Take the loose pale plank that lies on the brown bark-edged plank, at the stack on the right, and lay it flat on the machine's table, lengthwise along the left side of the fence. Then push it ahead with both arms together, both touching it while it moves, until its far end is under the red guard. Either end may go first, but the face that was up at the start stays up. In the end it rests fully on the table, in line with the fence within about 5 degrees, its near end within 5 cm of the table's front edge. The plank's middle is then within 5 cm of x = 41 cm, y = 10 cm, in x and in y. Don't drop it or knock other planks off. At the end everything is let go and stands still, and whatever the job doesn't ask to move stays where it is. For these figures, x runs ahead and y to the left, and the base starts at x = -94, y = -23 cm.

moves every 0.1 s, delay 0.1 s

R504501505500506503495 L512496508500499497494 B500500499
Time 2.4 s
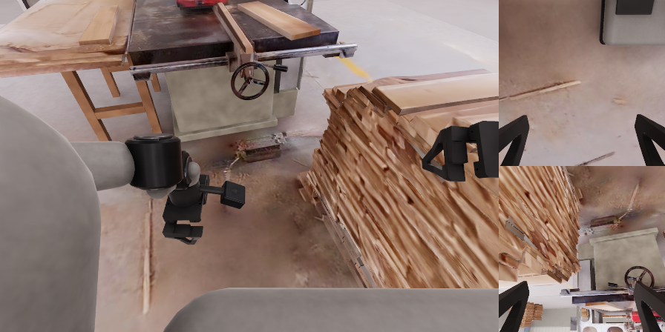C545 R576562315500583556400498503089e615557227 L469612320500600499499499400089e413524270

R507503510499511506495 L523492517501497494494
R507503509499510506500 L524492517501498494500
R507504508500510507494 L523495515500497495495
R508504510500512508494 L526494517499496494494e510505520
R507505508499510506500 L524492517500497494500e510501517
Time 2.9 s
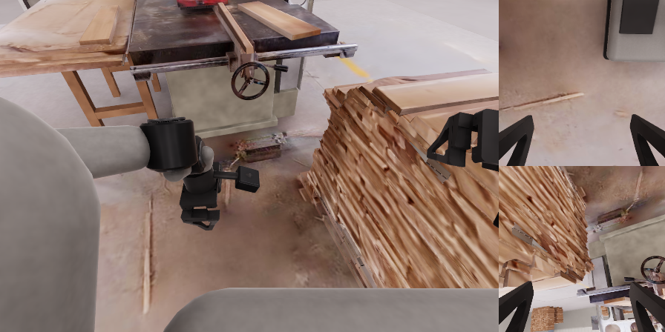C545 R579563319501582557403488519080e614558227 L479609326509600500502500400080e415527275

R506504509499509506495 L524490519502498494494
R508504511499512508495 L527490520501497493494
R507504509499510507500 L524493517501497494500
R506504508499510506494 L523494516500497495495
R508504510499512507494 L527493517500497494494
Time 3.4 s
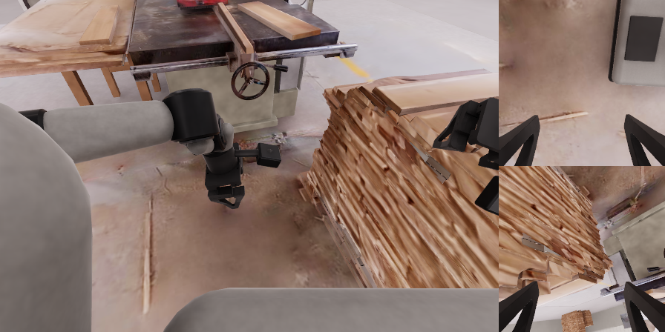C545 R583564324502583556410477537071e614559226 L491604334519598502505501400070e419531283

R507504509499510506500 L524492517500497494500
R506504509500510506495 L525493515500497494494e512507514
R507505511500512507494 L526493518500496493494e514509516
R506505509499510506500 L523492517501497494500
R505505509499509506494 L524490517501498494495
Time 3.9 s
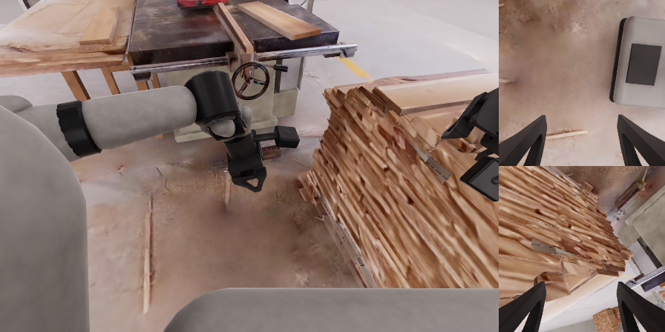C545 R588565329503583555423467554060e614559226 L503600342529596504509502400059e425535290

R507504511499511507495 L526493518499497494494
R506504509499509506500 L524493516499497494500
R506504509499510506494e501503505 L525492515500497494494
R507504511499512507494e501503506 L527492517500496493494
R505501510500510505500 L524493516500497494500
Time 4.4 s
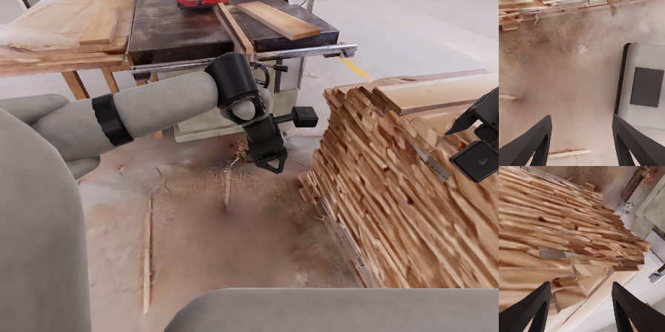C545 R592567333502585553439459568050e615560227 L515595350538592507513502401049e432540296

R507499509500510504495 L525493514499497494495
R507503510499511506495 L527491517499497493494
R506503509500509505500 L524491516500497494500
R506502510500509505494 L526492515500498493494
R507502512500512507494 L529492518500497492494
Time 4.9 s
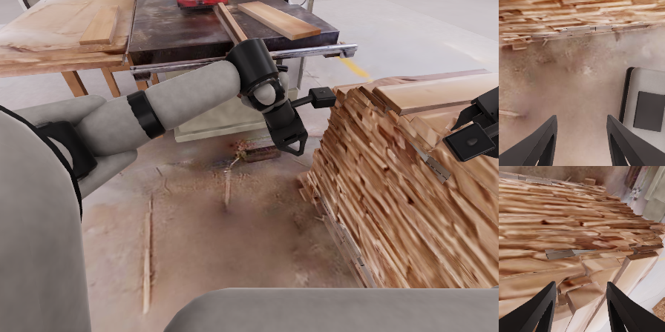C545 R596568337503585552458454578041e615559229 L527591358547588509516501401040e440545301

R505501511500510505500 L524492516500497494500
R505500511500509505495 L527491514500498493495
R507501512500511506494 L529489519500497492495
R506501511500510505500 L524491517500497494500
R504501511500509505494 L526491515500498494494
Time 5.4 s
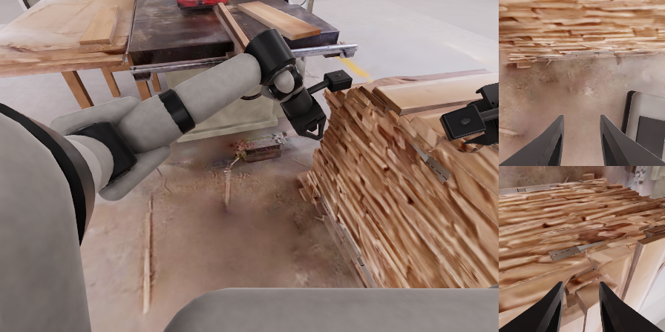C545 R600569342504586551481451585030e617557232 L540587365556582511521500402030e450549305

R506502512500511507495 L529489519500497492494
R506501511500509506500 L524490517501497493500
R505501511500509505495 L526491515500498493494
R506501512500512506494 L528491518500497493494
R504501510500510506500 L524491516500497494500
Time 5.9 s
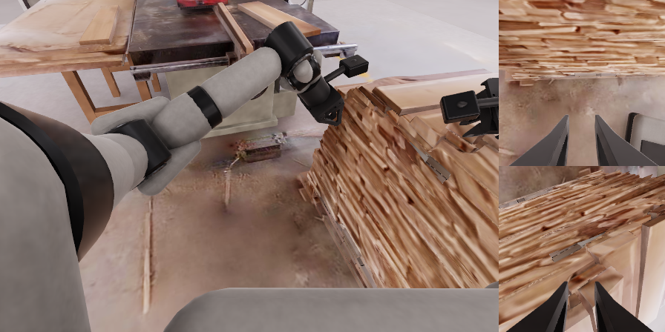C545 R605570347504587550503450587020e618554236 L552583373563576514524498403020e461550308

R504500511500509506495 L527490514500498493494
R506501513500511507495 L529490518500498492494
R506501511499509505500 L524491516500498493500
R504500510500509505500 L526490513500498494500
R505500511500510505500 L525490516500497493500
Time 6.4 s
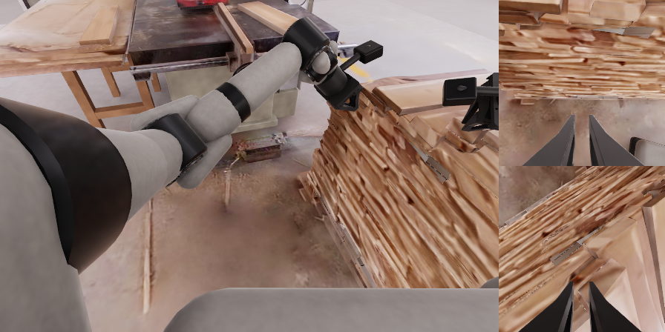C545 R609571352503587548525452584013e620550242 L564578381571569517527496404011e472549310

R505501510500509505500 L524491515500497494500
R502499507500505502500 L515494507500499496500
R501499506500504502488 L513494506500499497488
R501500506500504503488 L511496509500498496488
R502500506500504502500 L512495508500499496500
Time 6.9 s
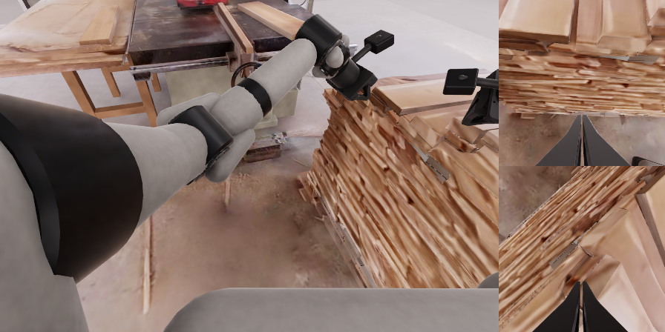C545 R611572355503588548539455580001e620546245 L573575386575563520529496404001e481547310

R502500505500504501500 L511496506499499497500
R501500504500503501500 L508497505
R500500503500502501500 L508496503499499498500
R500500503500502501500 L507497502
R500500503500502501500 L506499502499500498500
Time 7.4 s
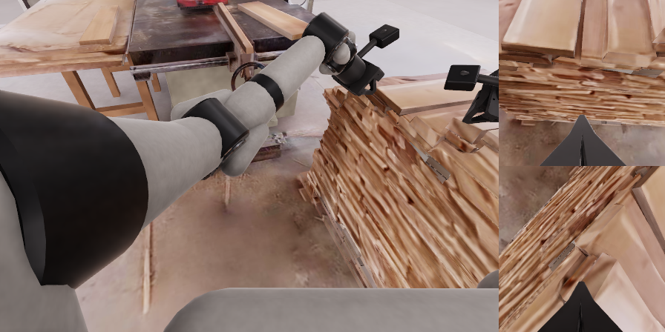C545 R612572357503588548545456578000e621544247 L577573389576561521530495405000e486545310

R500500503500502501500 L505499503
R500500503500502501500 L506498503499500498500
R500500502 L506497501
R500499502 L504498499
R499499502 L502500499
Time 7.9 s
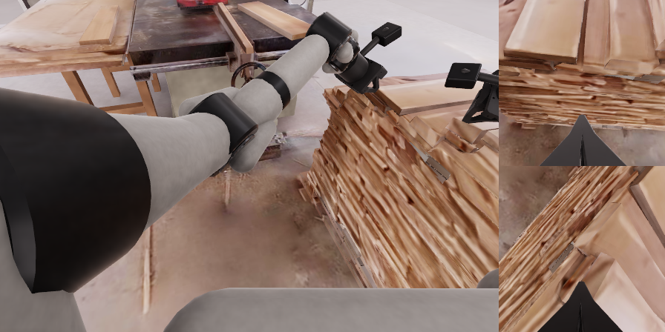C545 R613572357502588548548457576000e621543248 L578573391577560522531495405000e488543310

R498499501
R498500501
hold
B504503497
B508506493
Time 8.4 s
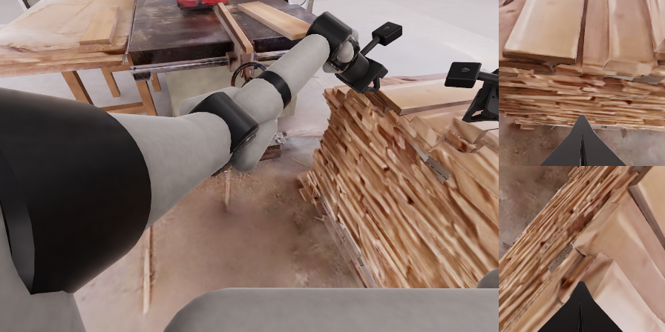C545 R613572358502588548548457576000e621543249 L579573391578559522531494405000e488543310

B512508491
B515511490
B516511490
B516512490
B517512490
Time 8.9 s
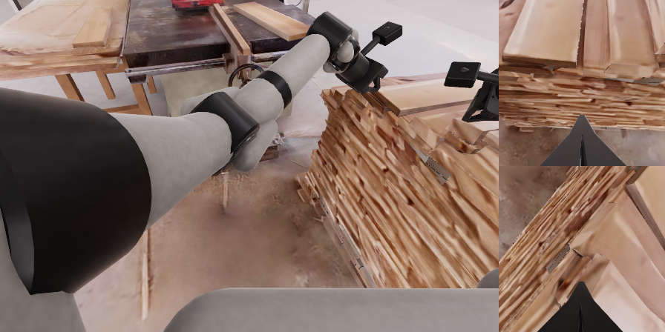C546 R612577357503588548549457576000e619547248 L578577390578559521530494405000e487547310

B517512490
B517512490
B516512489
B516511489
B516511489
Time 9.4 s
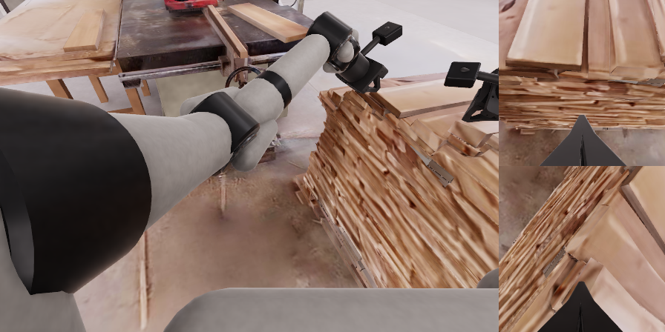C546 R617577359502588548548457577000e625548250 L582578391578559522531494405000e493548310

B516511490
B516512490
B516512490
B516512490
B517512490
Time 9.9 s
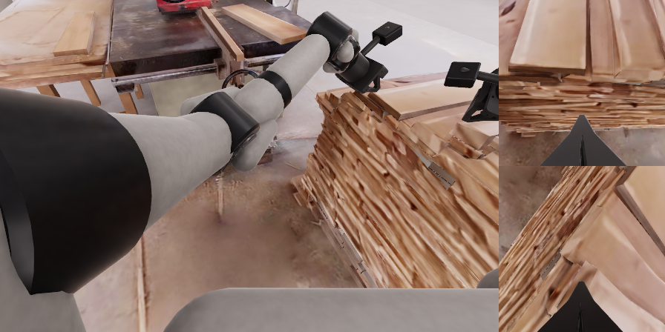C546 R614579356502588548548457576000e622549247 L580579389578559521531494405000e490550308

B517512490
B517512490
B516512489
B516512489
B516512489
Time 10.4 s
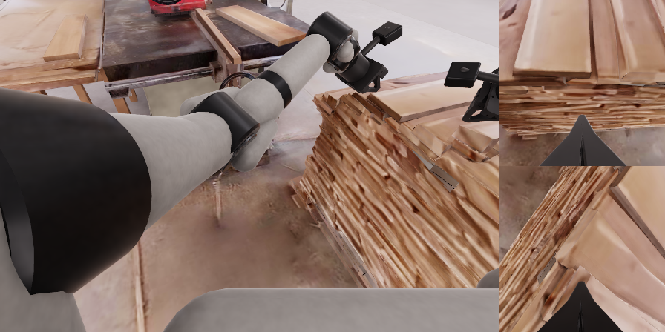C546 R615576358503588548548457576000e623547249 L581576391578559521531494405000e491547311

B516512490
B516512490
B516512490
B516512490
B517511490
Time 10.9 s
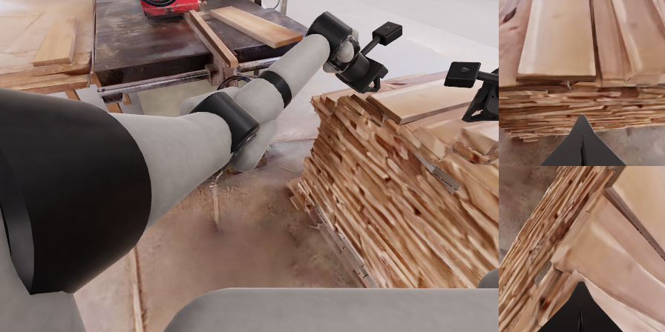C546 R616578358502588548548457577000e625549249 L582578390577559522532494405000e492549309

B517511489
B517512490
B516512490
B516512490
B516512490
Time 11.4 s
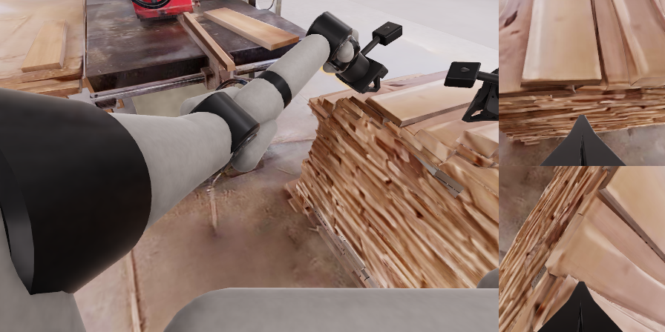C547 R614584358502588548547457577000e624554249 L580584390577559522532494405000e491555308

B516512489
B516512489
B516512490
B516512490
B516512490
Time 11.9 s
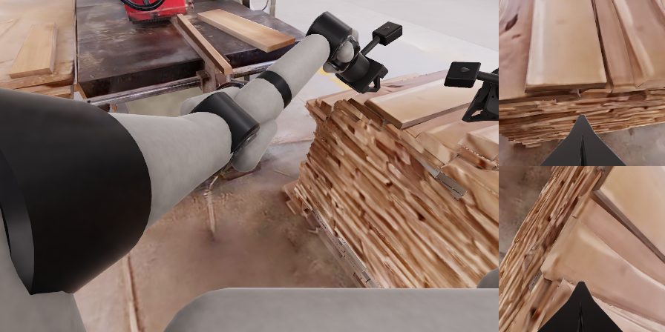C546 R614575361503588548549457576000e622546251 L580576393578559521530494405000e490546313

B516512490
B516512490
B516512489
B516512489
B516512489
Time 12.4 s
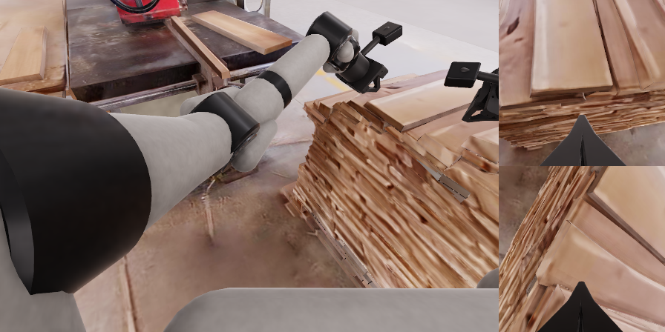C546 R612579360502588548548457577000e621550250 L578580392577559522532494405000e488550311

B516512490
B516512490
B516512490
B516512490
B517512490
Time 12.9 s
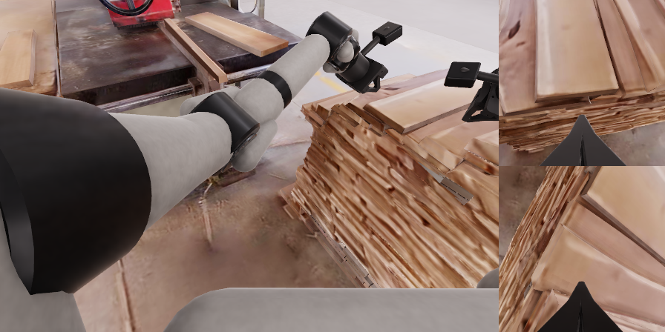C546 R614579357503588548548457576000e621550248 L580580390578559521531494405000e489550310

B517512490
B517512490
B516512489
B516512489
B516512489
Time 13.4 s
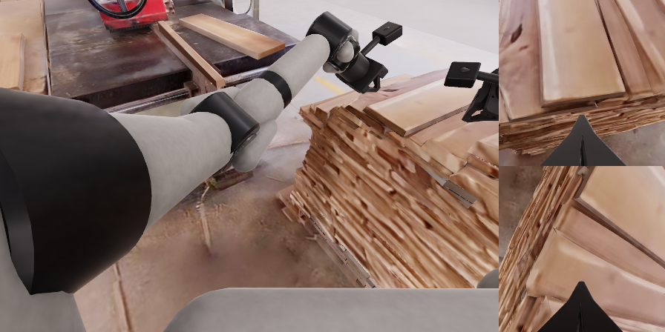C546 R613578358503588548548457576000e620548249 L579578391578559521530494405000e488549311

B516512490
B516512490
B516512490
B516512490
B516512489
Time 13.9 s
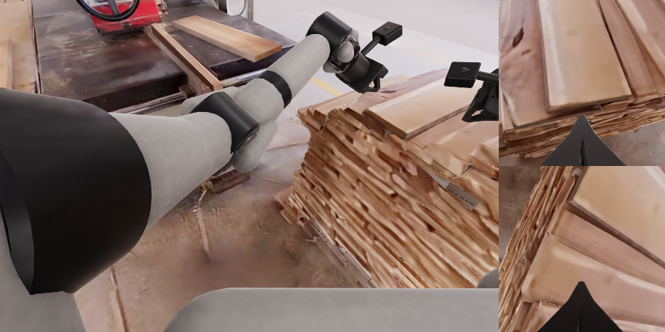C546 R617580361502588548548457577000e626551252 L583581394578559522531494405000e493551313

B516512489
B516512490
B516512490
B516512490
B516512490
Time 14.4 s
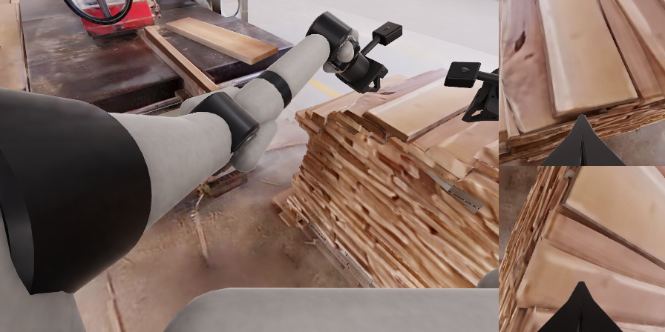C546 R615576359503588548548457576000e622546250 L581576392578559521530494405000e490547311

B516512490
B516512490
B516512490
B516512489
B516512489
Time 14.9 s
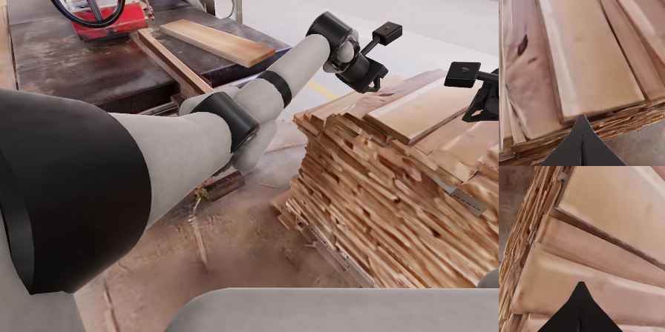C546 R615577357502588548548457576000e623548247 L581578389578559522531494405000e491548308

B516512489
B516512490
B516512490
B516512490
B516512490
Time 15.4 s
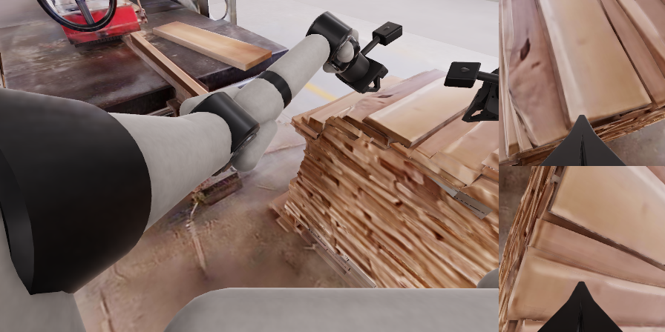C545 R614576359502588548548457576000e622547250 L580577392578559521531494405000e490547312

B516512490
B516512489
B515512490
B515512490
B515512489
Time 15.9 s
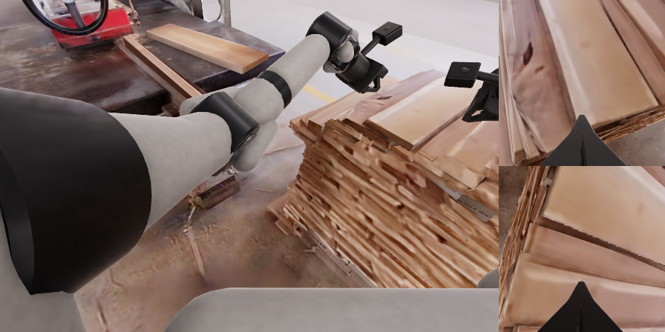C546 R612577356502588548547457577000e621548247 L577577389577559522532494405000e488548307

B516512489
B516512490
B516512490
B516513490
B516513490
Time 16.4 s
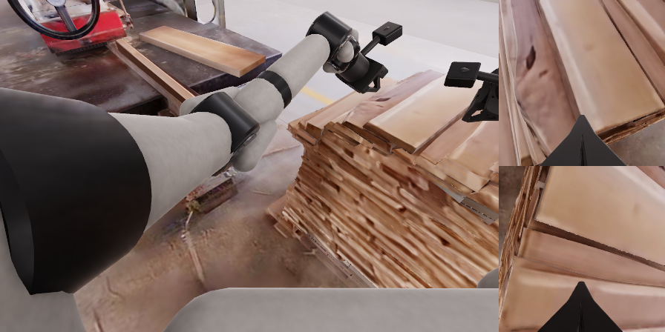C546 R615577359502588548548457577000e623548249 L581577391578559522531494405000e491548310

B516513489
B516512489
B516512490
B516512490
B516512490
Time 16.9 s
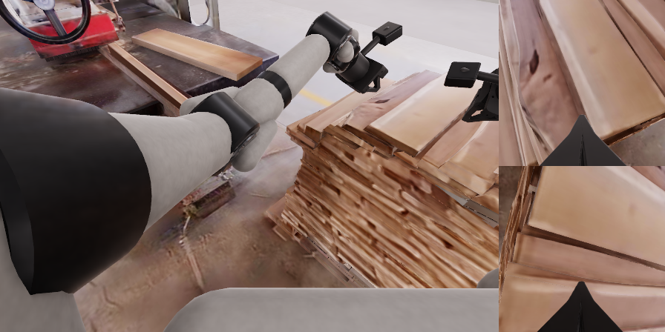C546 R614580362502588548547457577000e624550253 L579580394577559523532494406000e491550312

B516512490
B515512490
B515512490
B515512489
B516512489
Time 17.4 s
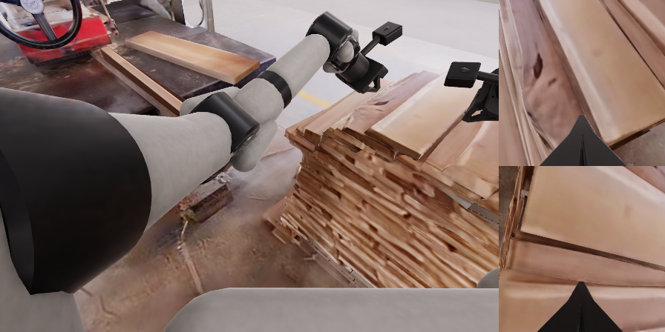C545 R615575361503588548548457576000e623546252 L581576393578559521531494405000e491546313

B516512489
B516512490
B512510493
B507507496
B503504498
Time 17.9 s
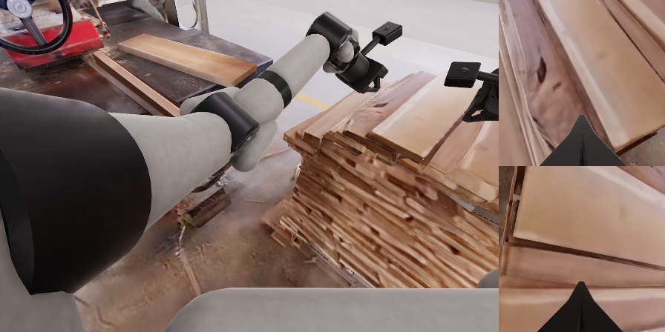C546 R616579363502588548547457577000e625549253 L581579395577559522532494405000e492550313

hold
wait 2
R497510498 L500511496
R493520495 L501522493500499499500
R491527493 L501530492
R492530491 L499533493
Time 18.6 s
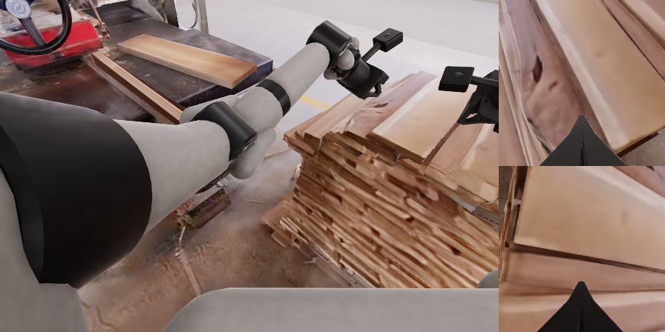C546 R614582362503587549546456577000e625550253 L582583393578558523532494405000e491553312

R493528492 L499530493
R493525493 L501526492
R495518495 L501518495
R498516497 L500515498
R500515499 L499514501
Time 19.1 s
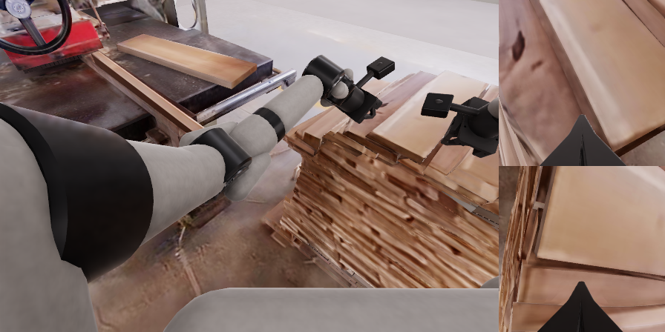C546 R611593360502588548547456577000e625553251 L583595389578558522532493406000e490561310

R500517498 L499514501
R500511498 L499512500
R499507500 L500508499
R499507500 L501507500
R498509499 L500509500
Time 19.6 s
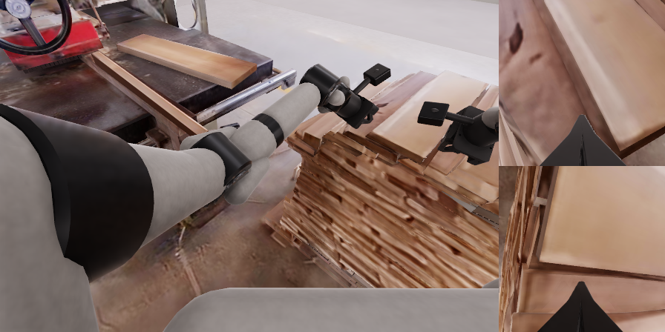C546 R611597359503588548548456576000e625554251 L582599390578558522532493406000e490563310

R498507500 L500508500
R498507500 L502505500
R499507500 L502505500
R500507499 L502504499
R499506499 L501503500
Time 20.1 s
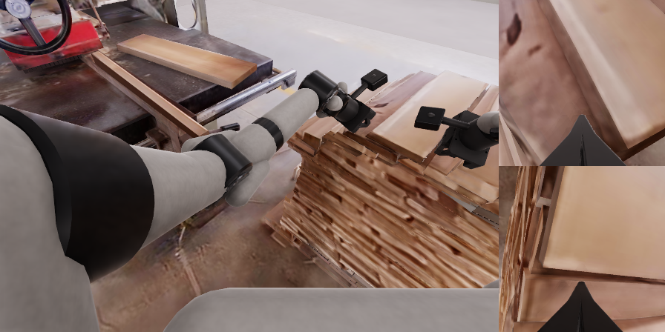C546 R611600359503588548547457577000e625554251 L582603390578558523533493406000e490563310

R499505500 L502503500
R499504500 L501503500
R500503500 L502501499
R500502500 L502500499
R500502500
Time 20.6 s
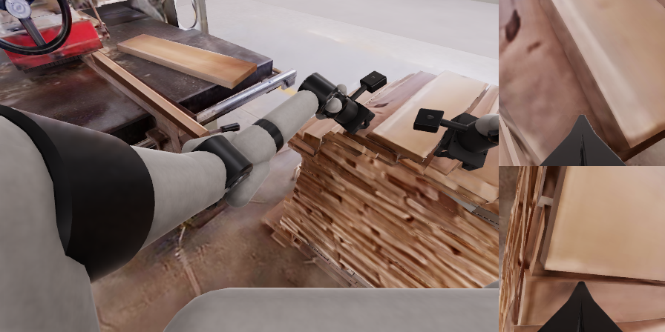C546 R611601359502588548547457577000e625554251 L582604390578558523533493406000e490564310

hold
hold
hold
hold
hold
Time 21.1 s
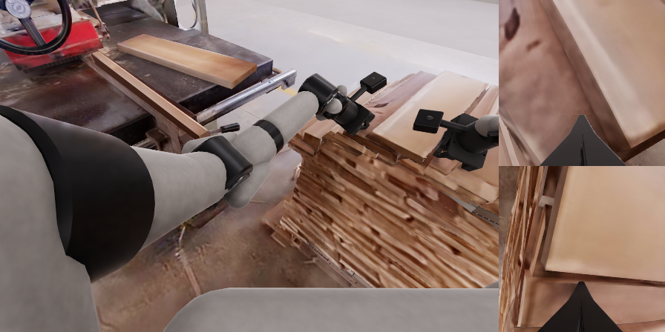C546 R611601359502588548547457577000e625554251 L582604390578559523533493406000e490564309

hold
R497501502 L502500499
R495502504 L502500498
R494501506 L503500497
R494501506 L503500497
R496500504 L502500498
R497499503 L502499496
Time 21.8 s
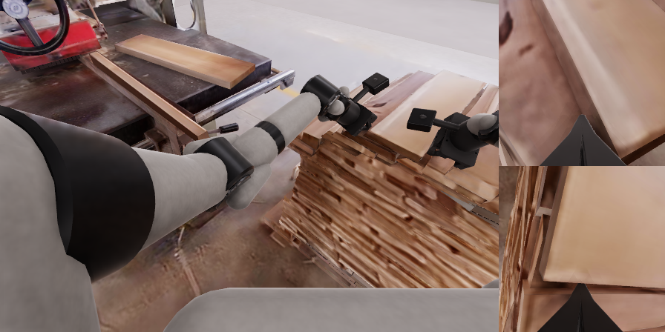C546 R609602361502588548547457577000e625551254 L583604389578558523533494406000e490564309

R496499502 L502500495
R496498502 L502501493
R496497503 L503502491
R495497503 L504502490
R494496504 L505502488
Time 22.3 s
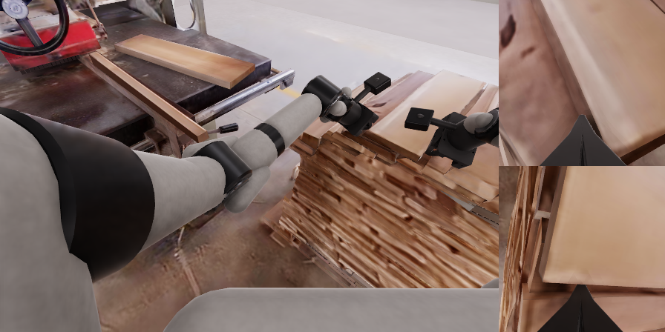C546 R608603362502588547548458577000e625549256 L583603389577558526535497406000e490565309

R495496504 L506503487497502499500
R495496503 L507503488497503499500
R496496503 L508503488497504499500
R496496503 L508503488497504499500
R496496503 L508502487497504499500
R496496503 L508502487497504499500
R496496503 L508503488497504499500
R496496503 L508503488497504499500
R496496503 L508503487497504499500
R496496503 L508503487497504499500 B497505501
R496496503 L508503488497504499500 B494509501
R496496503 L508503488497504499500 B490512501
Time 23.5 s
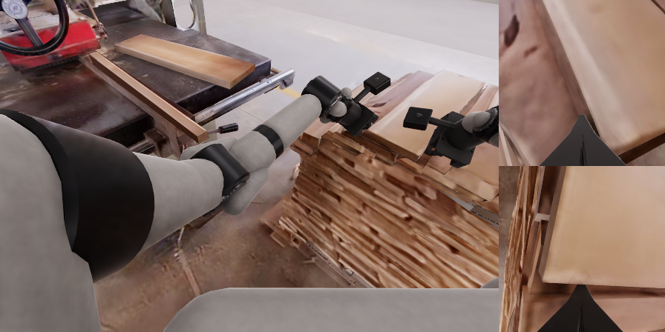C546 R608603362503588547549458576000e625548256 L582603389576558528536498407000e489566308

R495496502 L507503488496503499500 B488514501
R494497502 L507503488496503499500 B486514501
R494498501 L506504489496503499500 B486514501
R494498501 L506504489497503499500 B485514500
R493498501 L507503489497503499500 B485513500
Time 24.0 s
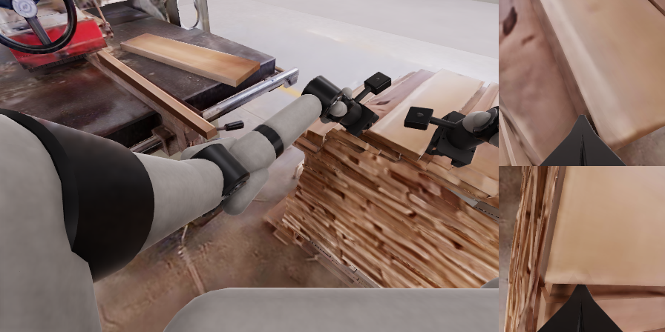C546 R601601358505588547551457575000e616546252 L576601385577558526534497406000e481565307

R493498501 L506504489497503499500 B485513501
R493498501 L506504489497503499500 B485513500
R493498500 L506504489497503499500 B485513500
R493498500 L506504489497503500500 B485514500
R493498500 L506504489496503500500 B485514500
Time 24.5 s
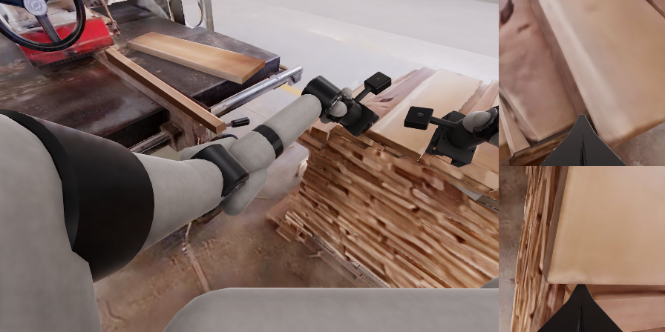C546 R608603358504588547549457576000e624548252 L582603384577558528536498407000e488567304

R493498501 L507504490496503499500 B485514501
R493498500 L507503490497503499500 B485514501
R493499500 L508503489497503499500 B485513500
R494499500 L508503489497503499500 B485513500
R494498500 L507503489497503499500 B485513500
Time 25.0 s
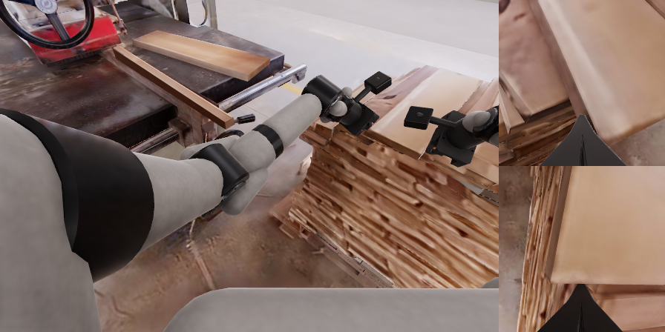C546 R606599360504588548549457576000e622545254 L580599386577558528535498407000e486563306

R494498500 L507503489497503499500 B485513500
R494499500 L507504489497503499500 B489510500
R494499500 L507505489496503499500 B492507500
R494499500 L507505489496503499500 B495503500
R494499500 L507503489497503499500
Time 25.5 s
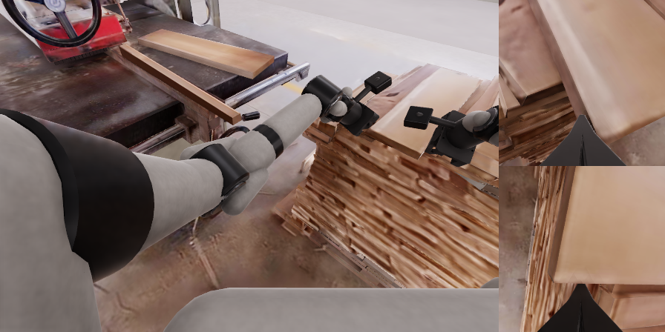C546 R606599359504588548550457575000e622545252 L581600385577558527535498406000e486563306

R494499500 L507503489497503499500
R494499500 L507504489496503499500
R501492495499499500500 L500500497498502500500
R507486490499500500500 L495493505499501499500
R504472490 L487482509500500499500
R503464493 L478473514501498500500
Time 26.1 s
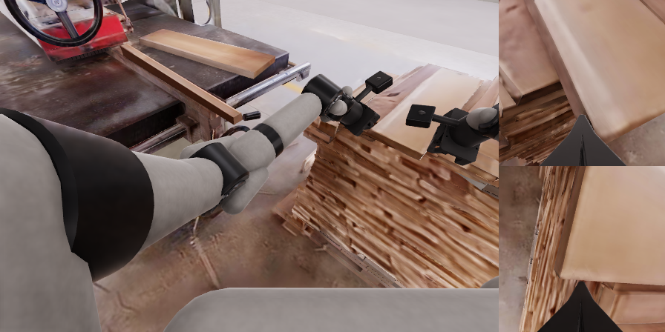C546 R606596357503588546547458577000e622547250 L581599384578558524532496405000e485563306

R499459495 L470464515501497501500
R498459495 L467463513
R501476496 L476478510
R504491498 L486492509
R505501498 L493501505
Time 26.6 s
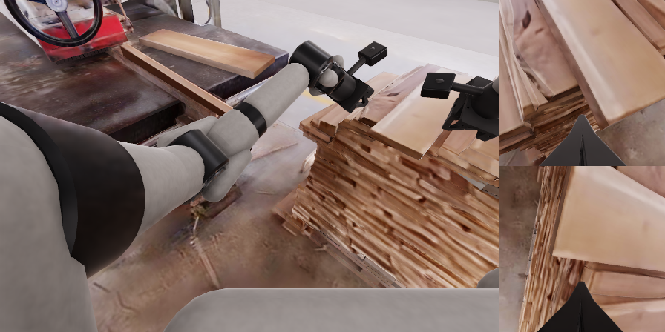C546 R603579355503588548547456577000e622546249 L573584387578557526533498406000e479559308

R505502497 L493502505
R505502497 L493502505
R505502498 L493501505
R503501499 L494500504
R502501499 L496500503
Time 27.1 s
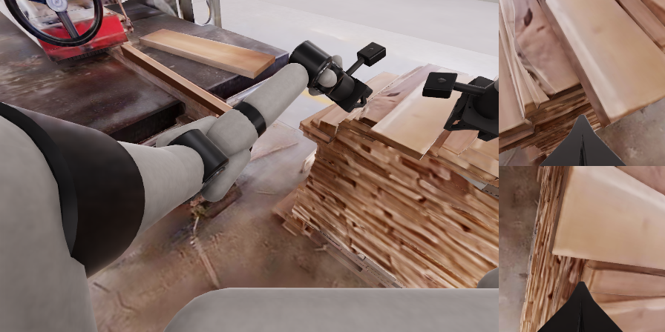C546 R604579355504588548548457576000e622546249 L573585387578558526533497406000e479559308

L498500502
hold
R503501499e500502499
R508501498500502499500e500505497
R513502497e500510495
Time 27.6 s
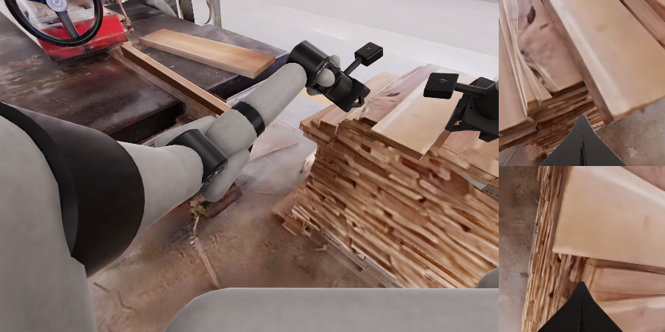C546 R605580354504588547549457576000e622547249 L572585388577558526534497406000e479559308

R515501496500502499500e500514494
R514497498501502499500e499518496
R509497499e498521498
R503495502e496524501
R496493504e494525505
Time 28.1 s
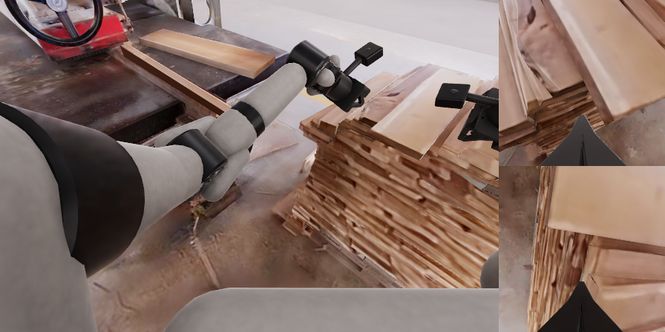C546 R613583352508589544552458575000e621555247 L572585388577558526534497406000e479559308

R487493506502498501500e493524508
R483490508503497502500e492522510
R483488509503497502500e492518511
R485489507503496501500e493514509
R489491505503497500500e496508506
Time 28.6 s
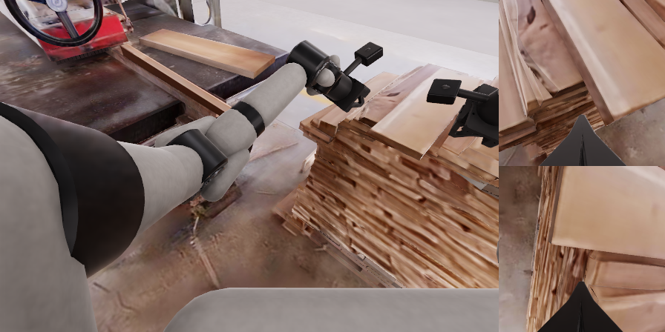C546 R607582354504589546551459576000e618566250 L572585388577558526534497406000e479559308

R495494503e498503503
R497498502
R499498501
R499497501
R499497501
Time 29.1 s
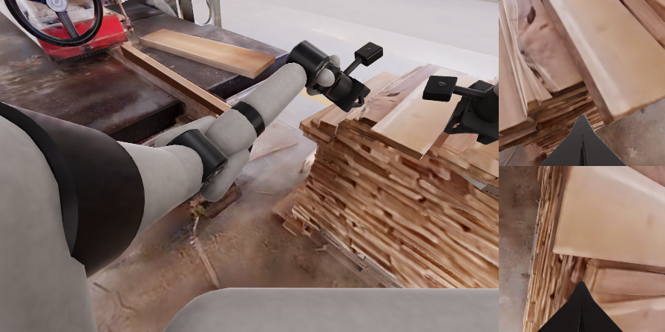C546 R605581355504588547549457576000e617568251 L572585388577558526534497406000e479559308

R499497501
R500498501
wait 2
R498503505503502497500 L490488500
R496507509505504495500 L481477501
R493510510507505494500 L475468503
R498503507505503495500e504482502 L483480502
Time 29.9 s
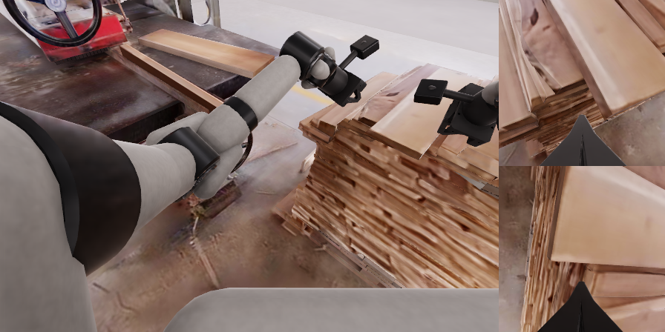C546 R603584357508586551550452572000e617567252 L567580388577558526534496406000e475558309

R498500506505503495500e503474502 L483481500
R499501509507505493500 L479476500
R494507509507505493500 L473469501
R498498506505504496500 L481478502
R501494510507504495500 L478485501501498501500
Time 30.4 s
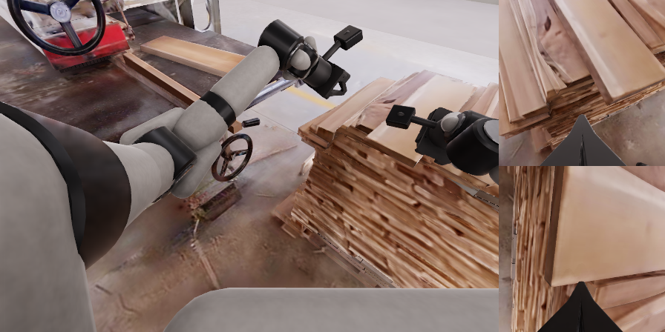C545 R601595363519581556548443566000e618566257 L558575391577558527535497406000e469557310

R499502511507505494500 L472487498502496502500
R495510510507506494500 L464485500502495502500
R499502507505504496500 L475492503502496502500
R499497508506504496500 L474498501502495503500
R498501509507505494500 L468499499503493504500
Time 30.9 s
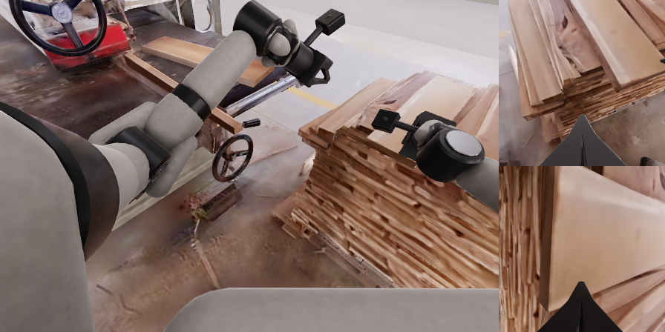C545 R599597367529572562547432557000e616568262 L547569391575558532539500408000e460557309

R494509507507505494500 L460498499504492504500
R497504505505504496500 L472501501502494503500
R498499504506504495514 L473502500502495503500
R498498503507505493510e489510507 L468500499503494503500
R495504501506505493508 L459499499504492504500
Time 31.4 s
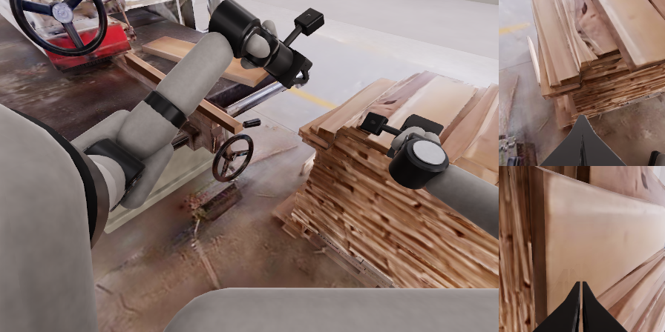C545 R597599369541562567543422546006e612571267 L533568390568560542547507412000e452559305

R497504500503504496500 L472502500502494503500
R497501500504504495510 L474503498502495503500
R498497500506505492511 L468500496503494503500
R494503498506505492506 L459500497503492504500
R497502499504503496500e490509503 L473503498502494503500
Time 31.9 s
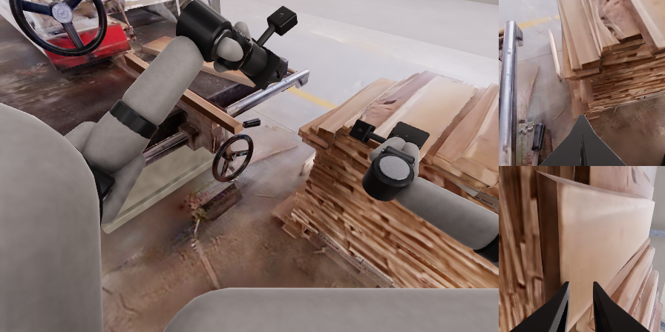C545 R594601369551552568537415537020e606575270 L517567389561560551556514418000e443562300

R495502499504503496511 L475504496502495503500
R495504497504505494511 L469502494503494503500
R491512494503505494507 L459501494503492505500
R493513493501503497500 L473504495501495504500
R494509495502503496512 L476504494501497503500
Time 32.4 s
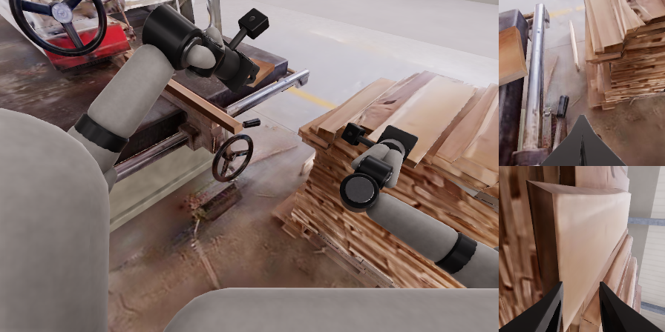C545 R592601369561540569529408527030e598584270 L502567388552561560563520425000e434564294

R494506496504505494511e477521495 L469502492502497503500
R492509495504505495506 L464502491502496504500
R494510495501503497500 L477504493500498503500
R496504497502503496512e481517491 L484504493500499503500
R496503497503503496512e477520488 L484502493
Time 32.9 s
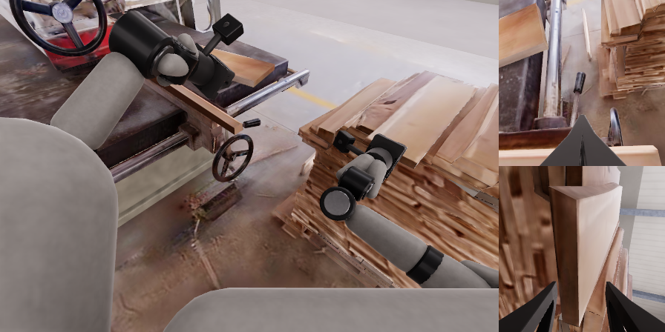C545 R589602368568529567522404519043e590592269 L488568385546562564566525429000e427563287

R496510496501502498506 L483501493500499502500e486492488
R496508496501501498500 L487502494e488491490
R498503498501501497500e482512490 L489500496502499502500
R498502498501502498500e479515488 L491499498502499502500
R498505496 L494501497
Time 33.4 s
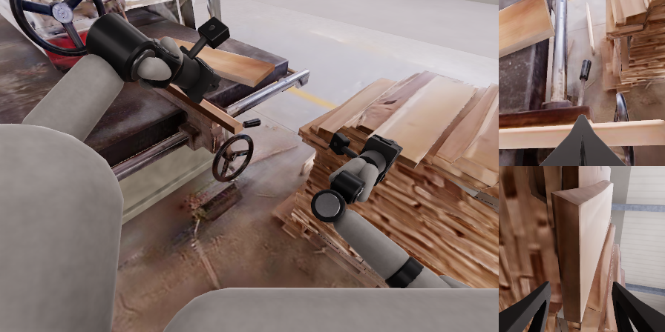C545 R588603367571524566518403515052e581598266 L482568382543563564566526430000e422561283

R497503497501501499500 L495499498
Re484509490 L495499498
R499503498500501498500e479512487 L497500498501500501500
R499505497 L497500497e493491495
R498503498500500499500 L497500498e493490496
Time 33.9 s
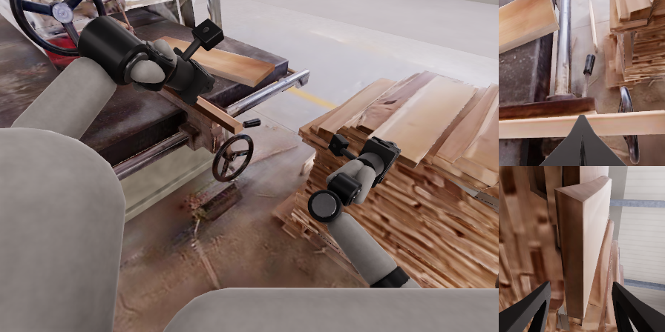C545 R587604367573522565517402514052e574603262 L479569381542563565566527430000e421561281

Re490504494 L496500500
Re491504494
R500502498
hold
hold
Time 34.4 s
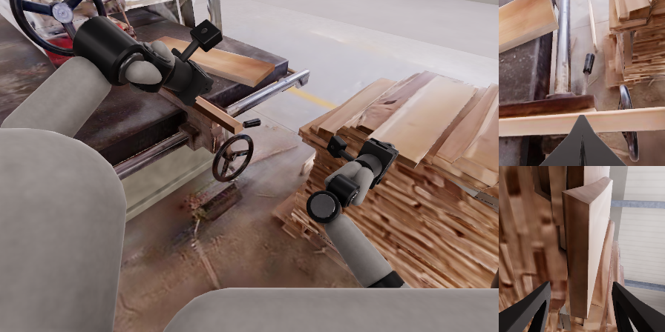C545 R587605367573522565517402514052e571604260 L478569381542563565566528430000e419559280

hold
hold
hold
R502502501503500497500 L487500494500499502500
R503503502505499494500 L472501489501498504500
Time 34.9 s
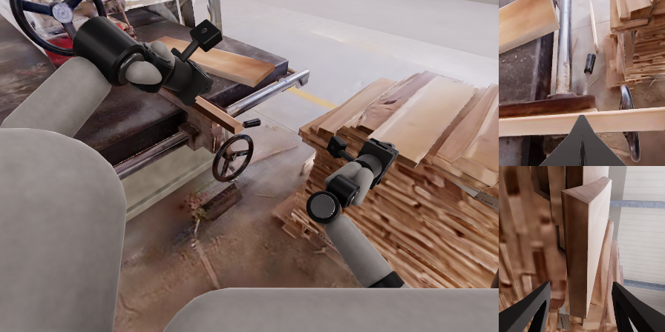C545 R587604367573520565515402513052e571605260 L477569381541563566566529431000e419559279

R504507503505498494500 L464503486501497504500
R504502502504499496500e490504492 L478507489
R505504503503499496500e488505492 L480509488498499502500
R503504503504498496500 L474505486500499503500e487490476
R504505505504498495500 L465505485500498504500e486490471
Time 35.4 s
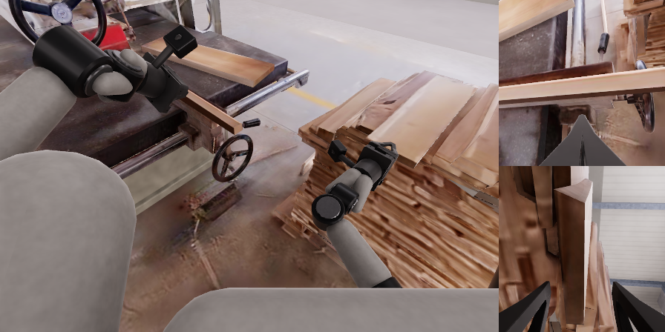C545 R588605368573506568505400504052e569606258 L463569376535563569567534434000e413558269

R504504503502499497500 L478509489499498503500
R505503506 L480510488498499502500
R508502509 L476506486499499503500
R512500511501500499500 L466506485500498504500
R506498509 L480510489
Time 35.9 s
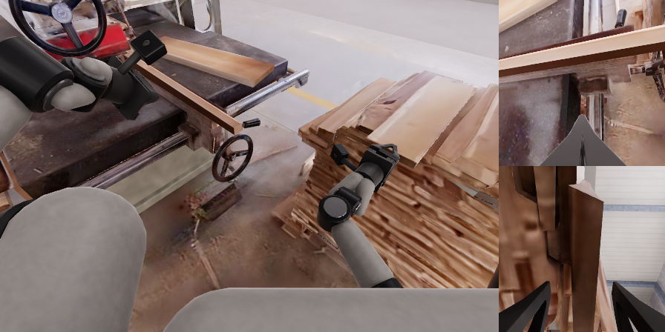C545 R592607370572502569501400502052e568606258 L449569371528564572568540438000e409557258

R506497510 L480512488498498502500e500505482
R508498512 L473506487499498503500e501506479
R512498513 L467505485500498504500
R507497509 L478510489
R506497509501500500500 L478507489499498501500
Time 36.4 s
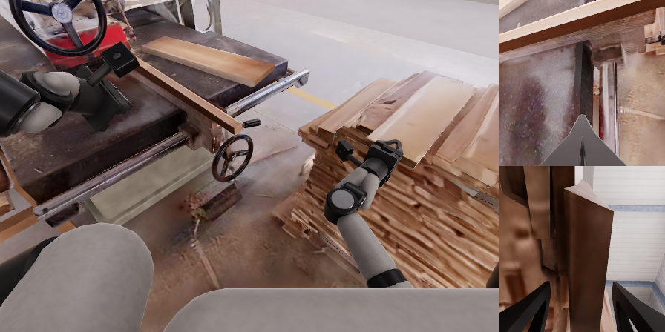C545 R596607374572501569500400501052e569605262 L436571365522565573567544440000e410562249

R508498511 L471503488500498502500
R511498512501500499500 L462504486501496503500
R506496509 L477507489
R502498505501499500460 L478506488500498501500
R500498503501499501460 L471503487500498502500e504503482
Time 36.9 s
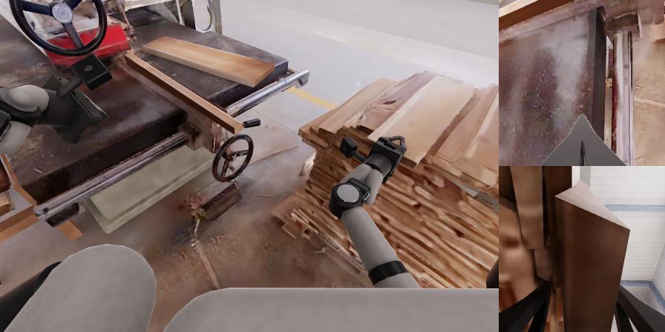C545 R599607378572499569498400500045e569604265 L424573361517565574566548443000e412566241

R501498502500500501463 L464504485500496502500e505504481
R500500501500500501481 L477508489499497501500
R500500501500500501481 L484505491499499502500
R500499501500500501481 L481500491
L480501491500498501500
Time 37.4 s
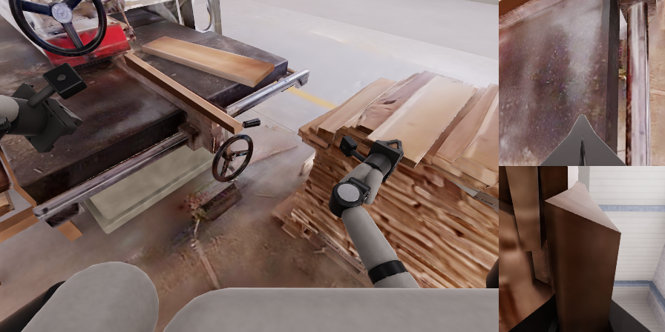C545 R599607378572498569499400499020e569604265 L412574356511565575566552445000e413568235

L484502492
L488501493500499501500
L489499494
L491501494
L492501495500499500500
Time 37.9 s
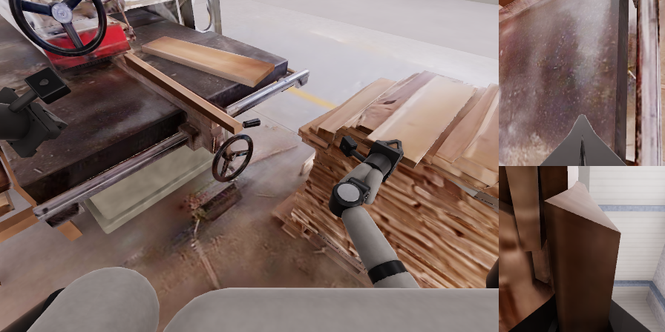C545 R599607378572498569499400499020e569604265 L406575354509565576566553447000e414569233

L492500496
L493499496
L492499495500498500500e504507498
L494500495e505508499
L496499497
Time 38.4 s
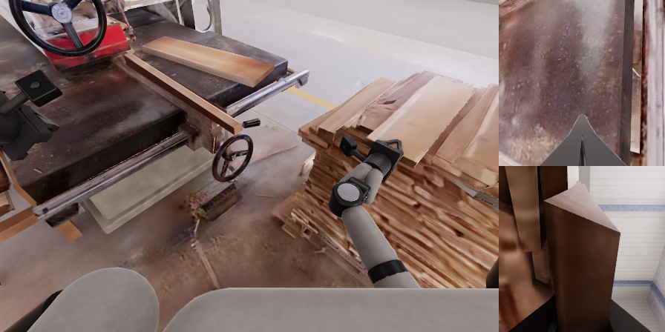C545 R599607378572499569499400499020e568604265 L402575353507564576566555448000e415571232

hold
hold
L499501498
L499501498
hold
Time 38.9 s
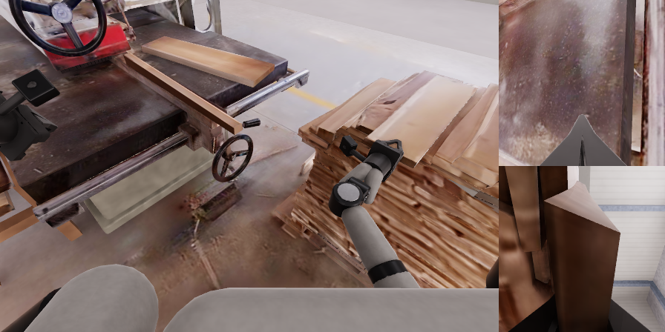C545 R599607378572499569499400499020e569604265 L402574353507564576566554448000e416572232

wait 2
R500492500501500498490
R500483500502500497490
R500476500504500495490
R500469500505500494490
R499454499505500494490
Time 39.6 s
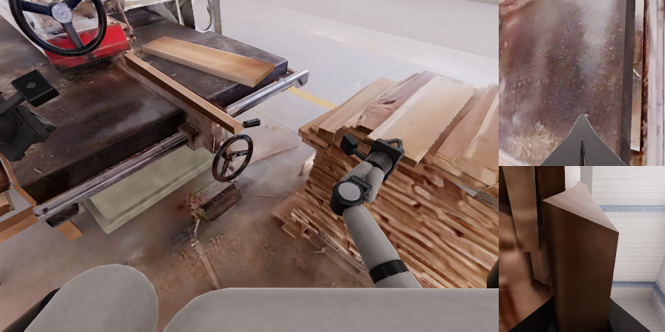C545 R600606378572500570501400500020e570604265 L402575352507564576566554448000e416572232

R498440499506500493490
R497431499508500492490
R497428499508501492490
R498426498508501492490
R500420497510501491490
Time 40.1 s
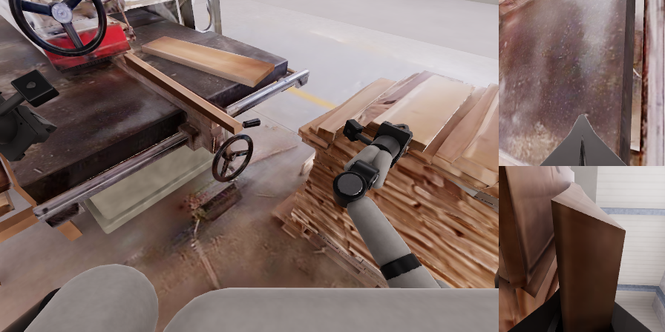C545 R598593378571504570503400504021e575602266 L402575352507564576566554448000e416572232

R500434497511501490490
R500452497511502491490
R500468496508502492490
R500473496508501493490
R499470496508501492490
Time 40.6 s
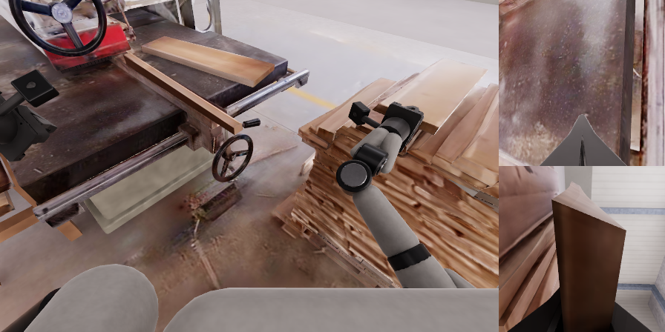C545 R598582379571502570501400501021e578600268 L402575352507564576566554448000e416572232

R499469496508501492490
R500471496507501493490
R500481498505501496490
R501492499
hold
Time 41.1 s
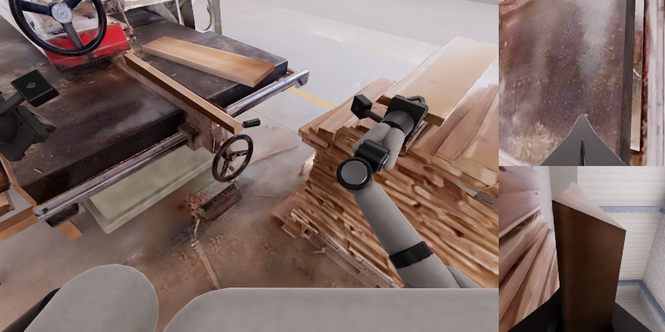C545 R598574378571492570494400494021e579599268 L402575352507564576566554448000e416572232

hold
R485499499500494500490
R470497497500489500490
R466497497500487500490
R464499498499486499490
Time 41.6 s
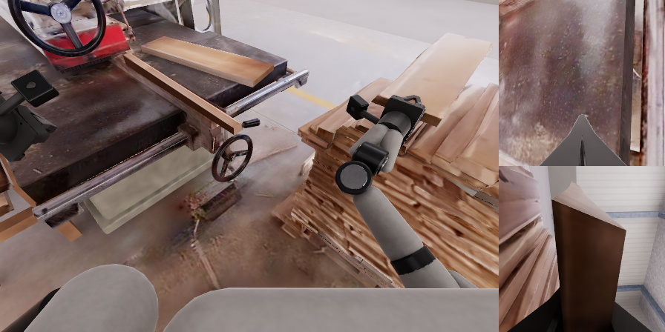C545 R592573377566492575495400493021e580600266 L402575352507564576566554448000e416572232

R466498496499487500490
R469497496500489500490
R467497497500487499490
R466497495500487500490
R467497496500488500490
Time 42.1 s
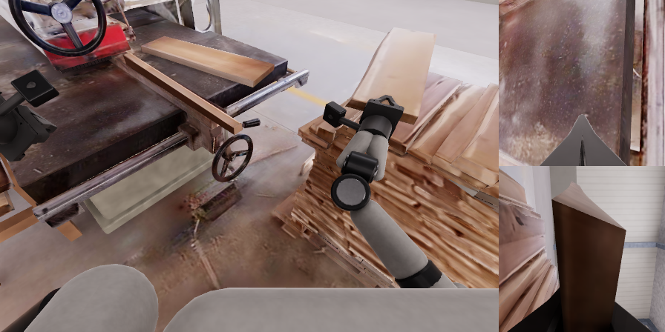C545 R576572375548492587496400493021e583600261 L402575352507564576566554448000e416572232

R466498496500487500490e509495496
R466497494500486500490e512493496
R468496494500488501490
R468494494501489501490
R466493492502489501490
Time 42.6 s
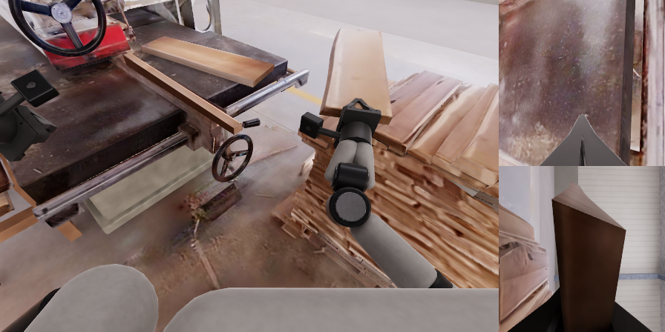C545 R559573373528493596497400494021e587598259 L402575352507564576566554448000e416572232

R462494490501488500490e505495501
R475497493500492501490e506494503
R477497494500492501490
R474493492501491501490
R462491488502488501490
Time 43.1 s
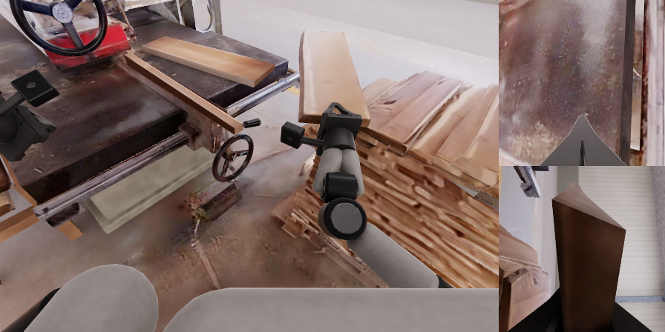C545 R545573369513494599498400494021e589596259 L402575352507564576566554448000e416572232

R473492493502491501490
R476493493501492501490e503495506
R473492491501492502490e503494508
R463492489501488502490
R474494493501492501490
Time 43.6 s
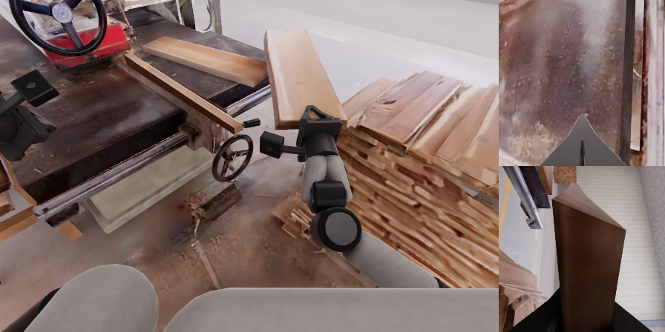C545 R530572364496493600499400493021e590595260 L402575352507564576566554448000e416572232

R476494493501492502490
R471493492501491502490
R460492489501488502490e497495511
R471494492500491502490e499494512
R475494494500492502490
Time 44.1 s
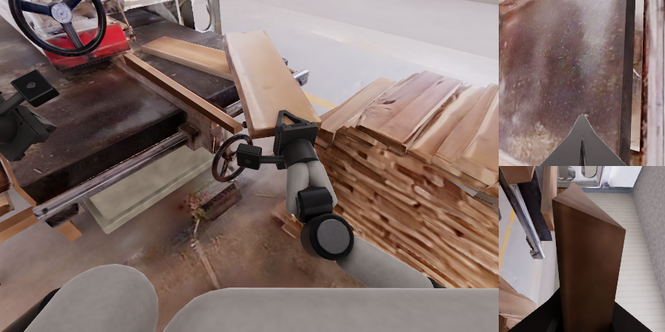C545 R515572359480493598499400493021e589594262 L402575352507564576566554448000e416572232

R472493495501492502490
R461493491501488503490
R456494489500486503490
R458495490500487503490e490498514
R461494492500488503490e489497515
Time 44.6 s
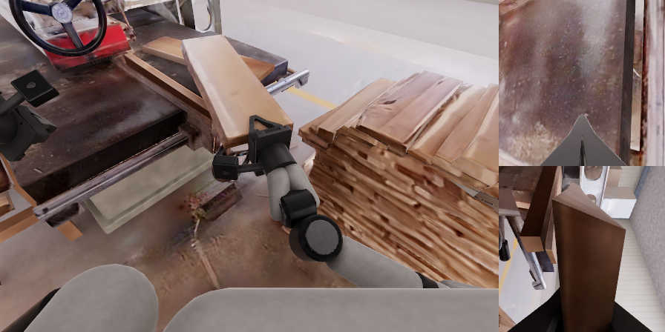C545 R500573356464494593500400493021e587593266 L402575352507564576566554448000e416572232

R461492493501488503490
R459491492501488503490
R458491490500488503490
R457492489499487504490
R458492490499487504490
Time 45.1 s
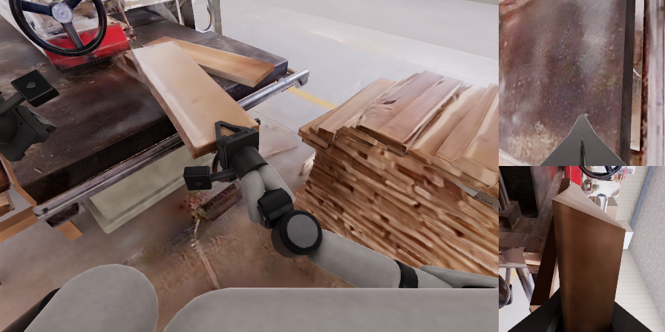C545 R483574353447494585500400493021e582593272 L402575352507564576566554448000e416572232

R459490490500487504490
R458491490500487504490
R457492489499486504490
R461492489499487504490
R473504494499493504490
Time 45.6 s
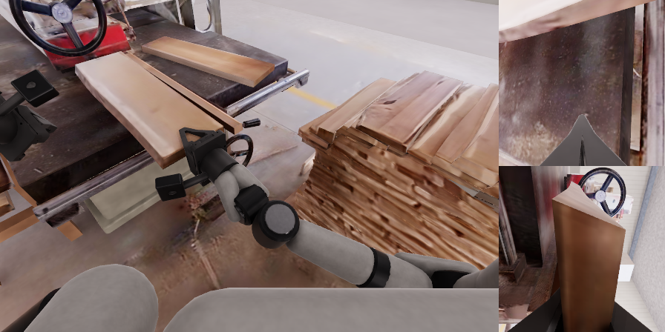C545 R465576350431495572501400494021e575593277 L402575352507564576566554448000e416572232

R484513500499498505490
R491509502498500505490
R492509503497499504490
R490505503498498505490
R489503503499499505490
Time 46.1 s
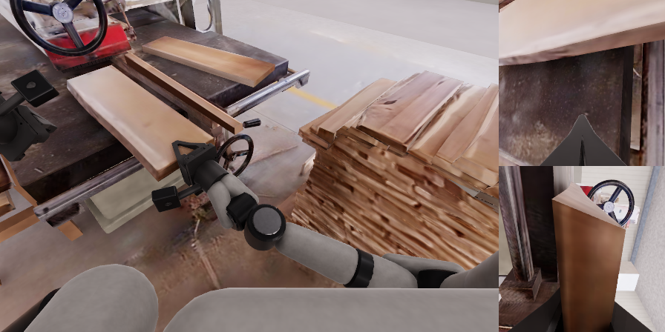C545 R461586351429495570500400494021e571594278 L402575352507564576566554448000e416572232

R491500501498499505490
R490496502498499505490
R489493503498499505490
R488491503498499505490
R489491502498498505490
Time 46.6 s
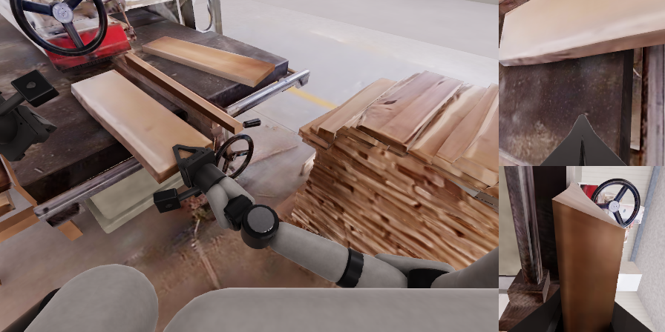C545 R459590354429495571500400494021e568595278 L402575352507564576566554448000e416572232

R490492501498498505490
R490492501498498505490
R490492501498499504490
R490492501498499504490
R491492500498499504490
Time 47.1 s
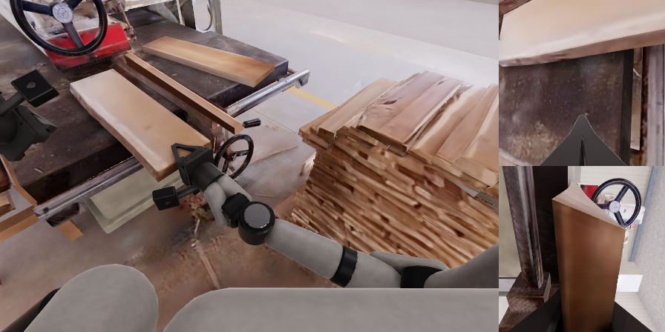C545 R458591356429495570501400493021e566595279 L402575352507564576566554448000e416572232

R493492499498499504490
R493491498498499504490
R493491498498499504490
R493491498498498504490
R493491498498498504490
R494491497498499503490
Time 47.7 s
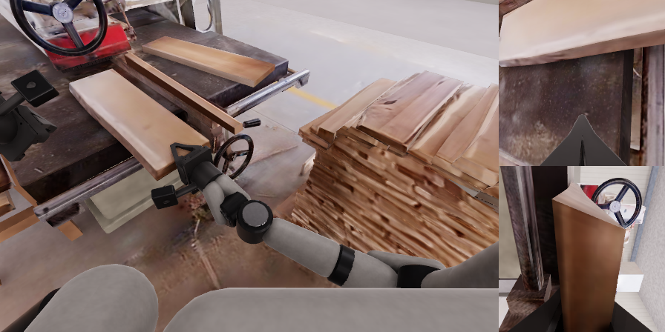C545 R457591357429494570502400494021e565595279 L402575352507564576566554448000e416572232

R496493498
R497496498
R499499498
R499501499
R499500499
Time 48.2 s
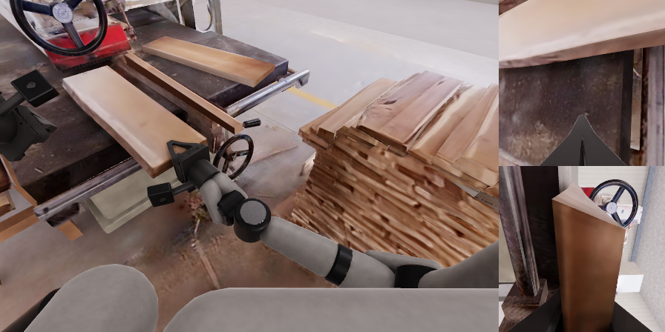C545 R456589356428493570505400495021e564595279 L402575352507564576566554448000e416572232

hold
hold
hold
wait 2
R502501507
R503503514
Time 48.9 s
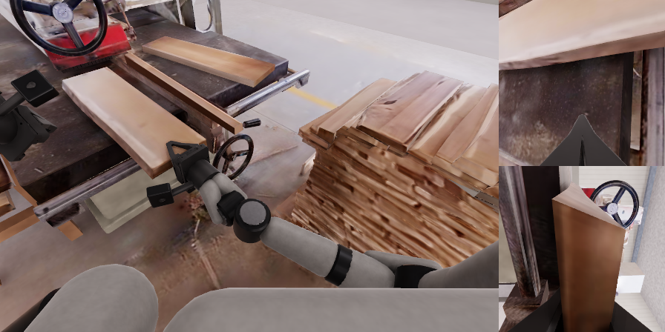C545 R455590356428494569505400496021e564595279 L402575352507564576566554448000e416572232

R505504520500501499490
R505501518
R503500513
R502503509500500499490
R501504507
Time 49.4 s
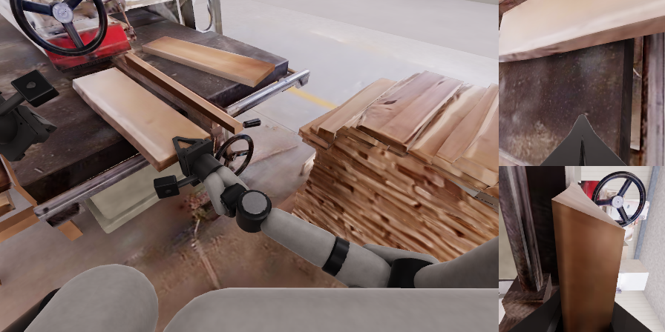C545 R457592363429495570504400497021e563594281 L402575352507564576566554448000e416572232

R502505507499500498490
R502507505
R502509504498500497490
R501510504497500497490
R501512504497500496490
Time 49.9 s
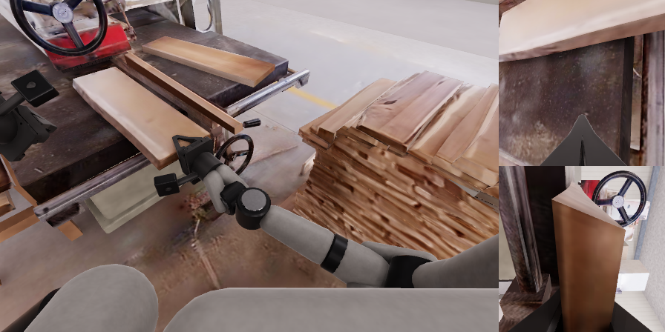C545 R457592364429495570504400497021e562594282 L402575352507564576566554448000e416572232

R501515504496500495490
R502516503496500495490
R503516503496500496520
R503516503497501496521
R503516502497501496519
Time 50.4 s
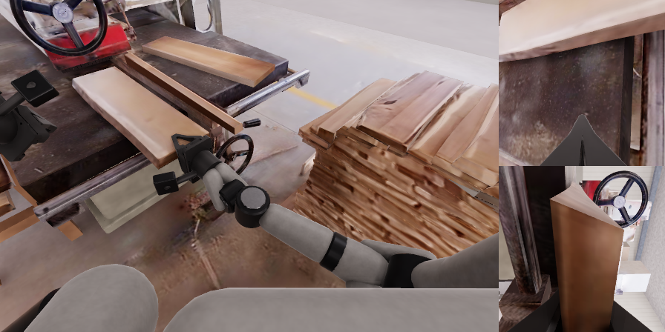C545 R456591364429496570503400498030e562594283 L402575352507564576566554448000e416572232

R503517502496500496500
R504519502496500496500
R504517502497501496500
R503513501497500497500
R502510500498500498500
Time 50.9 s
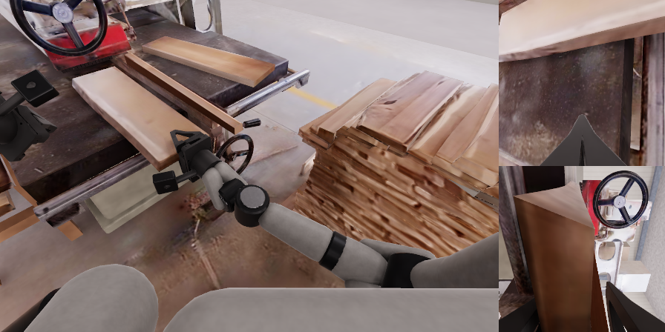C545 R456591365429497570502400498041e562594283 L402575352507564576566554448000e416572232

R502507500
R501505500
hold
hold
hold
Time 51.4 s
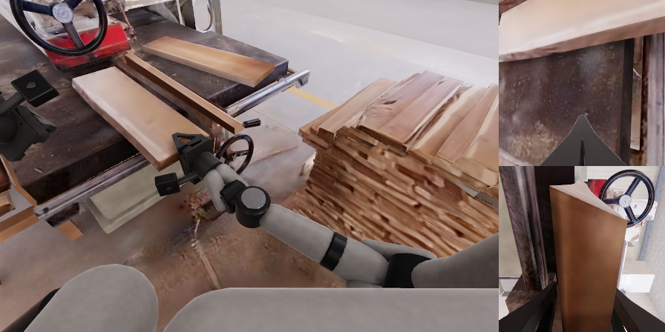C545 R457594365429499571501400499041e563594282 L402575352507564576566554448000e416572232

R508500492 L511501510
R516499483 L522503521
R518500481 L525501524
R518504480 L525496525
R520503480 L525498526
R518502481 L525499524
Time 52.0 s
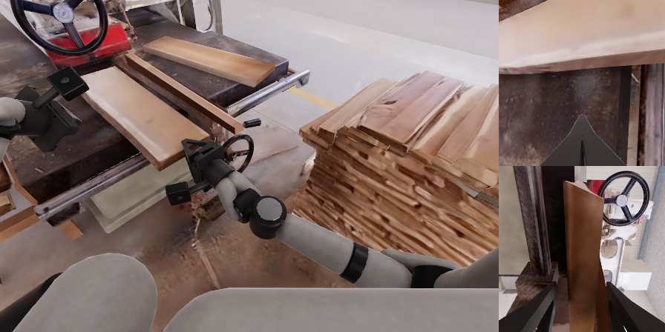C545 R464593358429498570501400499041e571594278 L411577361507565576567553449000e413568239

R512503487495500495486 L524496524
R507502493490501490486 L524496526
R504498495491500491493 L524497524
R502495498491500491492 L522497524
R502499498489501489492 L522501525
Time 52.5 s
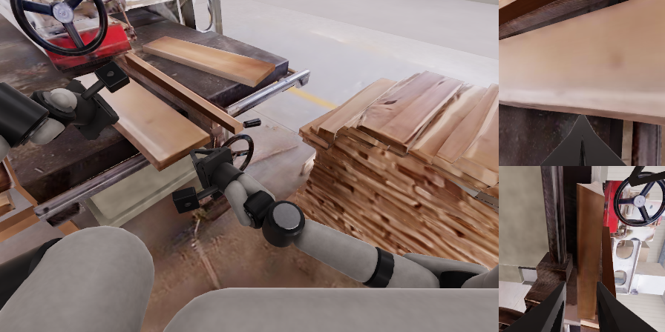C545 R469594353430515570489401510024e578592277 L424580373508565576567553448000e409559251

R500497498493500493500 L515499518
R499496500493500493495 L507496515503500502500e497473515
R500500500490500490495 L507503515503500502500e500479514
R499495500493500494500 L505506508
R498493500495500495500 L504500509
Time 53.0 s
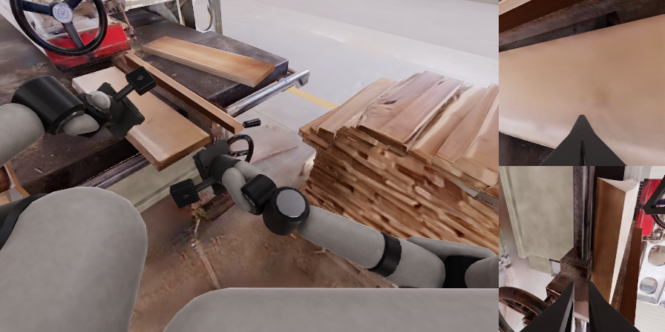C545 R470595353434537566473407525012e580588281 L432587379508566574567552446000e407548260

R498498500493501494500 L504499512504500501500
R497496500494500494500 L506507509
R496494499496500497500 L504504506
R496495499493500494489 L501500505
R496496499489500491489 L498501503
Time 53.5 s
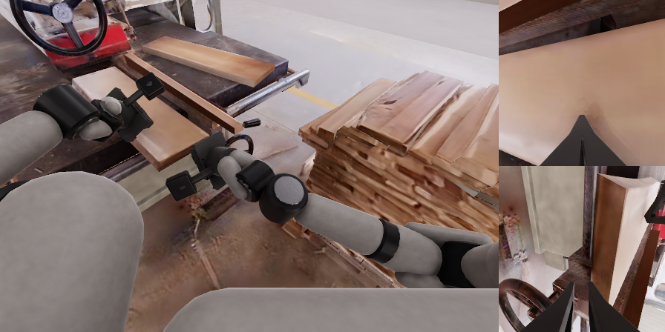C545 R470596354440551562464414535007e579586285 L434589382508565576566554447000e409551263

R496493500494500494500 L499505502
R497493500 L500504502
R499497500 L500504501
L499505500
L499507500e500497501
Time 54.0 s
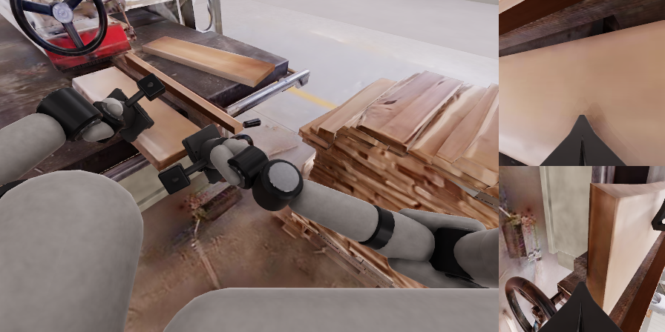C545 R468594353443558557458419541000e576583289 L434590383507564577566555448000e409552263

L499508500e500497501
L498507499
L498507497
L498507497
L498507497
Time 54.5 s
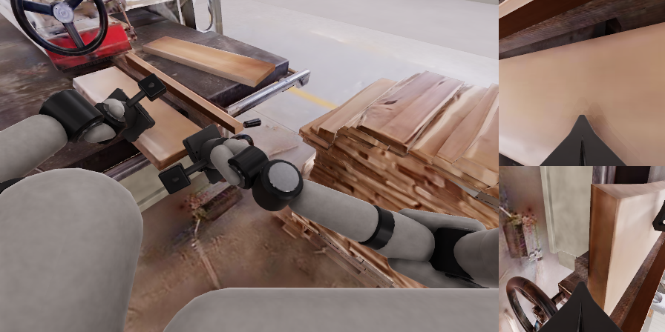C545 R468594353443559557458419541000e576583289 L435590384507562578566556449000e409552264

L498507497
L498506498
L498506498
L499506498
R499495501 L499504498
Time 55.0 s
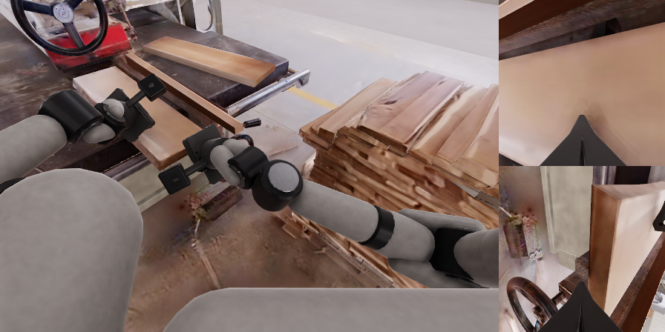C545 R468594353443559557458419541000e576583289 L435590384507562578566556449000e409551264

R498491502 L498503498
R496489503 L499503497
R496490504 L499503498
R496493506 L499503498
R496497507 L499503498
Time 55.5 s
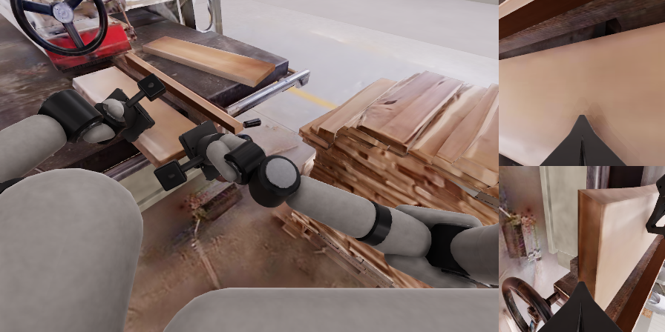C545 R467592354443559557458419541000e575582290 L434590384507562578566556449000e409551264

R496498506 L499503498
R495497505 L499503498
R495496506 L498504498
R494495506 L498503499
R493495507 L497503500
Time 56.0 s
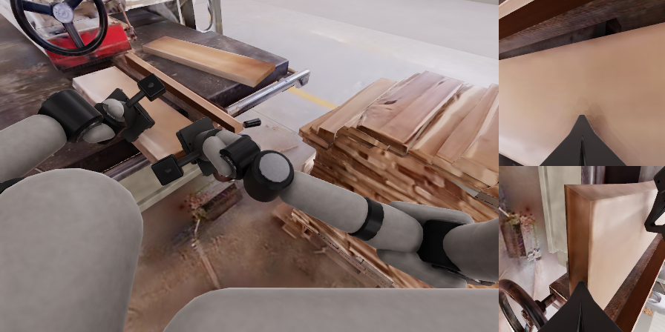C545 R465592356444559558458419542000e573582291 L434590384507562578566556449000e409551264

R492494509 L497503501
R492495511 L498503502
R491495511 L499504503
R491495512 L499504504
R490495511 L500504504
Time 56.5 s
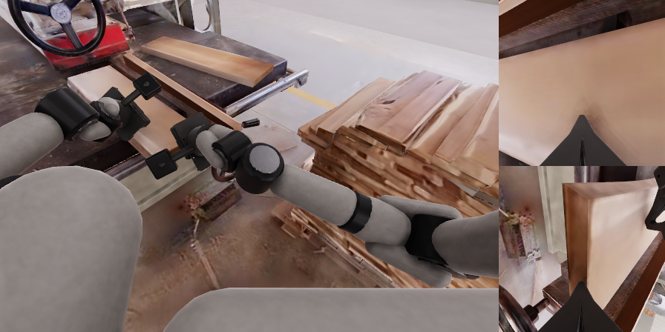C545 R462591359444560557458420542000e569582293 L431590385506563578566556450000e409551264

R500500500500500500500 L500500500500500500500 B500500500
R500500500 L500500500 B500500500
hold
R500503503 L502501500
R499498500 L503500499
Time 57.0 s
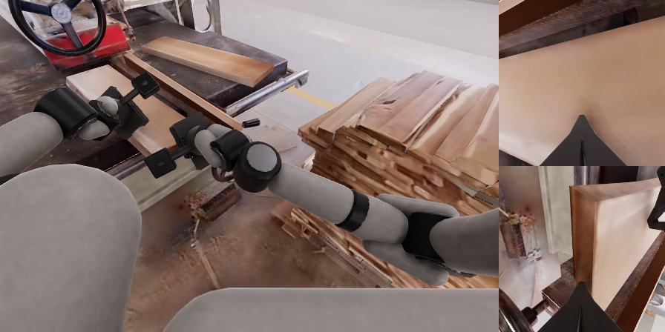C545 R462592360444561557457420543000e568581294 L430590386505562578566557450000e409551265

R499497500 L503500499
R499497500 L503500500
R503494497501499502500 L504500500
R506492494501498502500 L503500499
R505496495 L502500499
R501504497
R498505497500500501500
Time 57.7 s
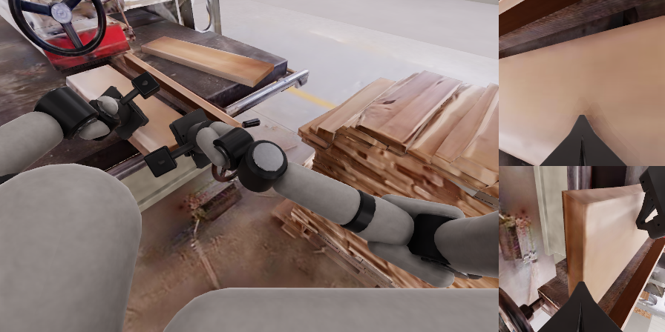C545 R462589358442558557459419541000e570581293 L430590386505563578566557450000e409551265

R498504498
R500504499
R501502500
R500502500
hold
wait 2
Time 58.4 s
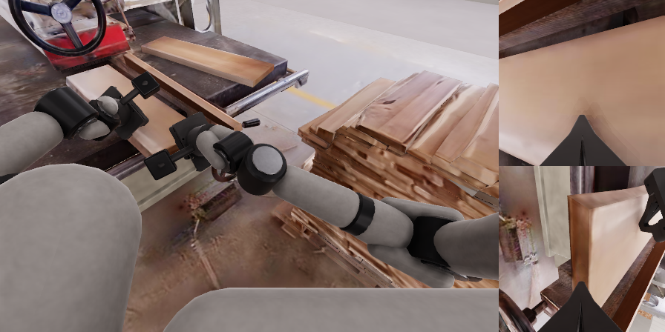C545 R462590358441558556459419541000e570582293 L430590386505563578566557450000e410551265

hold
R499505502
R497511504 L501499500
R495509505
R491500505
R491494505
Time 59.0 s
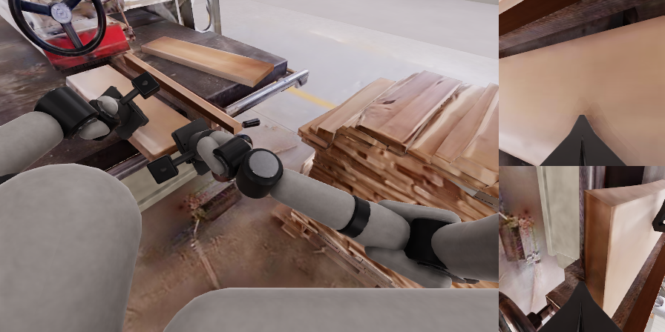C545 R461595359442559557459419542000e569583292 L430590386505563578566557450000e410551265

R493495504
R495495506 L500499500
R494495507 L500500501
R493494509 L499500502
R493493510 L500499503
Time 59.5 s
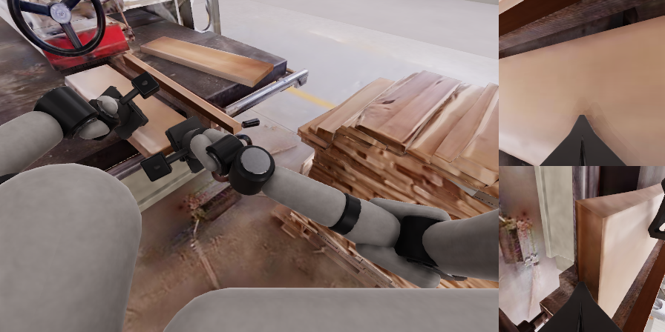C545 R458594361442559556459419542000e565583293 L430590386505563578566557450000e410551265

R491493511 L499499504
R490493512 L498499505
R490493512 L497500506
R490493511 L497500507
R490494511 L497500507
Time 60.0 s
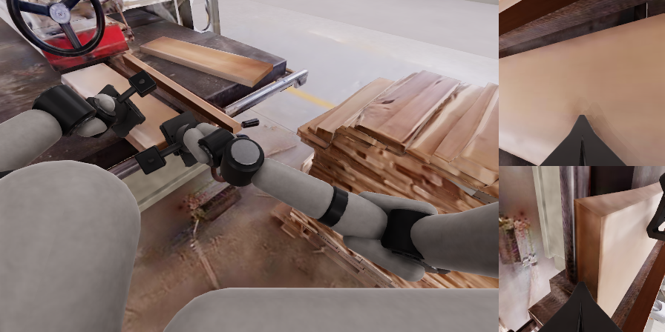C545 R454594365442559556458419542000e561581295 L427590388504563577566557450000e410551266

R489493511 L497500507
R489494511 L496500507
R489494511 L497500507
R490494510 L496500507
R490494510 L496501507
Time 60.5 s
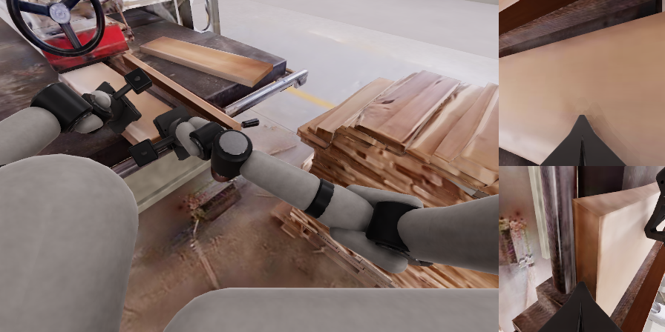C545 R450594370442559557459419542000e555580298 L424590391504563577566557450000e411552268

R490495510 L496501508
R489494510 L496501508
R489494510 L496501508
R489494510 L495501508
R489494510 L495500508
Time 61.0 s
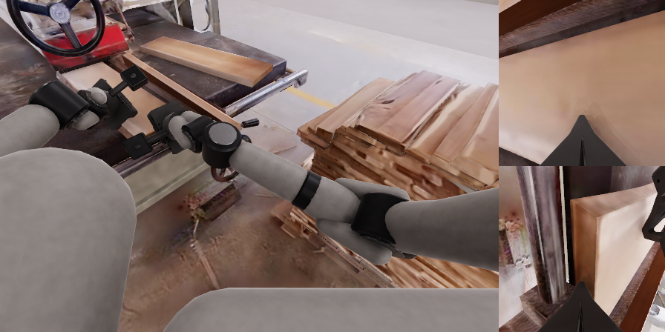C545 R445594374442559557459419542000e550577299 L420590395505563578566557450000e412553270

R489493509 L494500508
R489494509 L494500508
R489494510 L494501509
R489494510 L494501509
R489494509 L494501509
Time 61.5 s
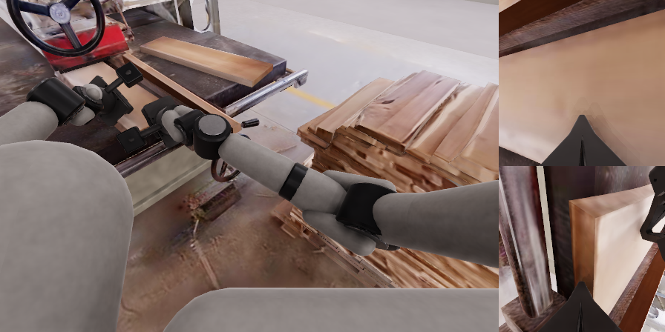C545 R441593379442559557459419542000e544574301 L417590398505563578566556450000e413554272

R489494509 L494500508
R489495509 L493501508
R489494509 L493501509
R489495509 L493501509
R489494509 L493500509
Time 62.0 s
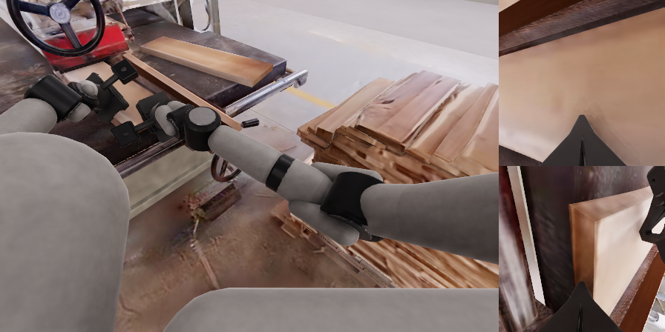C545 R436593383442559556459419542000e538570302 L413590402506563577566556450000e415554276

R489493509 L493500508
R493494506 L496501505
R494494505 L497501505
R494495505 L497501505
R494495505 L496501505
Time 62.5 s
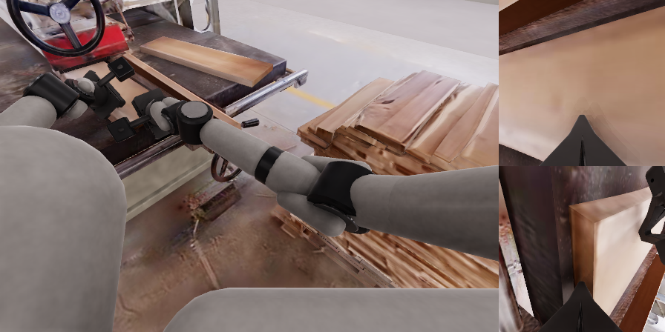C545 R433593386442559556459419542000e533566303 L410590405505563577566556450000e417555278

R495494504 L498500503
R495495503 L498501503
R495495504 L497501504
R495495504 L497501505
R495494504 L497500504
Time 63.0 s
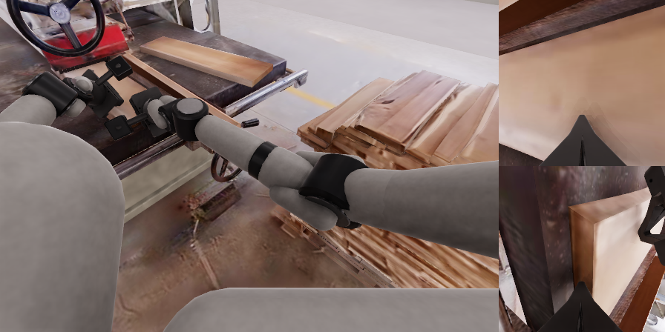C545 R431593388442559556459419542000e530563304 L408590406506563577566556450000e418555280

R496494502 L498500502
R497495501
R498495501
R498495501
R498495501
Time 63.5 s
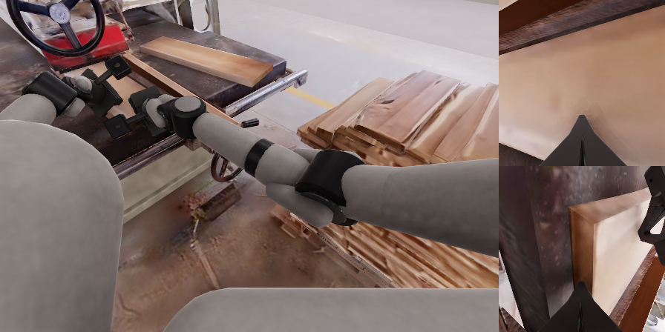C545 R431593389442559556459419542000e528562304 L408590407506563577566556450000e418555281

R499495501
R499495501
R499495501
R505491495 L500490501
R511487489 L500479501
R516488484500500500514 L499469498501500500514
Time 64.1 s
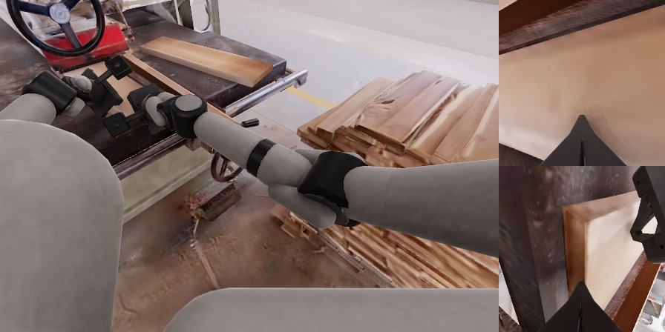C545 R431589387440557557460418540000e531563304 L408590407506564577566555449000e418554280

R522497485498501498507 L497461496502500501507
R525497485497502498526 L493459486503500502526
R524490483498501499519 L490460477503499502519
R516491486499500499513 L488469481503498503513
R517494487498501499524 L488477480502498503524
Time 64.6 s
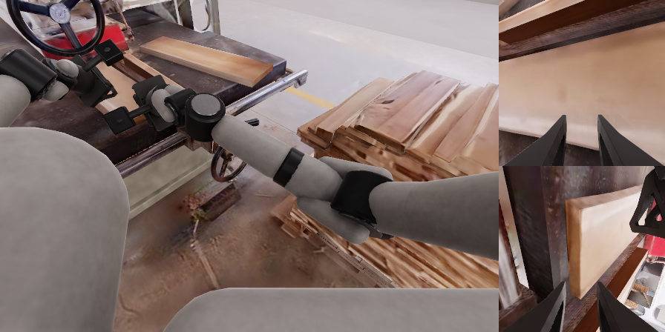C545 R439581379440556558460417539027e543571303 L409579399508565575566553447026e413547274

R518494487498501499523 L492475479503499502523
R517491486499500499513 L491472480503499503513
R510498492 L491478490503499504500
R509500493498501499523 L494481493503499503523
R509497493498501499523 L497481493503499502523
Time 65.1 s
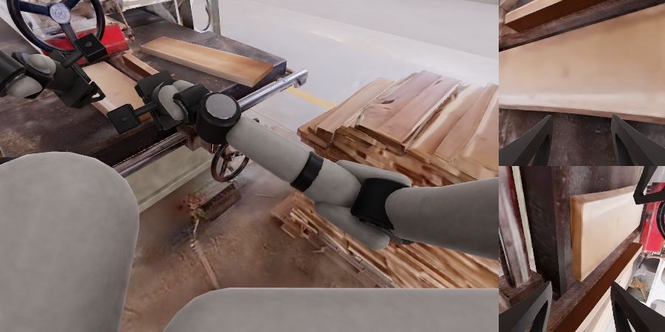C545 R445577374441556558460417539055e550573302 L407574390507566575567553447054e408539265

R509496492498500499513 L496479493504500503513
R507498494 L497478496504501503500
R507500495 L497482497503500503500
R506500495 L498485497503500503500e504466497
R504500495 L499482499504500503500e504469498
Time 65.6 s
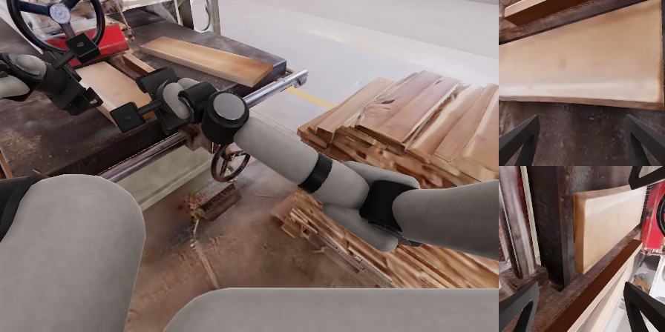C545 R448574372441556558460417539072e553574302 L406573385508567574568551447071e407529261

R504500496 L499473502505500503500
R504499496 L499467506507501503500
R505499496 L499476502505501503500
R504501497 L499484501504500502500
R502502498 L498485503504500502500
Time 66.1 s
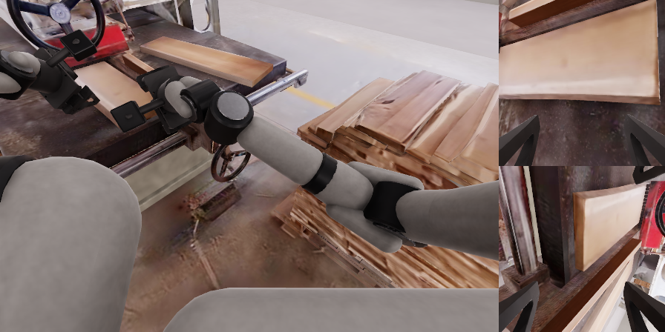C545 R449573370441557557460418540072e554574302 L406570383507566575567553448071e409520260

R501503498 L501484505504501502500
R501503498 L501485505504500502500
R502503498 L501485505504500502500
R502502499 L501485505504500502500
L500488504
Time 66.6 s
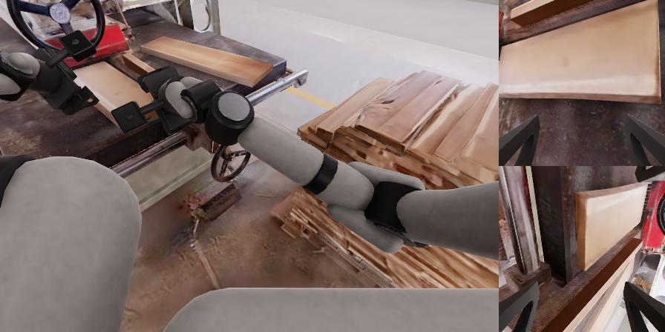C545 R450573370441557557459418540072e554574302 L406570383506565576567554448071e409519260

L500493502
L500495502e501494501
L500497501
L499502499
L500506498
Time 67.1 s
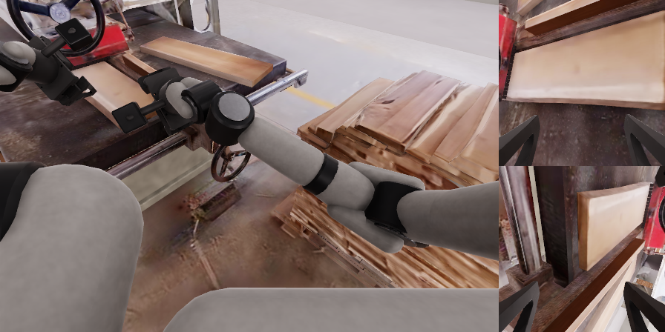C545 R450574370441558557459418541072e555574302 L406566384505563578566556450071e409517260

hold
L501498501
L501498501
L501498501
L501498500
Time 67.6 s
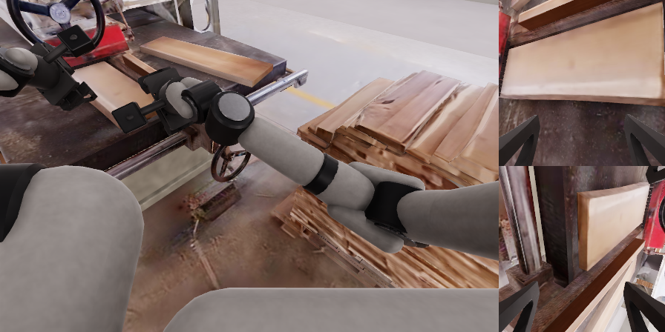C545 R450574370441558557459418541072e555574302 L406567384505564577566555450071e409517260

hold
hold
hold
hold
hold
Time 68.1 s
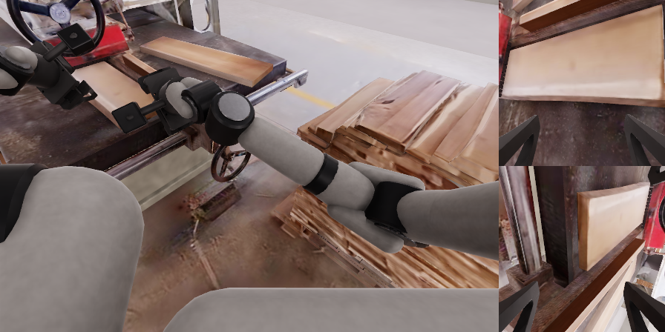C545 R450574370441558557459418541072e555574302 L406567384505563577566556450071e409517260

hold
hold
hold
hold
hold
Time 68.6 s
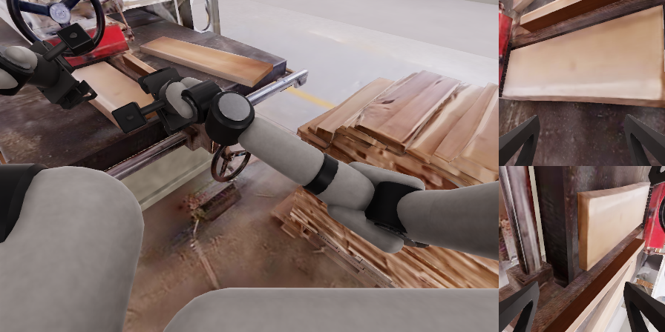C545 R450574370441558557459418541072e555574302 L406567384505563577566556450071e409517260

hold
hold
hold
hold
hold
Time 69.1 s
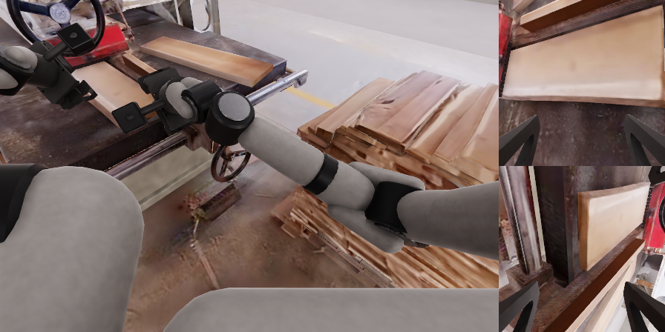C545 R450574370441558557459418541072e555574302 L406567384505563577566556450071e409517260

done
